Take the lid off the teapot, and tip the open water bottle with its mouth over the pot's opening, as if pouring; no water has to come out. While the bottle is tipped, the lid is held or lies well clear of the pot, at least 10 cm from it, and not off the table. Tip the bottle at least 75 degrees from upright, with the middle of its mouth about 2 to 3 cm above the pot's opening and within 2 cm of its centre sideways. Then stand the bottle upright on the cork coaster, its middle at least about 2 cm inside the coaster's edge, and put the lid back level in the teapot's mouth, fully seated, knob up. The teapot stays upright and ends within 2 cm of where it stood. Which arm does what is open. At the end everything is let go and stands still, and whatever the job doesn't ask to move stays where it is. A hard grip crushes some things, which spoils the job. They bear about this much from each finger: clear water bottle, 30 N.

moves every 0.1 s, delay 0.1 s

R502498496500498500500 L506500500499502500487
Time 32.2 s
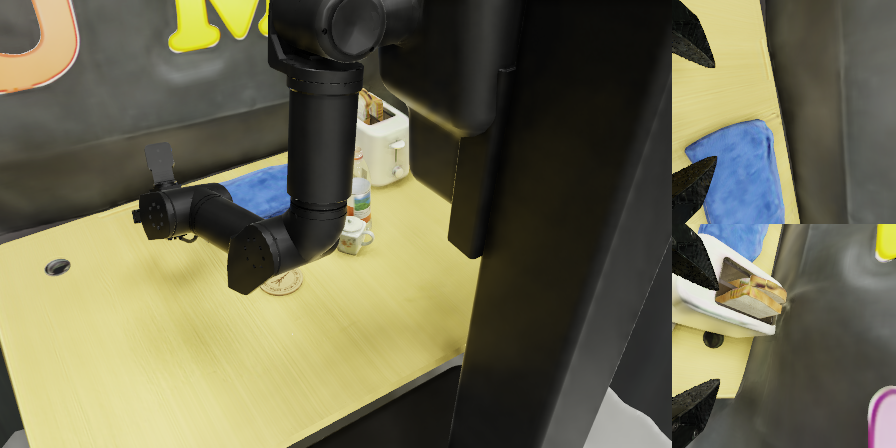C539 R549687612438558553566503575095e611647497 L411716527477558578596500529095e487648422

R504497492500496500500 L512499499498503500487
R507496485501494500500 L525499498495507501476
R508497478501492500500e537489495 L535499497494510502482e492493475
R507500482500493499500e537488499 L528499499495508501489e488492477
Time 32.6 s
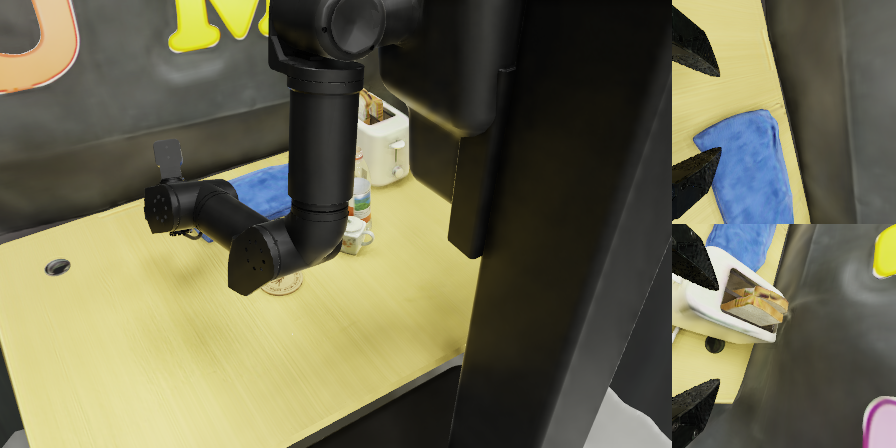C539 R549684606432556548560504580095e616645495 L420715527483562577598502521073e487647419

R508505481500492497500 L529502496494508501483
R502503476500491499500 L534499498494509501486
R502505472500490499500 L539499497493511501489
R502503482500494499500e520490497 L525499498496507501495
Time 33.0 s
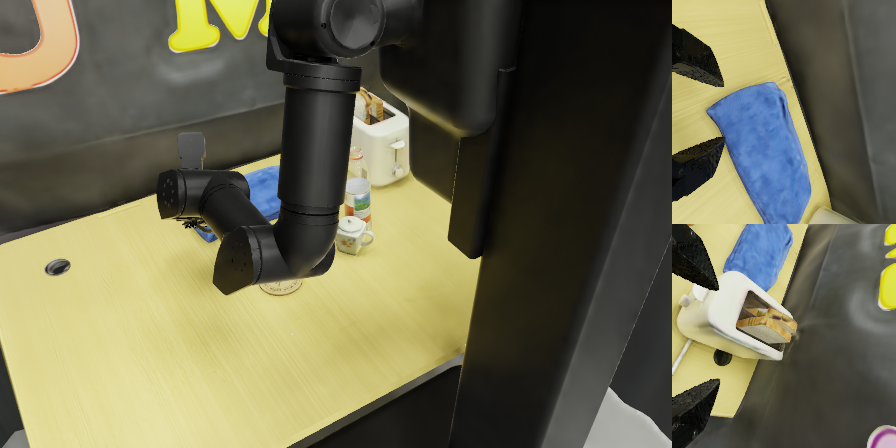C539 R551686597428557539549502587095e626642493 L433715525491569572600505508058e484645412

R500505482500494499500e520490498 L525499499496507501485e492495490
R498507476500490499500 L532500497494509501486e490494489
R497510470499489500500 L538498498494511501490
R499508481500494499500 L526499498496507501500
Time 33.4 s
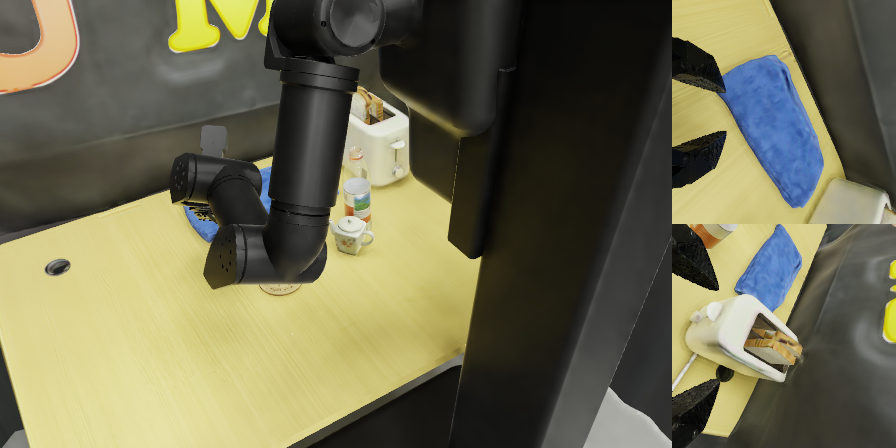C539 R550687589424557531539502592095e632638491 L444715524498574568600506496044e482643409

R498510481500494499500 L525499498496507501486
R494510476500490500500 L532500497494509501486
R494514472499489500500 L539498498493511501489
R497509482500494499500 L525498500496507501500
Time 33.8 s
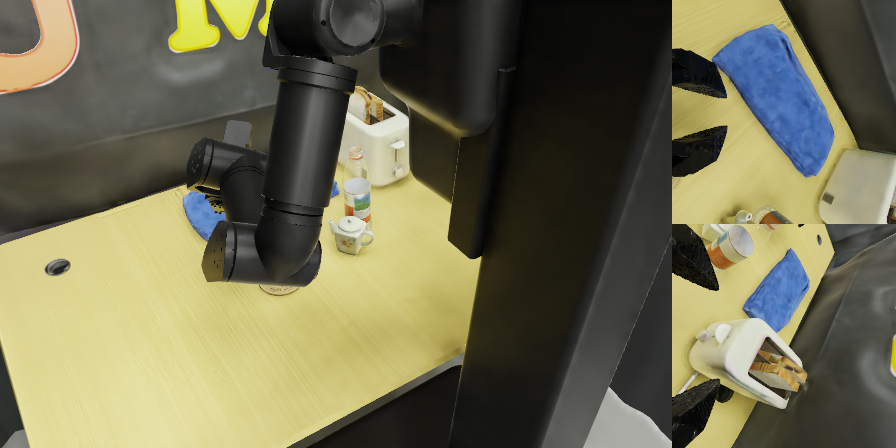C539 R547690581421557523529501596095e635637490 L454715523503578562599507486033e480642407

R496510482500494499500 L524497501497507501500
R492511478500491500500 L531499498494509501500
R492515474500489499500 L539497500494511501500
R496510483500493499500 L524497502497507501500
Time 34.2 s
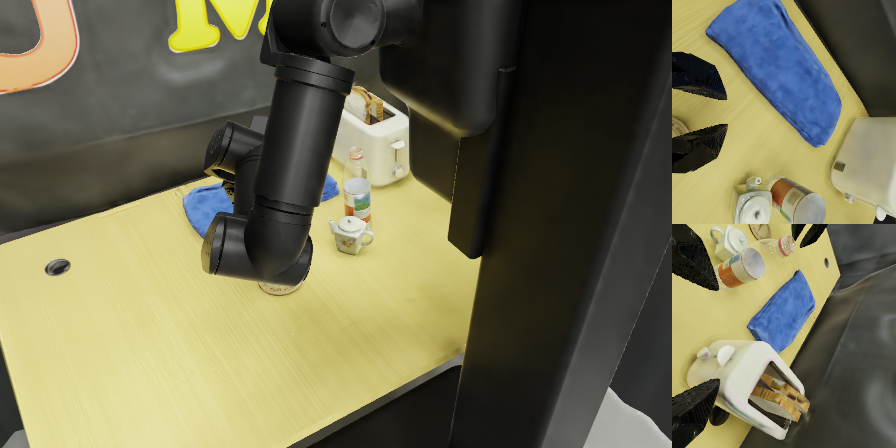C539 R545694573419557515518501598095e637636490 L466715522509583555596506474030e478642409

R495510483499493500500 L524498501496507501500
R491512479500490500500 L530499498494509502500
R489515476500489499500 L539497500494511501500
R493509485500493500500 L525497501496508501500
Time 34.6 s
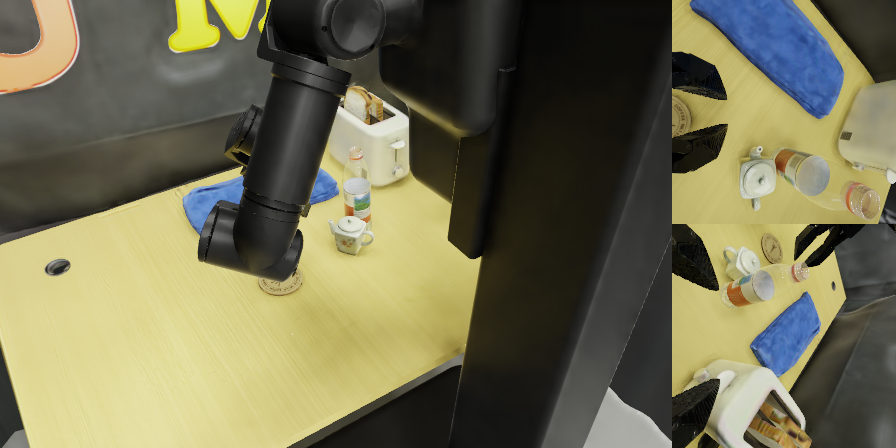C539 R541700564418557503504501600095e637635492 L480715520515588546592505461030e474642413

R493508487500494500500 L524498502497508501500
R490511483501492500500 L529500499495509501500
R488512480501490500500 L536500499494510501500
R492509487500493500500 L523498501497507501500
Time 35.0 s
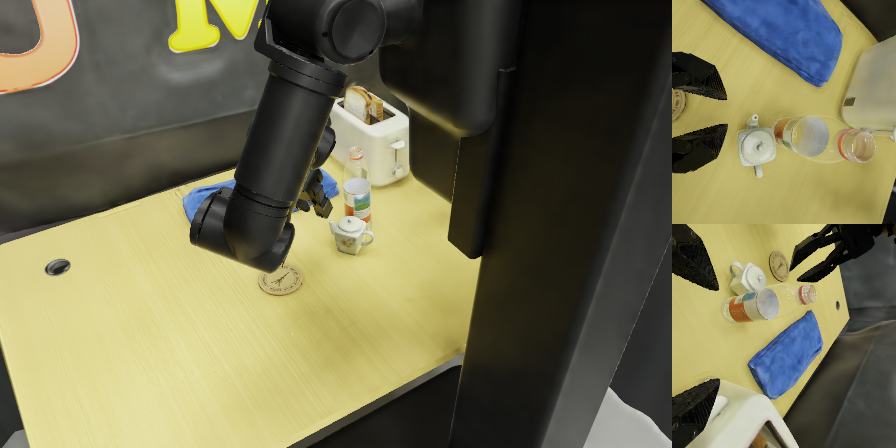C539 R537704556418557494493500600095e637636494 L491715519518591537587503450030e471643419

R493507492500495500500 L520498502498506501500
R493507491500495500500 L518501500497505501500
R493507491500495500500 L519501501497506500500
R495505494500496500500 L513501500497504501500
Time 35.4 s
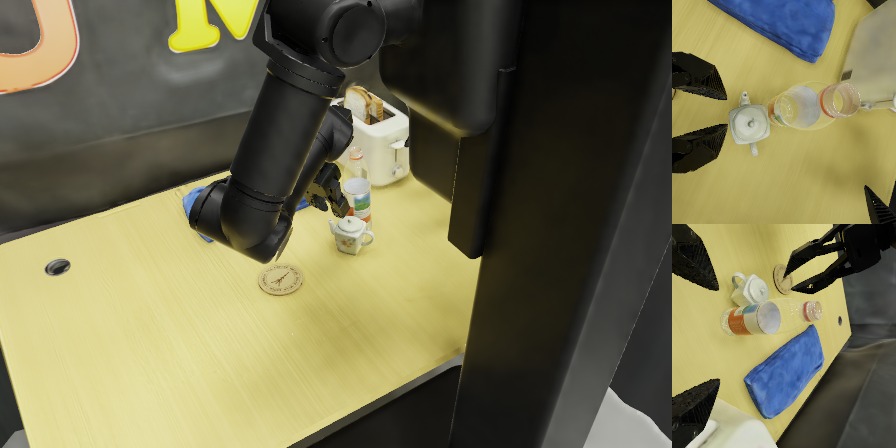C539 R534707553419557489486501599095e635637496 L499715519521593532582501443030e471644425

R496504496501497500500 L510501501498503501500e505503509
R497503496501497500500 L510501501499503500500e506503506
R498502498 L506501500
R498502499 L505501500499502500500
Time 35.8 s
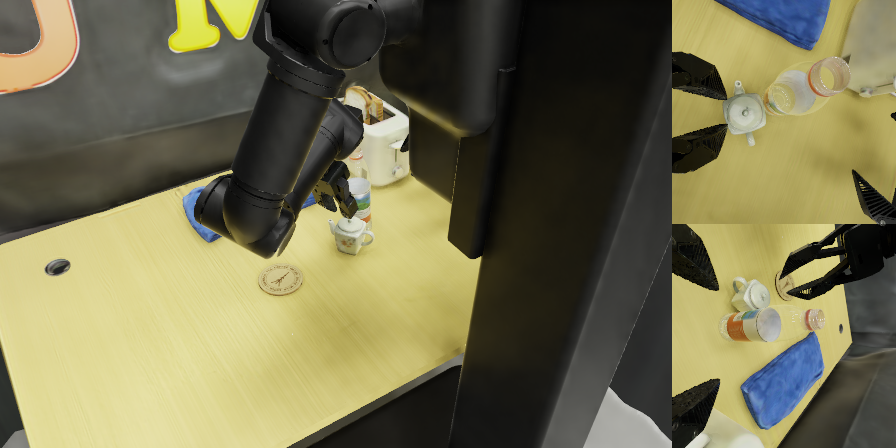C539 R533708551419557486483500599095e634637497 L502716519521593529581501441030e471644428

R497502498500498499500 L505501501
R496503496500497500500 L507502500499502501500
R496503497 L507502499498502501500
R499502498 L504501500
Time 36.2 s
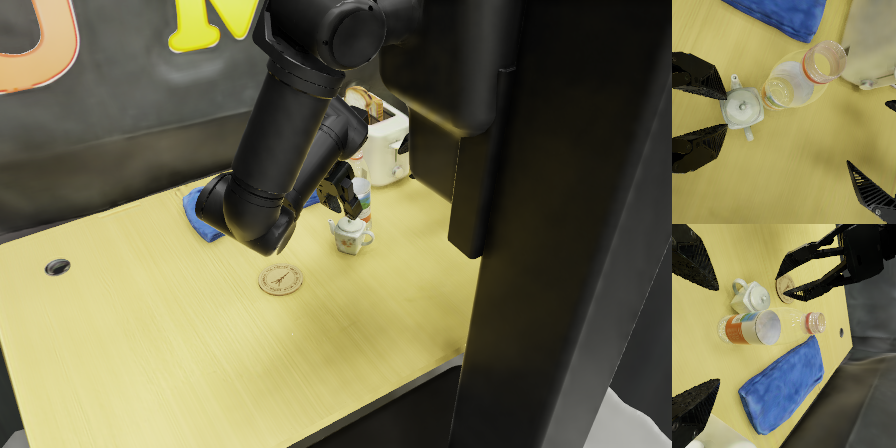C539 R532709550419557484481500598095e634638498 L505716519521594527579500439030e472645429

R499500500 L500500502e506502500
Le506502498
L503501499
hold
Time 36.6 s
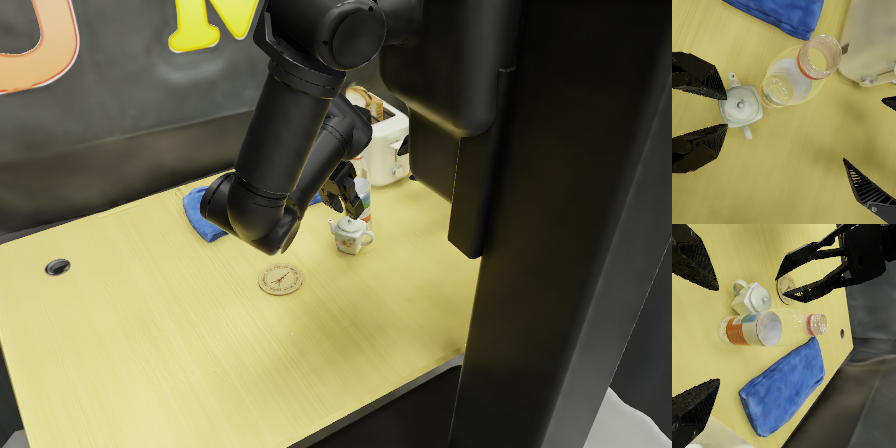C539 R532709550420557484480500598095e633638498 L505716519521594527579500438030e473645430

hold
hold
hold
L500502503
L501504506
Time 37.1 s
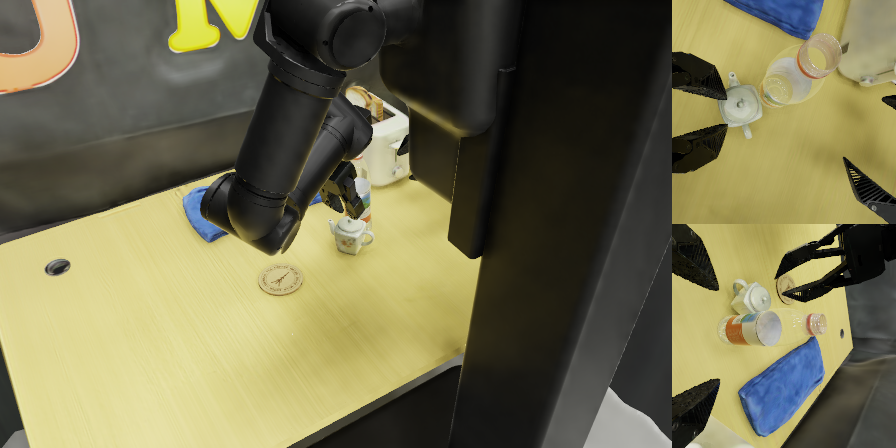C539 R532709550420557484480500598095e633638498 L506717519521594526579500438030e473645431

L502507511
L502508513
L501506511
L500506508
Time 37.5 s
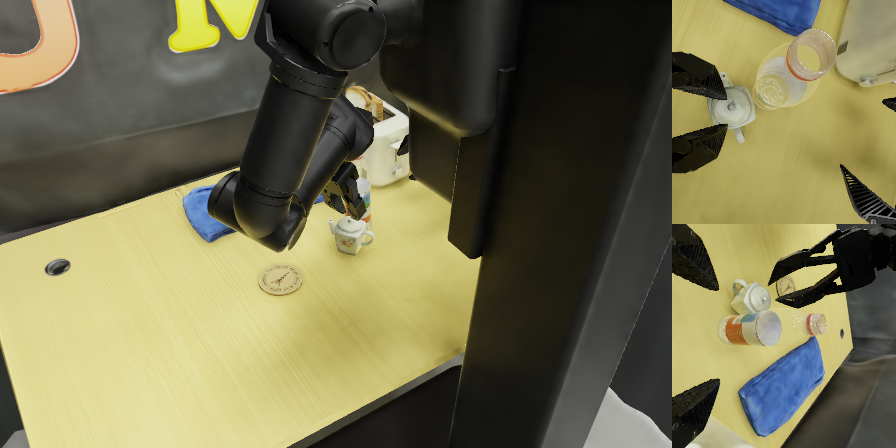C539 R532709550420557484480500598095e633638498 L507720523521594526579500438030e476646433

L500506507e509503501
L500506505e509503500
L502506502
L501506501
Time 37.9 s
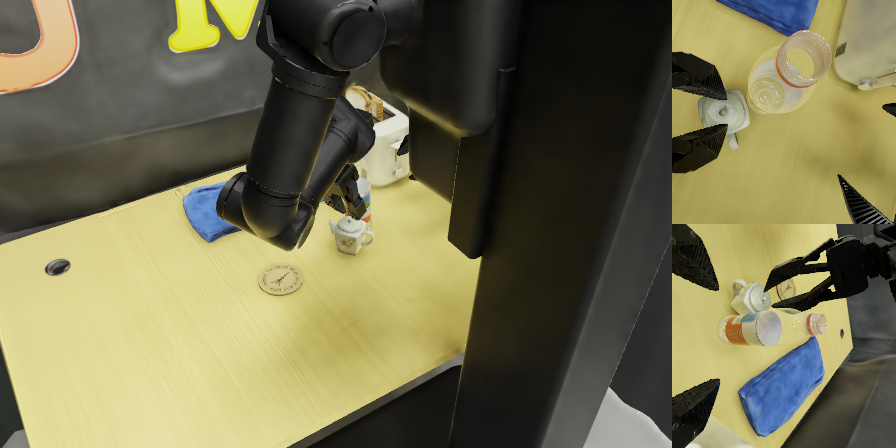C539 R532709550420557484480500598095e633638498 L507722525521594526579500438030e478647434

L500506500
L501505499
L500504500
L500502501500500500470
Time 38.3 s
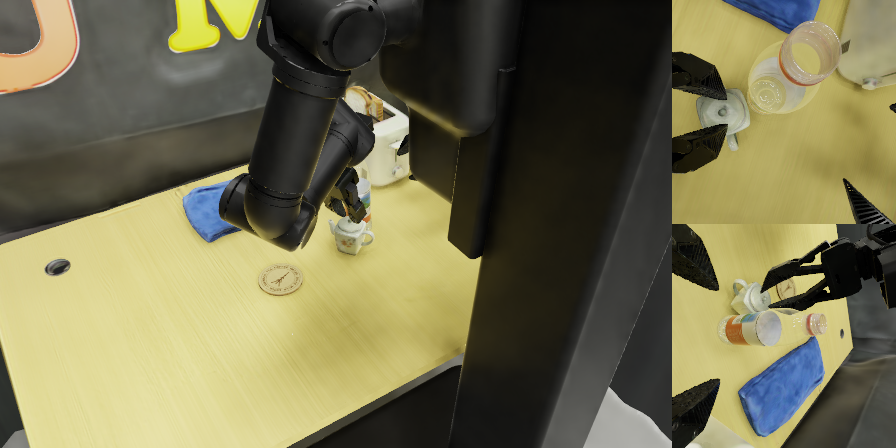C539 R532709550420557484480500598095e633638498 L507724525521594527579500438030e479647434

L500501500500500500470
L500500500500500500479
L499501499500500500492
L499501498500500500492
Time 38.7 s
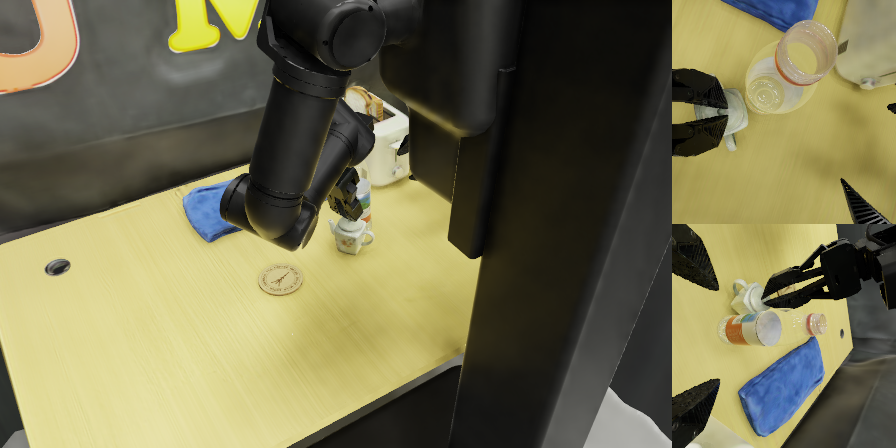C539 R532709550420557484480500598095e633638498 L507724526521594527579500438009e479647434

L499501498500500500492
L499501498
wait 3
L500500499
L500499499
L499495499
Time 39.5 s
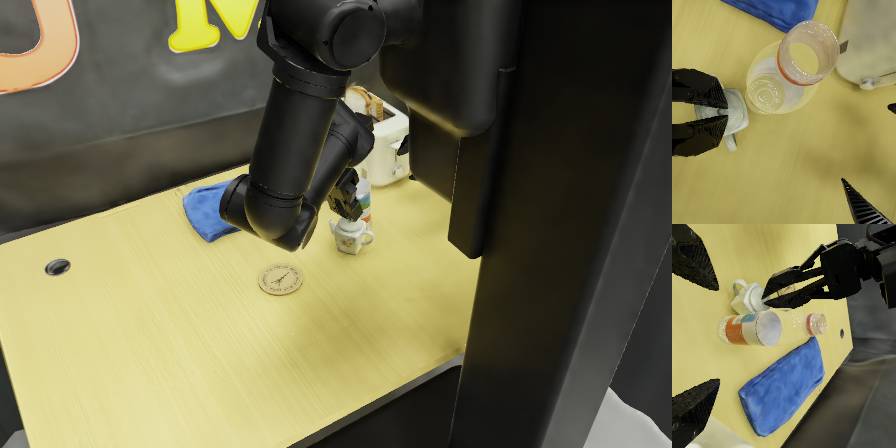C539 R532709550420557484480500598095e633638498 L507724525521594527579500438009e479647434

L500492500
L498486503
L494481505501502500492
R496500499500499500500 L482482507501504500492
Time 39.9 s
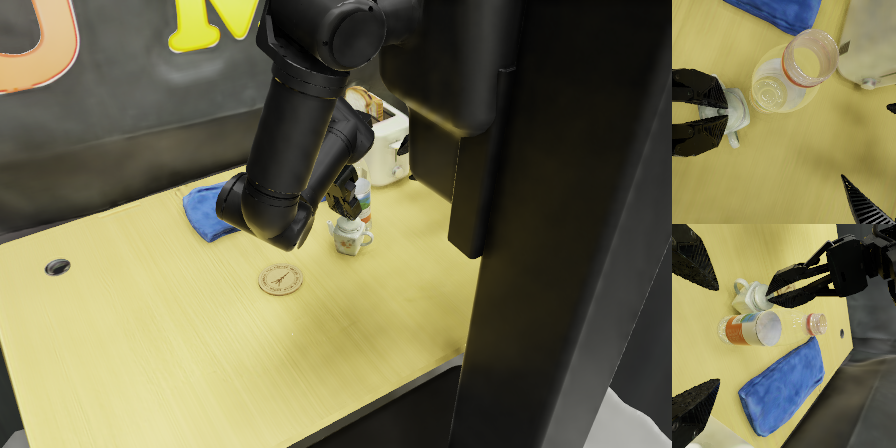C539 R532709550420557484480500598095e633638498 L506720524522594525578499438009e475646434

R493501497500498500500 L471484509501505500492
R488501496500497500500 L464488510502505501492
R485502495500497500500 L462492511502506501492e480491499
R484501496500497500500 L465496508501505500492e483492499
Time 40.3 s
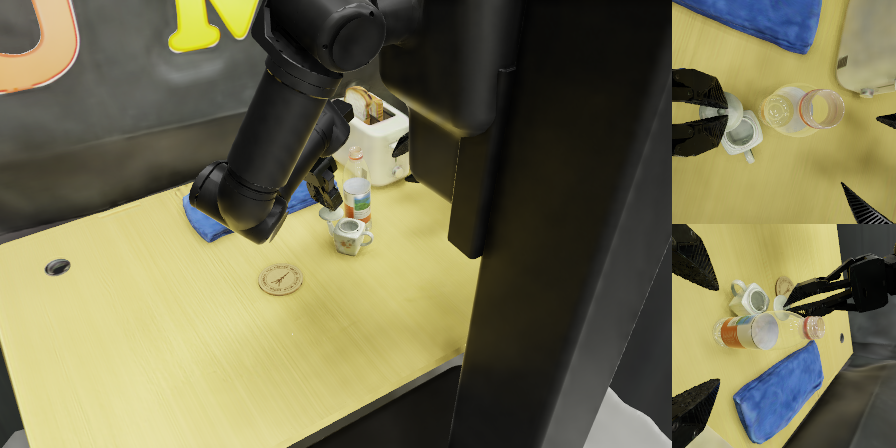C539 R528710548420557481477500597095e631639499 L495716526524594524574499432009e467643435

R482503495 L463497508501504501492
R479504495500497500500 L463497508501505501492
R479505494 L463497509501505501492
R480507495500498500500 L462497508500505500492
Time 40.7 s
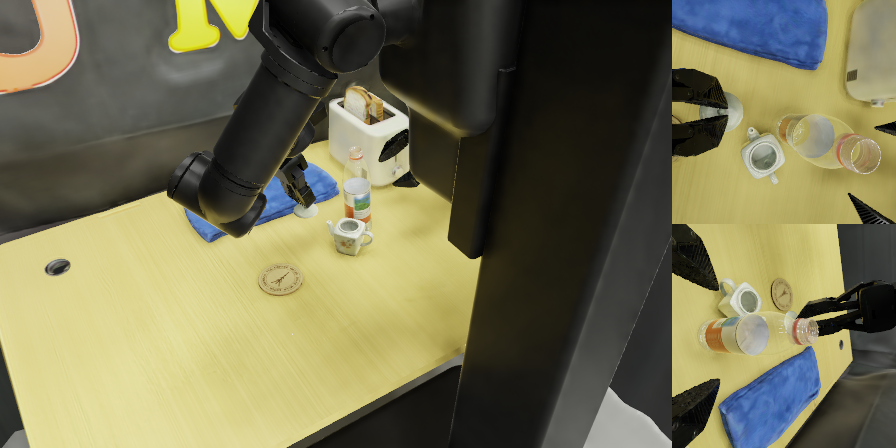C539 R520712545421557477472500596095e626641502 L480716528525594523568500426009e459639435

R480510495 L462497508500506500492
R480509496 L462497509501505501492
R481509496 L463497508501505501492
R483510496 L464496508501505500492
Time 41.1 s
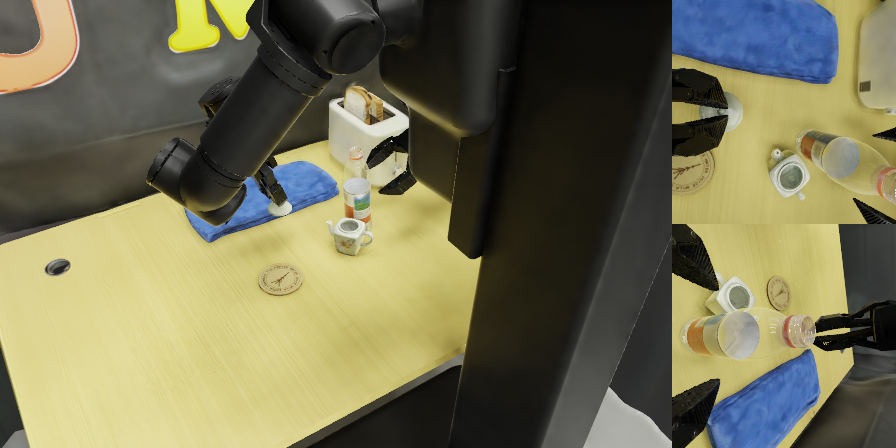C539 R513716543422558476471500596095e620644503 L466716530527594520561499421009e453634436

R485509497 L465496508501504501492
R490505498 L477496506500503501492
R493503499 L483496505500503500492
R494504500e500499508 L485497505501503500492
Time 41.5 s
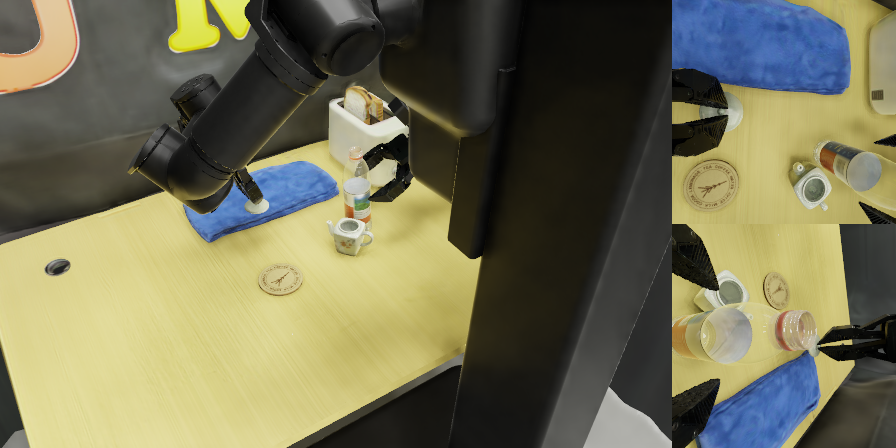C539 R508719542422558476471500596095e617645504 L455716532528594519557499418009e449631439

R494504500e500499509 L483497504501502500492
R498504500 L487496505500502500492
R498503500 L489496505
R498502500 L492497505501502500492
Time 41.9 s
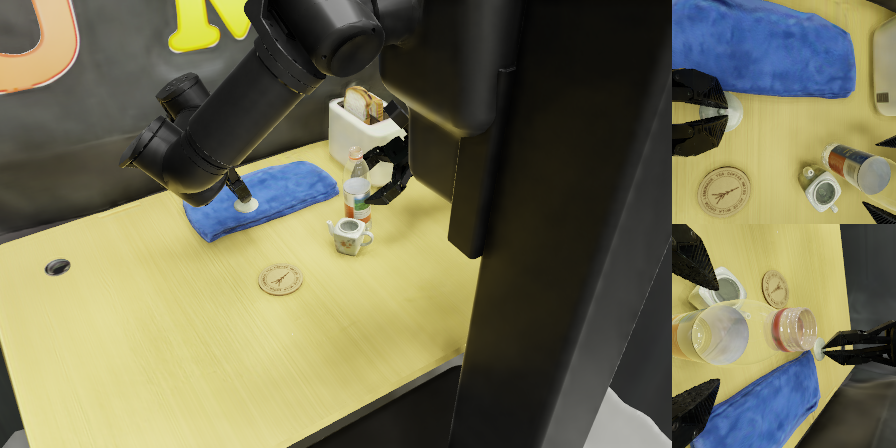C539 R506720541422558476471500596095e616645506 L449715533528594518556499417009e447630440

R498501501 L494498503
R498501501 L494497503500502500492
R498501501 L494496504
R498501500e502498507 L494496504
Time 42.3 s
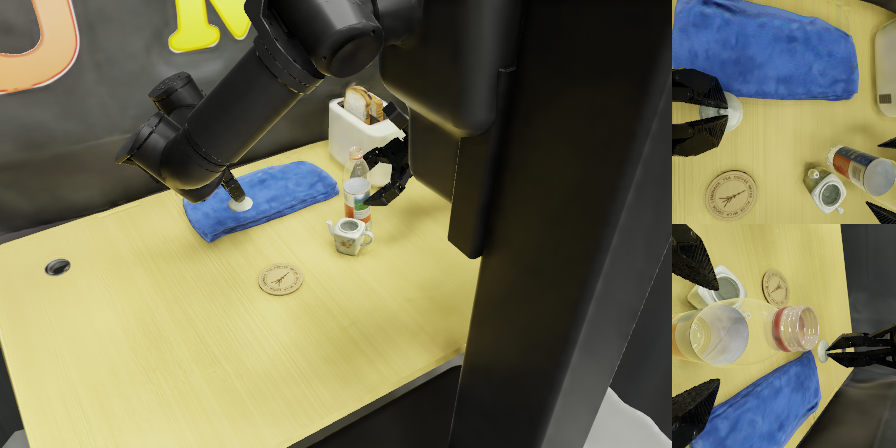C539 R506721541422558476471501596095e616645506 L446715533528594518554499416009e447629442

R499501501501500500460e503498507 L498498503
R502502502501499499460 L500498503
R501501502500500500463 L501498503
R501501501500500500477 L502497503
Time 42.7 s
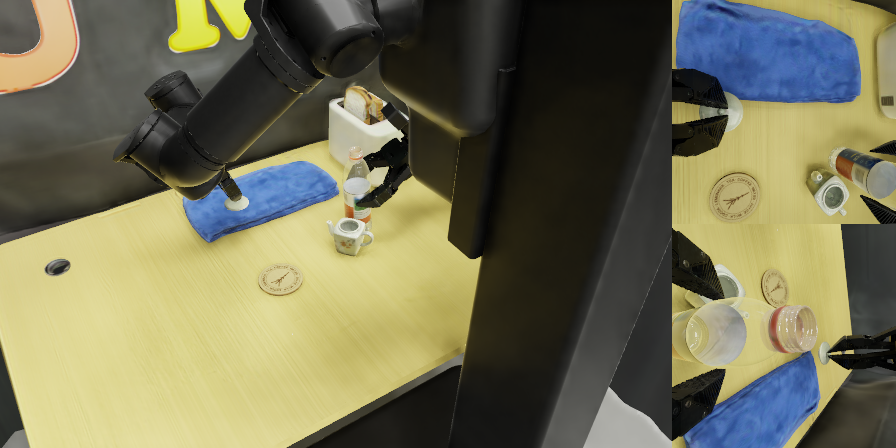C539 R505721541422557476471500596061e616644507 L445715533528594518554499416009e446628442

R501500501500500500492 L503498502
R501500500500500500492 L503498503
R501500500500500500492 L502498502
L502498502
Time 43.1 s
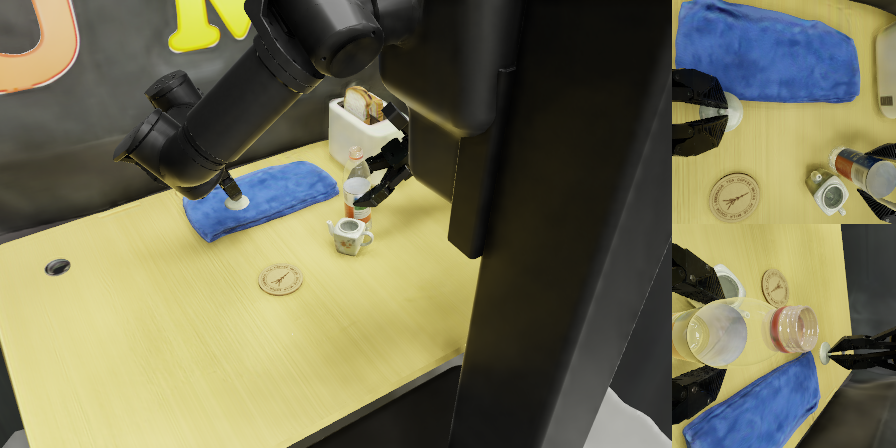C539 R505721541422557476471500596061e616644507 L445715534529594518554500416009e446628442

L501499501
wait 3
R500499500500500500504
R500497500
R500491501
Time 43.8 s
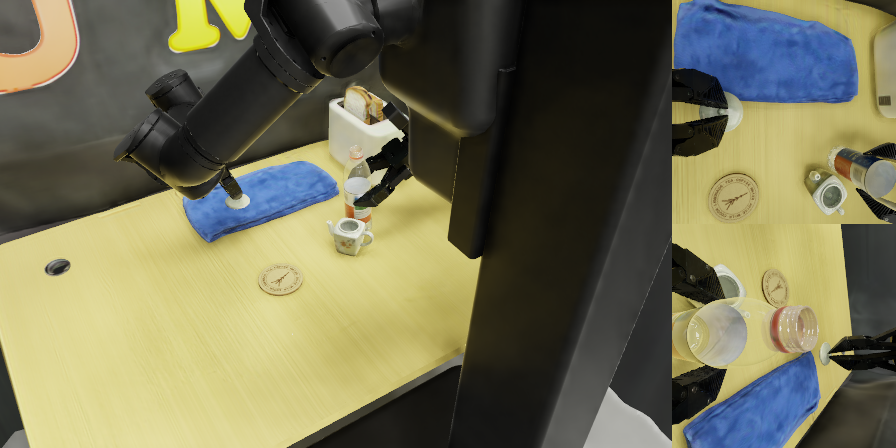C539 R505720541422557476471500596061e616644508 L446714534529594518553500415009e446628442

R500486502
R500483505504500501500
R501483506508499501500
R501488507513498501500
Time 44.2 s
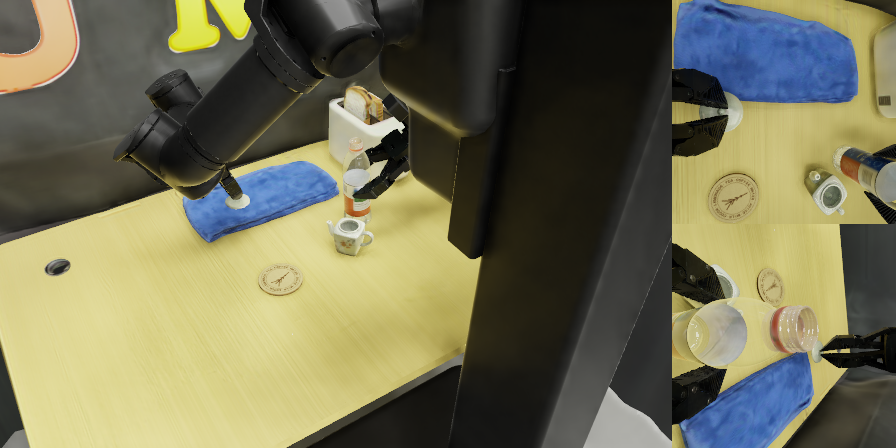C539 R505714543421558479470494595061e619643507 L446714534529594518553500415009e446628442

R500491508516498501500
R498495506517498501500
R497497506518497501500
R496499505518497502500
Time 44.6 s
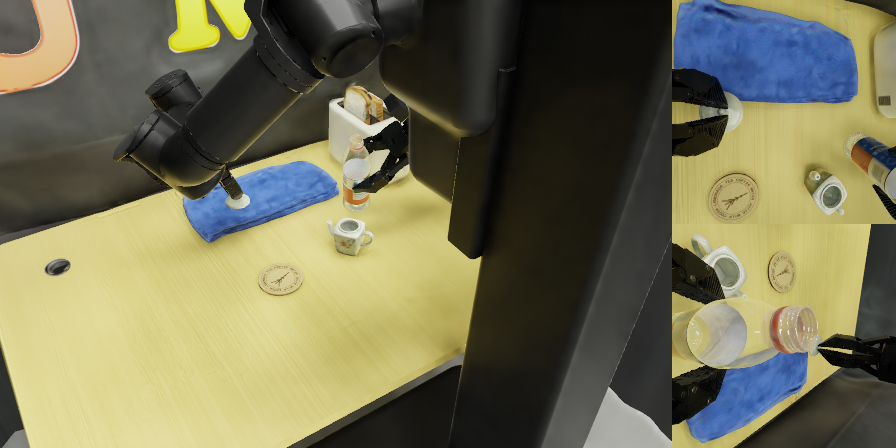C539 R505712547421561493468469590061e623642506 L446714534529594518553500415009e446628442

R495499505518497502500
R495502504518497501500
R493501504518497501500
R493502504518497501500
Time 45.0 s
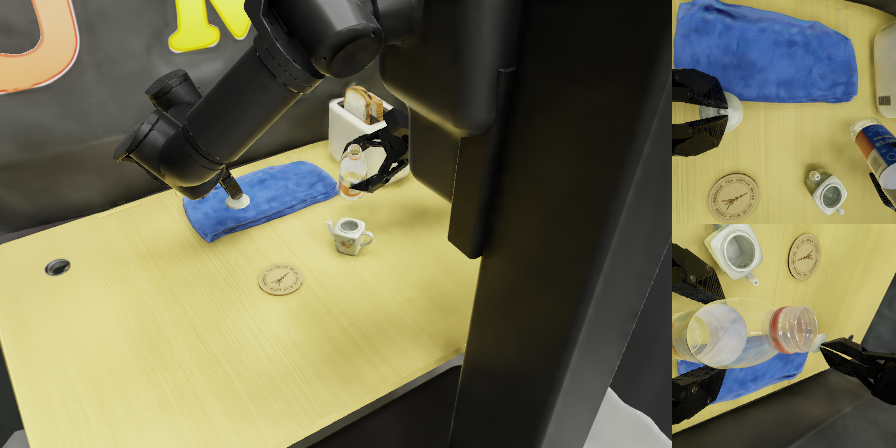C539 R502712550420559507466445576061e624642506 L446714534529594518553500415009e446628442

R493503504518497502500
R494504504518497502500
R494504505518498501500
R493505505518498501500
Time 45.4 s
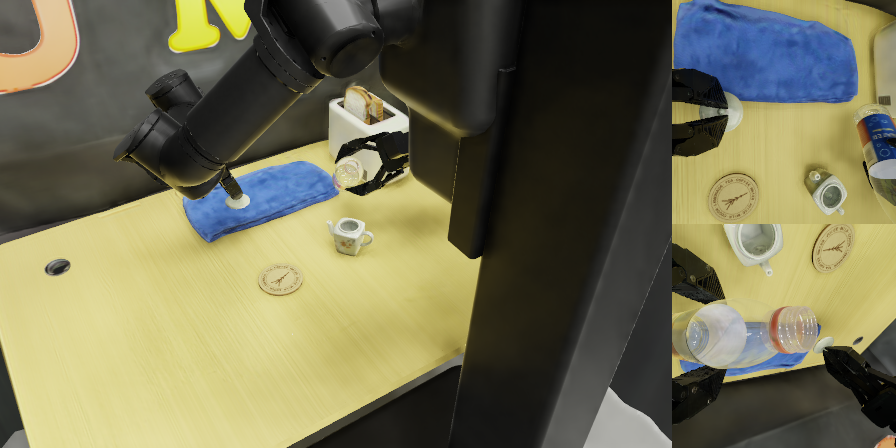C539 R500713552418554520465426557061e624642506 L446714534529594518553500415009e446628442

R492505504518497502500
R492505504518497502500
R492506504518498501500
R492506503518498501500
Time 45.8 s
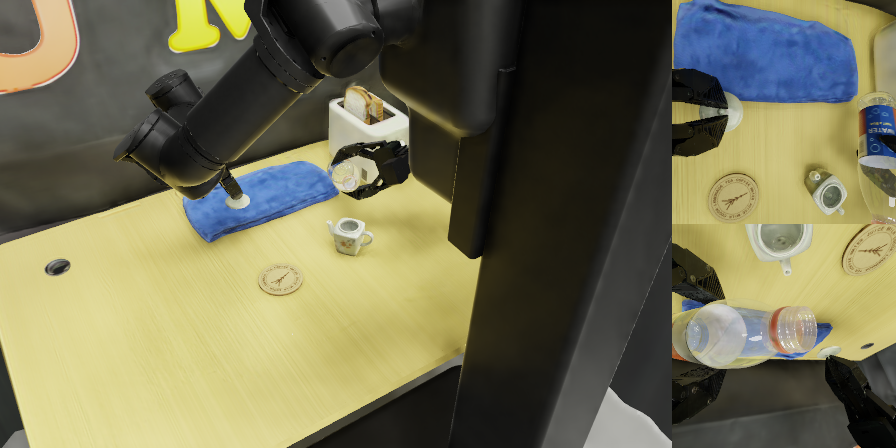C539 R497715555416545531465412533061e621643505 L446714534529594518553500415009e446628442

R493506503518498502500
R496505502510499501500
R496505501509499500500
R495503504513498501500
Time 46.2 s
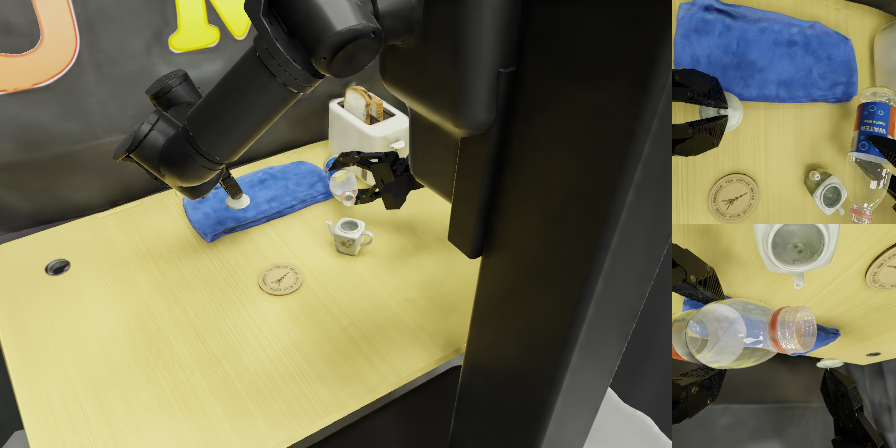C539 R496717556415537537466407513061e618644505 L446714534529594518553500415009e446628442

R496505501511498501500
R496505502511499501500
R496505502513499501500
R496505500510499501500
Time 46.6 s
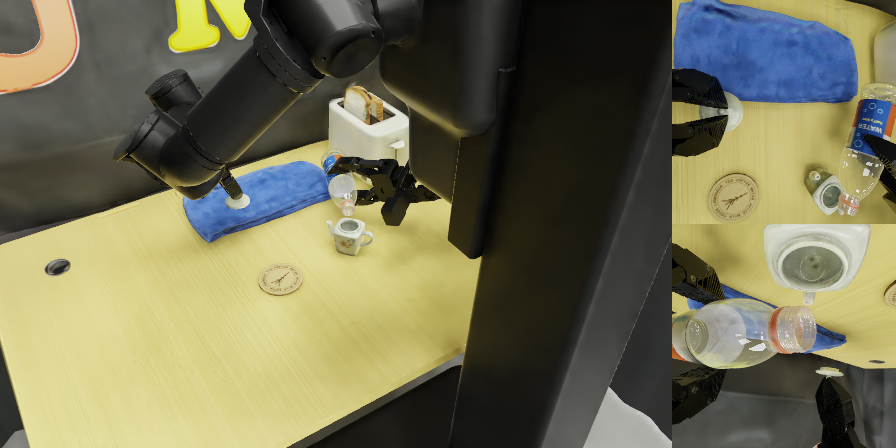C539 R495719556413528541467406495061e614645504 L446714534529594518553500415009e446628442

R497503500506499501500
R498500501
R498500502
R498499501
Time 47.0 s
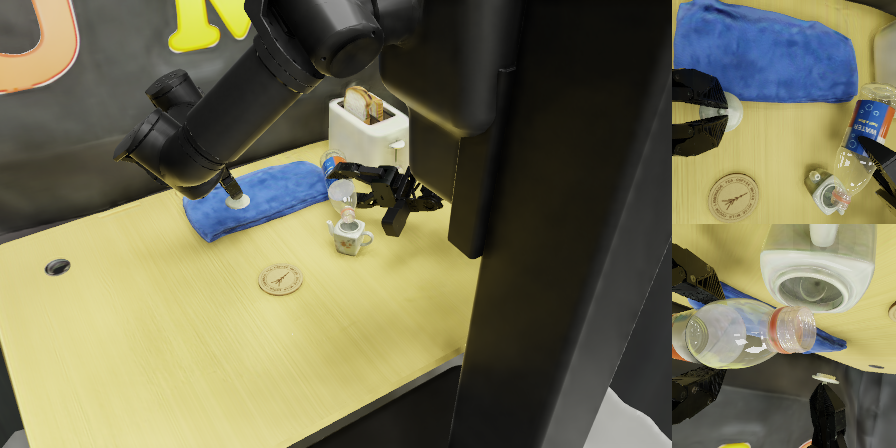C539 R495721556413526541467406490061e611646504 L446714534529594518553500415009e446628442

R498498501
R498498501
R498499501
R499499501
hold
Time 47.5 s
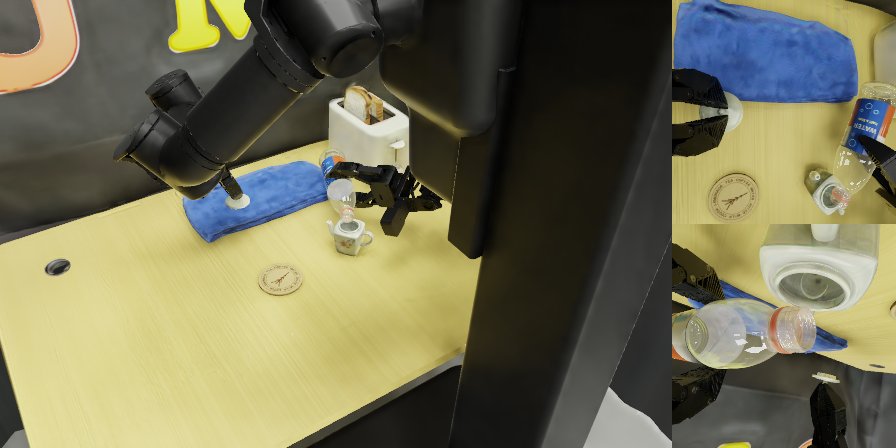C539 R494720556413526541468406490061e611646504 L446714534529594518553500415009e446628442

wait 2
R500497499498500499500
R500494498496501499500
R499488494491501499500
R498485490487501498500
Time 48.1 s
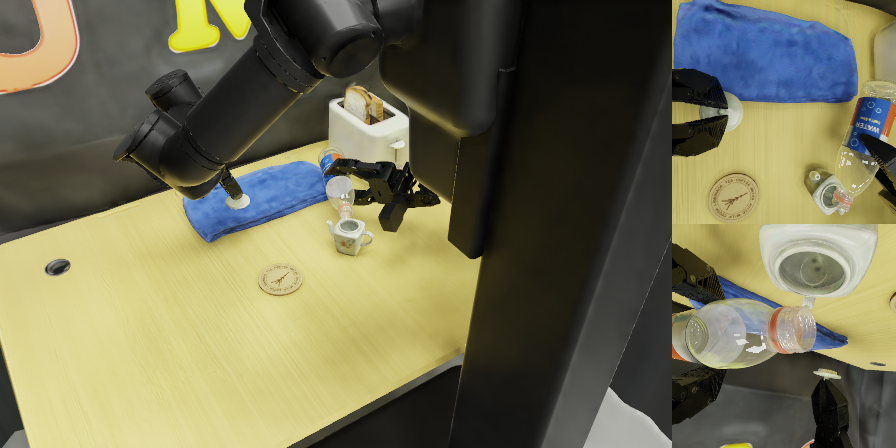C539 R494718555414530540466406497061e614646504 L446714534529594518553500415009e446628442

R495480487484501499500
R493480482482501499500
R490481479482501498500
R489483477481501498500
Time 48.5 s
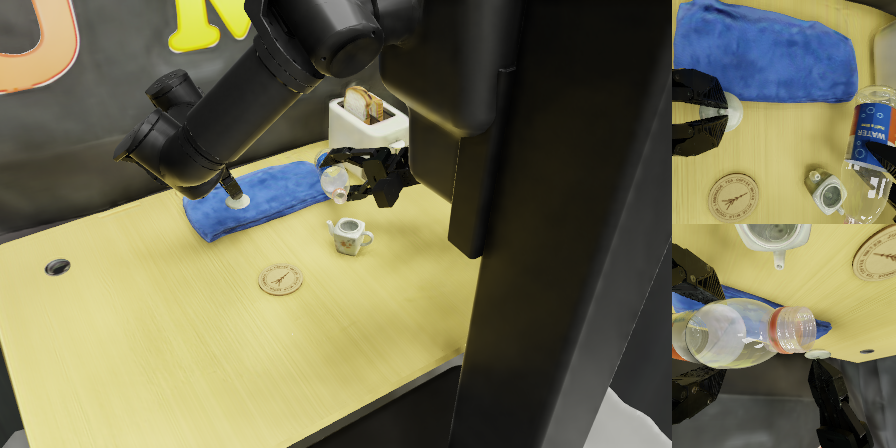C539 R490711549415542533463409521061e618644502 L446714534529594518553500415009e446628442

R488486475481502498500
R487488473482502499500
R485489472481502499500
R486492473481502498500
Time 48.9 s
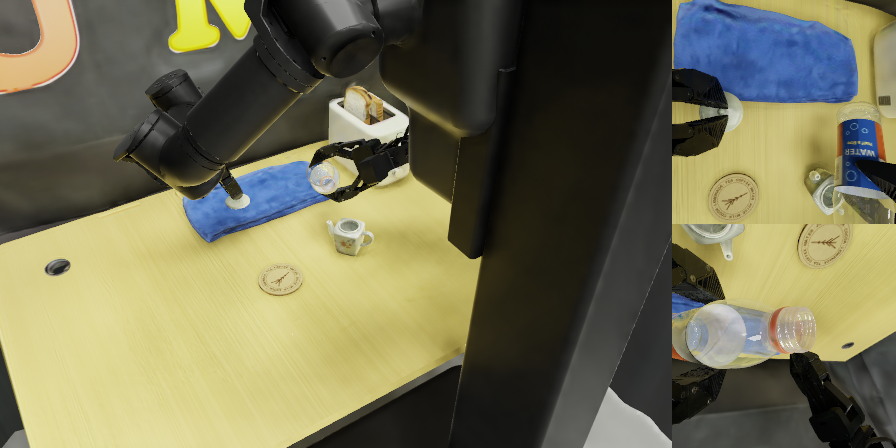C539 R486707538418553521461420546061e617645499 L446714534529594518553500415009e446628442

R485492473481502499500e490503496
R485494472481502499500e489503498
R484494473482501498500
R483494473482501498500
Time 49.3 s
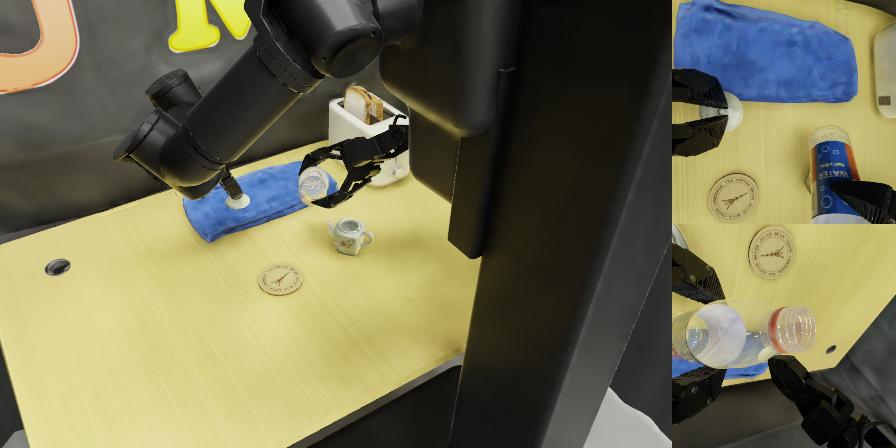C539 R480705527420560508460438568061e613646496 L446714534529594518553500415009e446628442

R483496473481501499500
R483497474481502499500e484503502
R484501475482502498500e484503506
R484502472482501498500
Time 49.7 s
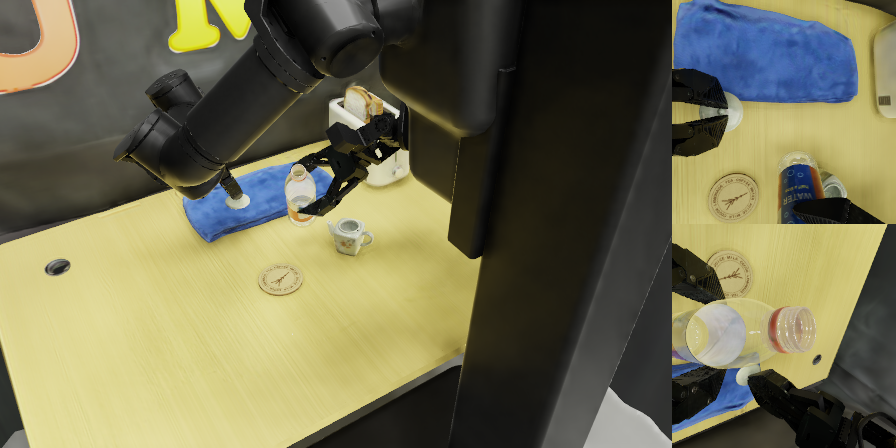C539 R474705515422562493461460583061e606648495 L446714534529594518553500415009e446628442

R485504473481501498500
R485506474481501498500e483502505
R486512478483502498500e484501511
R487515481487501498500
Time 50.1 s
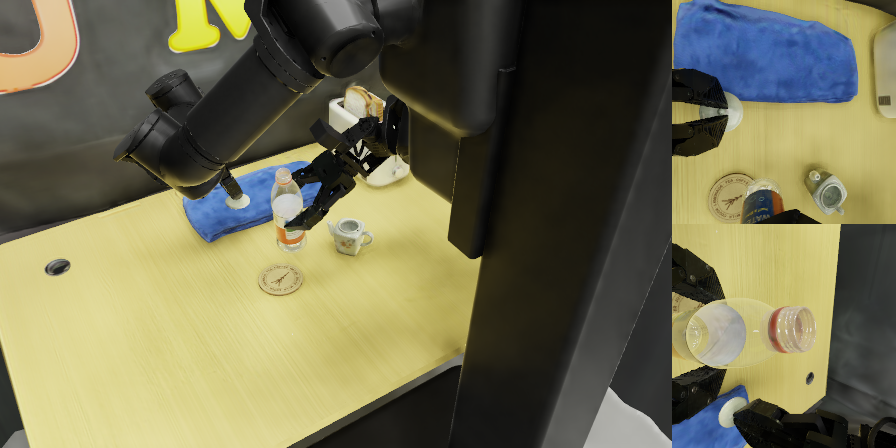C539 R468708504423560477462486591061e599648495 L446714534529594518553500415009e446628442

R491511487491501499500
R493509490494501500500e493500512
R495512493495500500500e495499518
R498514496497499499500
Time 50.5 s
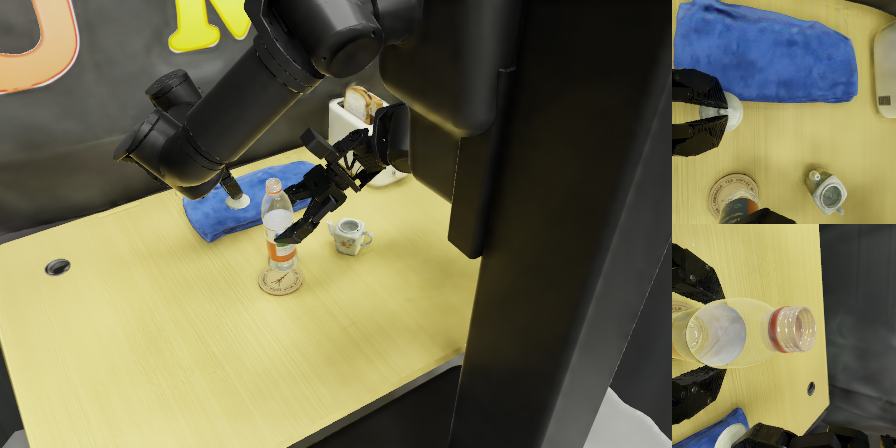C539 R465713499423558471463497593061e595648498 L446714534529594518553500415009e446628442

R498511497497500499500
R497506496
R498504498e499498516
R498505499e500498519
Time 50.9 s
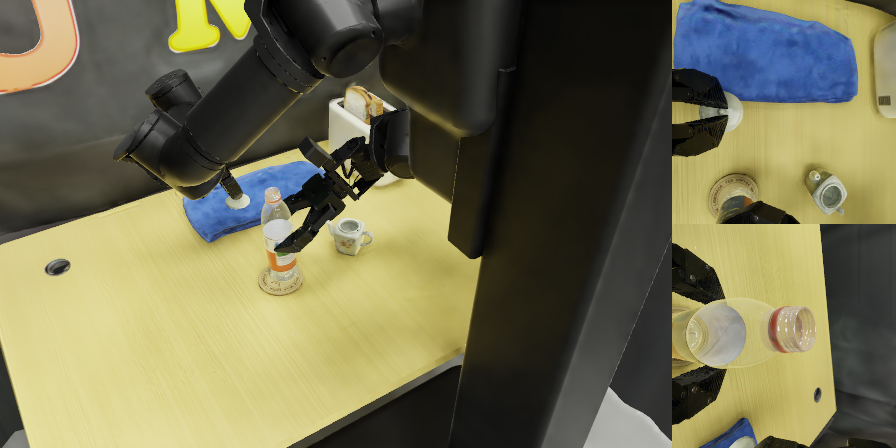C539 R464716497423557470464501593061e593648501 L446714534529594518553500415009e446628442

R501509502
R500508500
R500504499
R499502499e499498512
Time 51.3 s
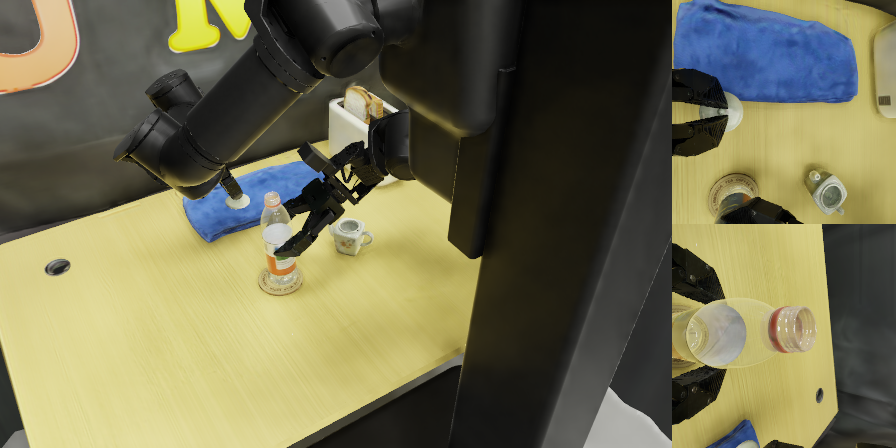C539 R465719498424558470463499593061e593648505 L446714534529594518553500415009e446628442

R499502499e499498515
R501503502
R501502502
R501502502
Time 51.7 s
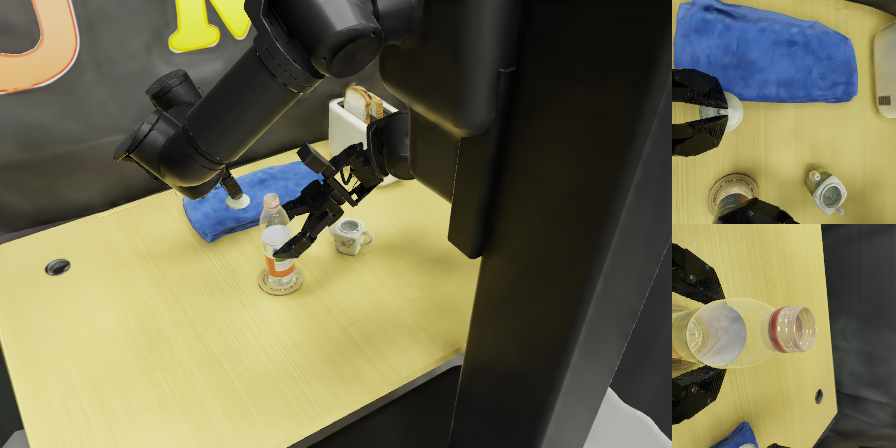C539 R464719497424557470463500593061e593647508 L446714534529594518553500415009e446628442

R501502501
R501501501
R501501501
R501501501
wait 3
R501501501500500500533
R501501501500500500533
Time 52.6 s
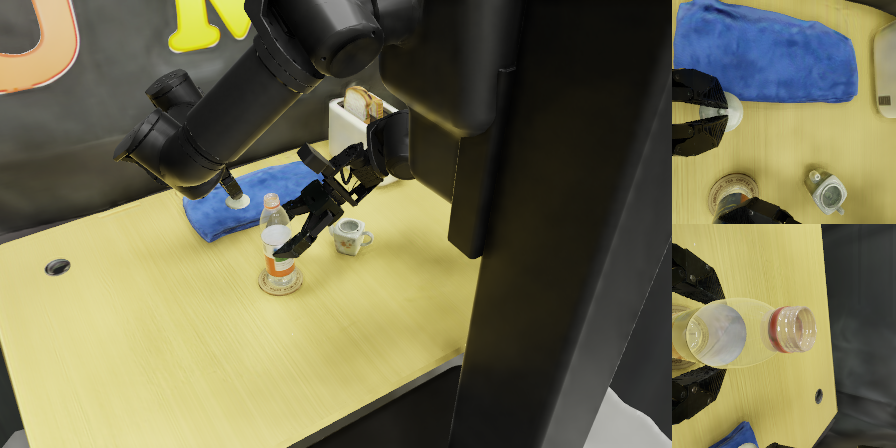C539 R464719497424558470463500593066e593647508 L446714534529594518553500415009e446628442

R499500500499500500528
R498498499499500500513
R498497499
R498498498
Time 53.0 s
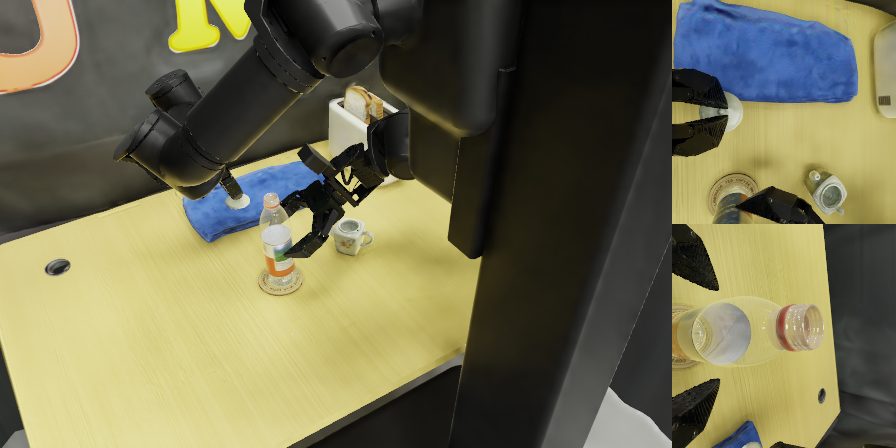C539 R465720498424558470463500593095e593647508 L446714534529594518553500415009e446628442

hold
hold
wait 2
R503497501
R507495503
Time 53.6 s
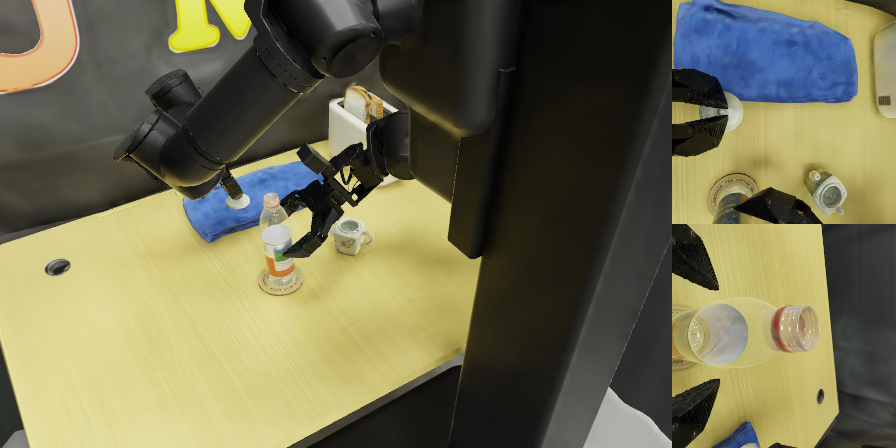C539 R464719497424557470463500593095e594647509 L446714534529594518553500415009e446628442

R515491506
R522488508
R527485510e531495515 L505500500500502500492
R531485511e534493515 L510500500
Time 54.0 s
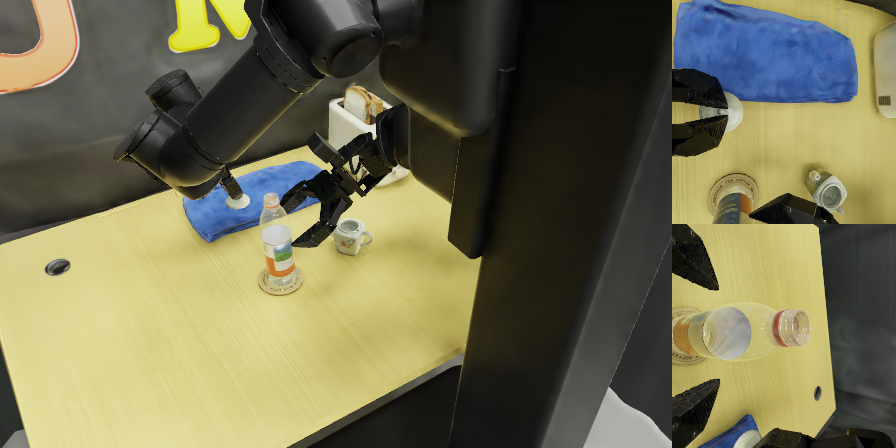C539 R471713500424557469463501593095e601646511 L446714534529594518553500415009e446628442

R523491509 L509500501500502500492
R524492508 L517502500500503500492
R530490509 L525502499500505500492
R529493512 L527502499500505499492
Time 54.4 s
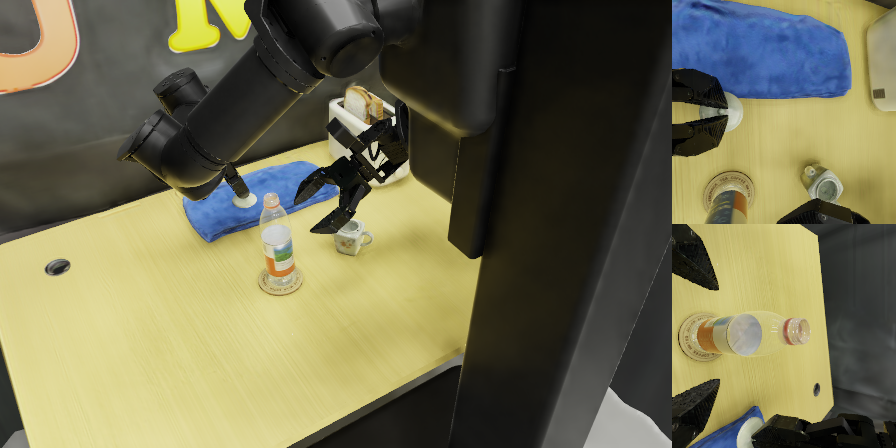C539 R481708504424557469463500593095e611644515 L453714535530594517549500413009e447629442

R530496511 L528502497500505500492
R533495511 L533502496499506500492
R534496512 L537502497499507499492
R534496512 L535503496500507500492
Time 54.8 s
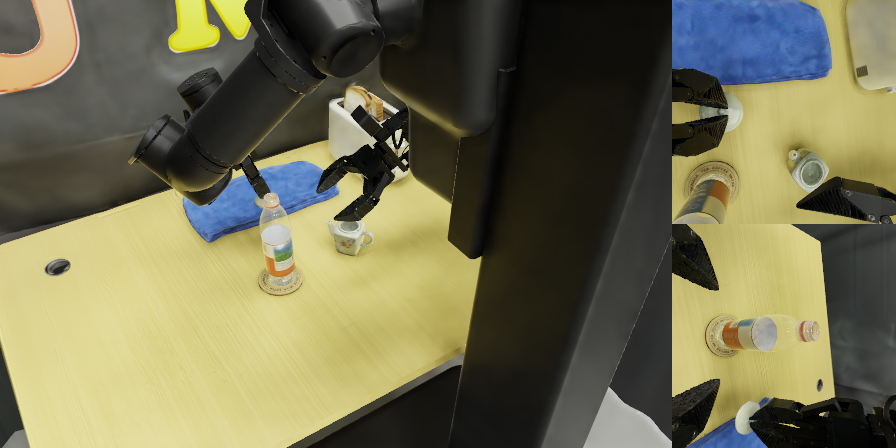C539 R492705509424557470463500593095e623639517 L465714534531594514541500409009e449631442

R536496513 L535503493500507500492
R535496512 L535504492500506500492
R534496512 L534504490500506500492
R534494511 L534505488499507500492
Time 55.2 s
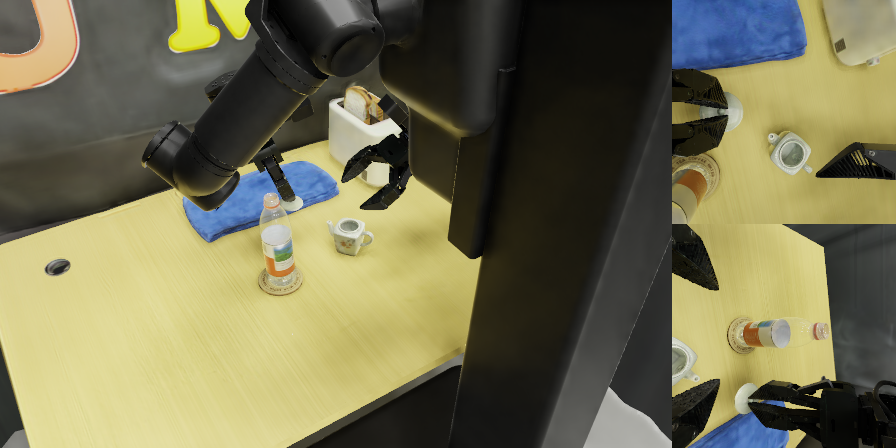C539 R505702514424557470463500593095e634633519 L478715532532594512533501406009e452633441

R532495511 L531505488499506499492
R521498506 L520503492500503499492
R517498504e512491497 L514503491500503500492
R516495504e512491497 L513503491500503500492
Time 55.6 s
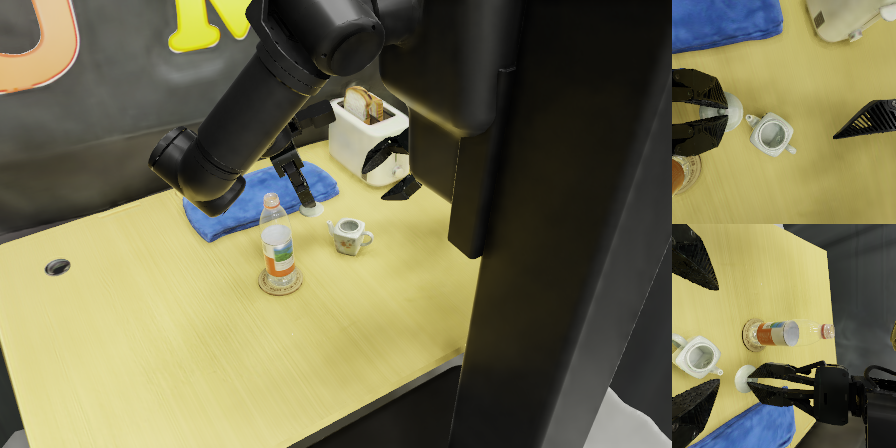C539 R514699518424557469463500593095e641627520 L487716528533594509526500404009e454635440

R516497505 L513504490499503500492
R513498503 L509504492
R511498502 L508503493500502500492
R509498501 L508502494
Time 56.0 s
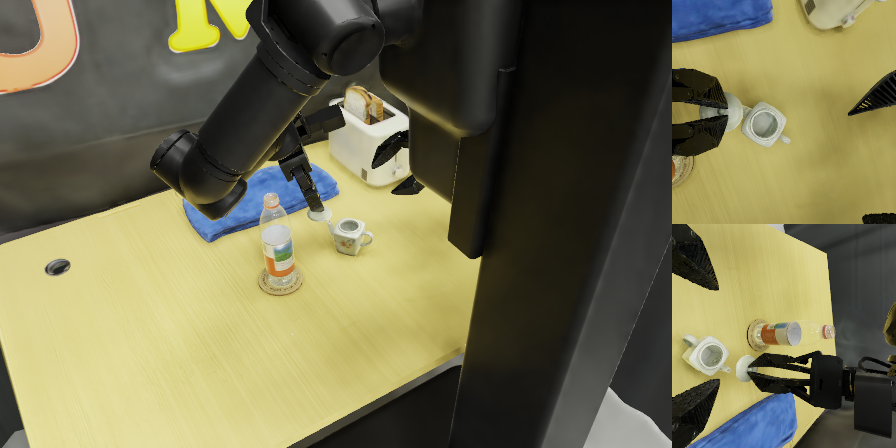C539 R519698520424557470463500593095e644624520 L492717525533594508523500403009e454635439

R508498501 L506503494
R508497501 L505503493500501501492
R508497502 L504503492499502501492
R506498502 L504503494
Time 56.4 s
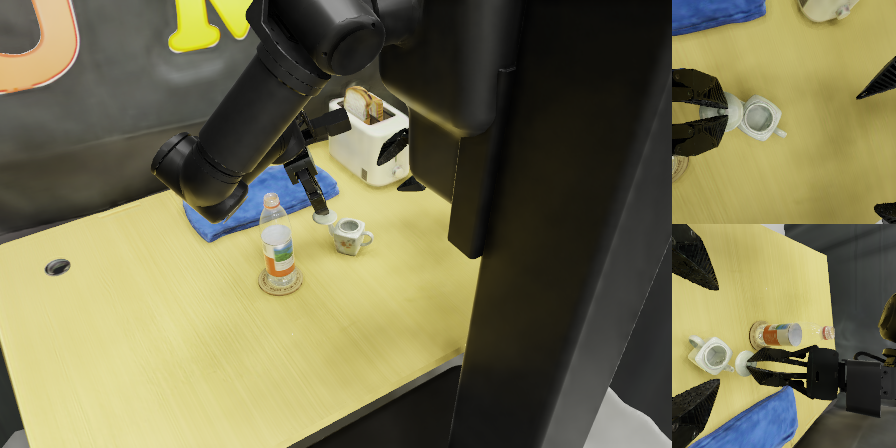C539 R522696520424557469463500593095e646622521 L494718523533594507521500402009e455636438

R504499501 L501502496
L500501498
hold
hold
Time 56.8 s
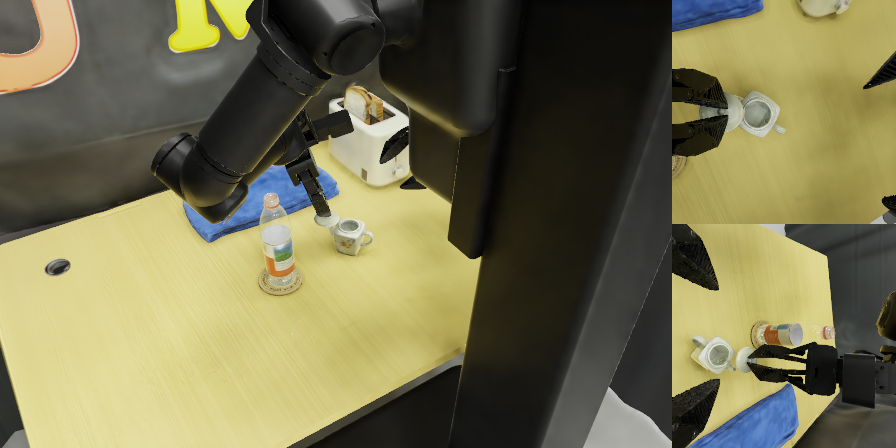C539 R522696521424558470463500593095e647621521 L495718523533594507520500402009e455636438

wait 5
L503500500
L507500501
L515500503
L522501504
L524501503
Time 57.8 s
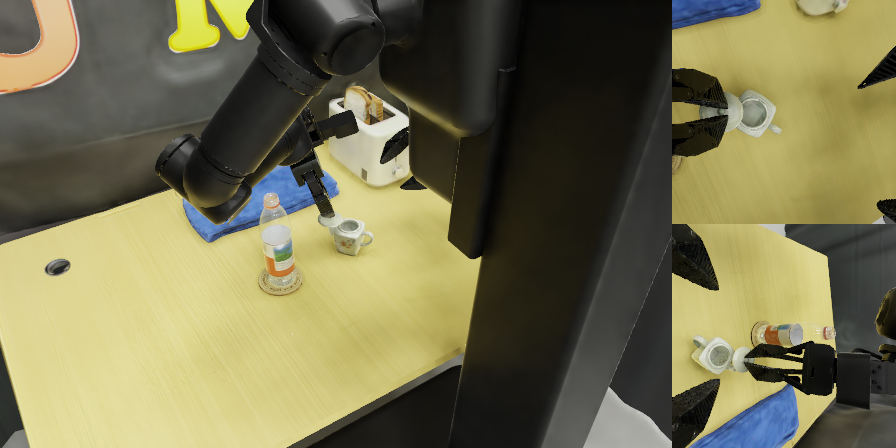C539 R523696521424558470463500593095e647620521 L499719523532594507521500402009e457637439

L521501503
L515501502
L511503502
L508504501
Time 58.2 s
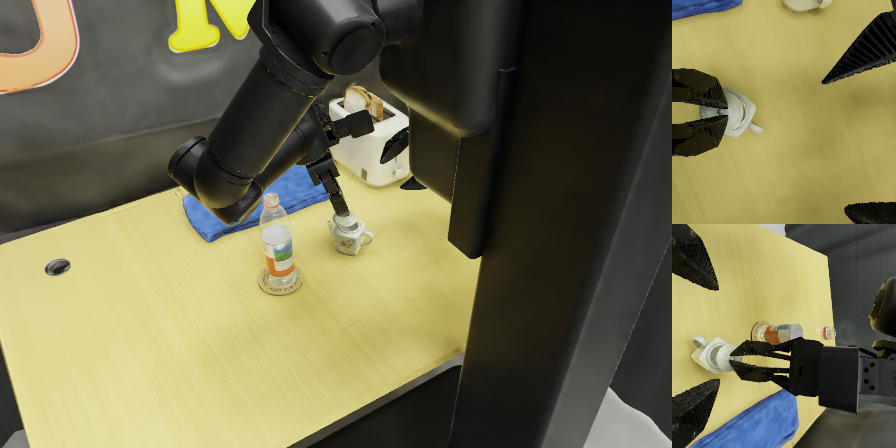C539 R523696521424558470463500593095e647620521 L505719524533594507520500402009e460639441

L505503501
L502504501
L501505501
L501506501
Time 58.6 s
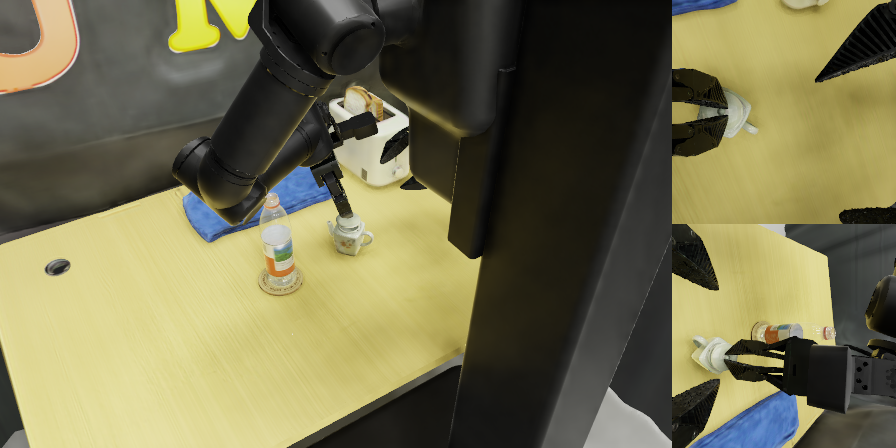C539 R523696521424558470463500593095e647620521 L506720524533594507521500402009e461639442

L502506500
L502506500
L502505500
L501504500
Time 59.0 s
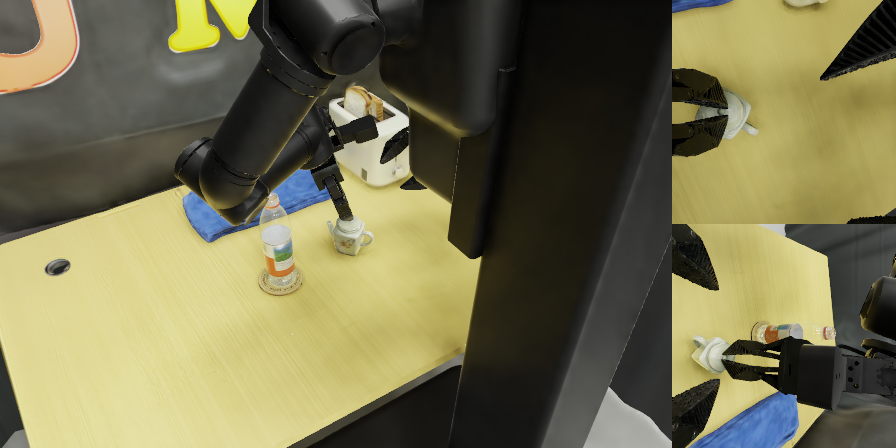C539 R523696521424558470463500593095e647620521 L507723524533594507521500402009e461640442

L501503500
hold
hold
hold
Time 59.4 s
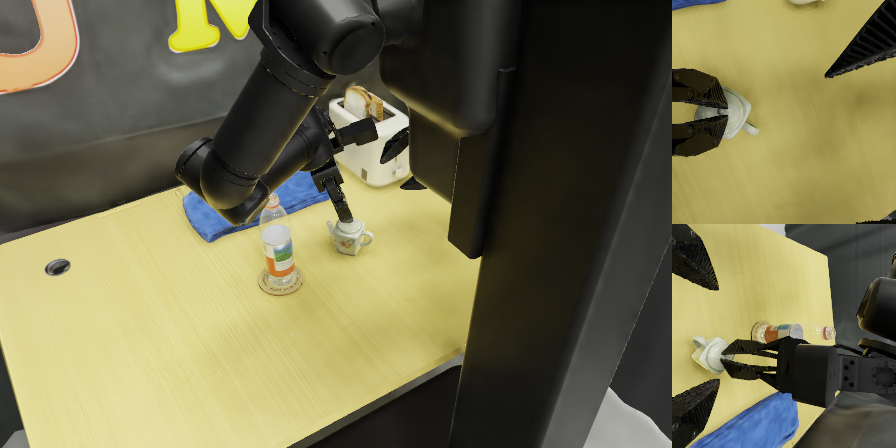C539 R523696521424558470463500593095e647620521 L507724524533594507520500402009e462640442

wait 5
L500500500500500500522
L500500500500500500522
L500500500500500500518
L500499500500500500508
hold
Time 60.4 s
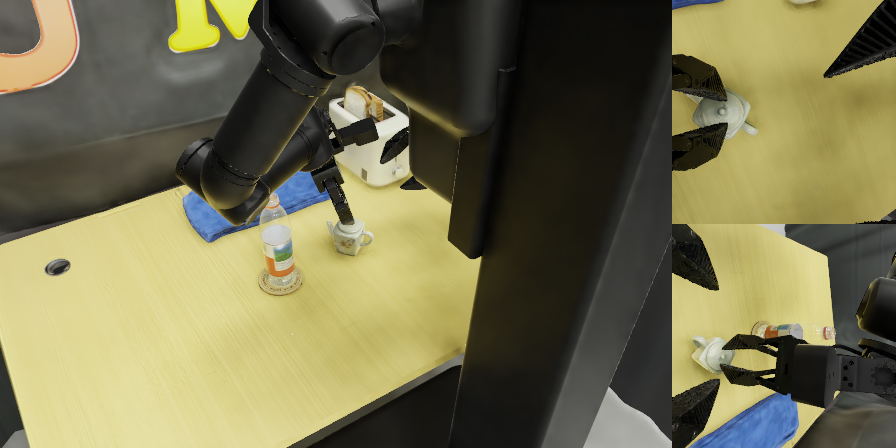C539 R523696521424558470463500593095e647620521 L507724524533594507521500402028e462640442

hold
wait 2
L500497500
L500495500
L497489500
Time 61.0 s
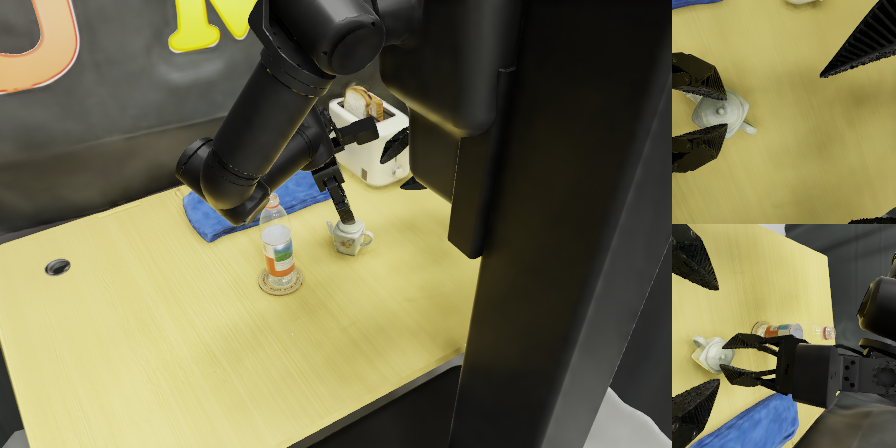C539 R523696521424558470463500593095e647620521 L508723524533594506520499402030e461640442

L494483500
L487476501
L482472500
L479473499
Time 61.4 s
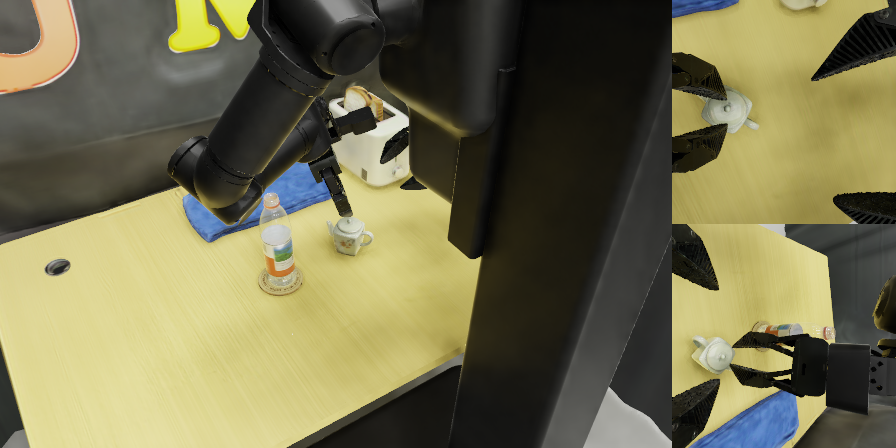C539 R523696521424558470463500593095e647620521 L505716523533594506520499402030e459638441

L479475499
L483482499
L488488501
L495495500
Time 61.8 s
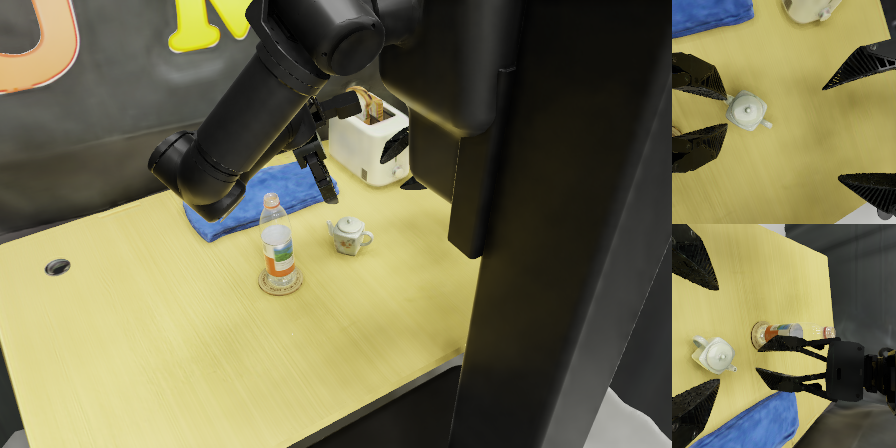C539 R523696521424558470463500593095e647620521 L498707522533594506520499402030e454635438

L497498501
L498499501
L498499501
L498499501
hold
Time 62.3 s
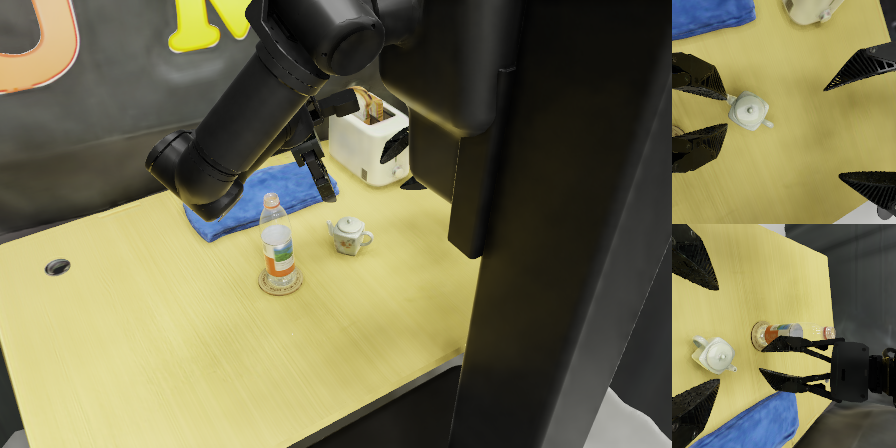C539 R523696521424558470463500593095e647620521 L497706522533594506520499402030e453634438

hold
hold
hold
hold
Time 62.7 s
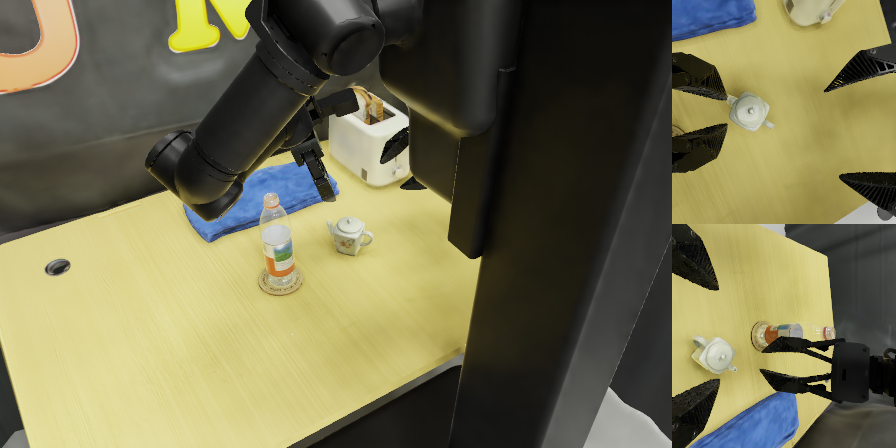C539 R523696521424558470463500593095e647620521 L497706522533594506520500402030e453634438

hold
hold
hold
hold
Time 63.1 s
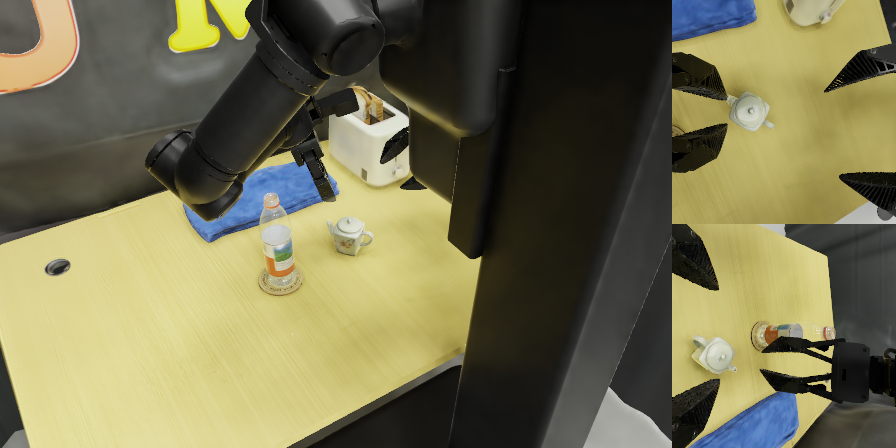C539 R523696521424558470463500593095e647620521 L497706522533594506520500402030e453634438

hold
hold
hold
hold
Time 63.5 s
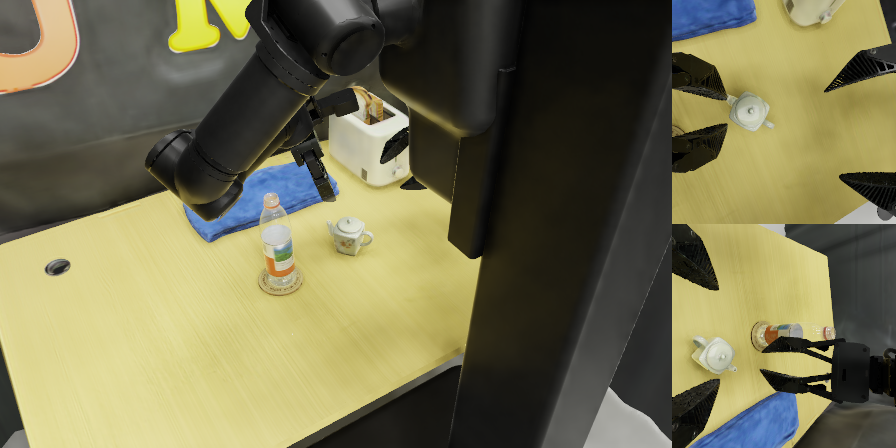C539 R523696521424558470463500593095e647620521 L497706522533594506520500402030e453634438

done
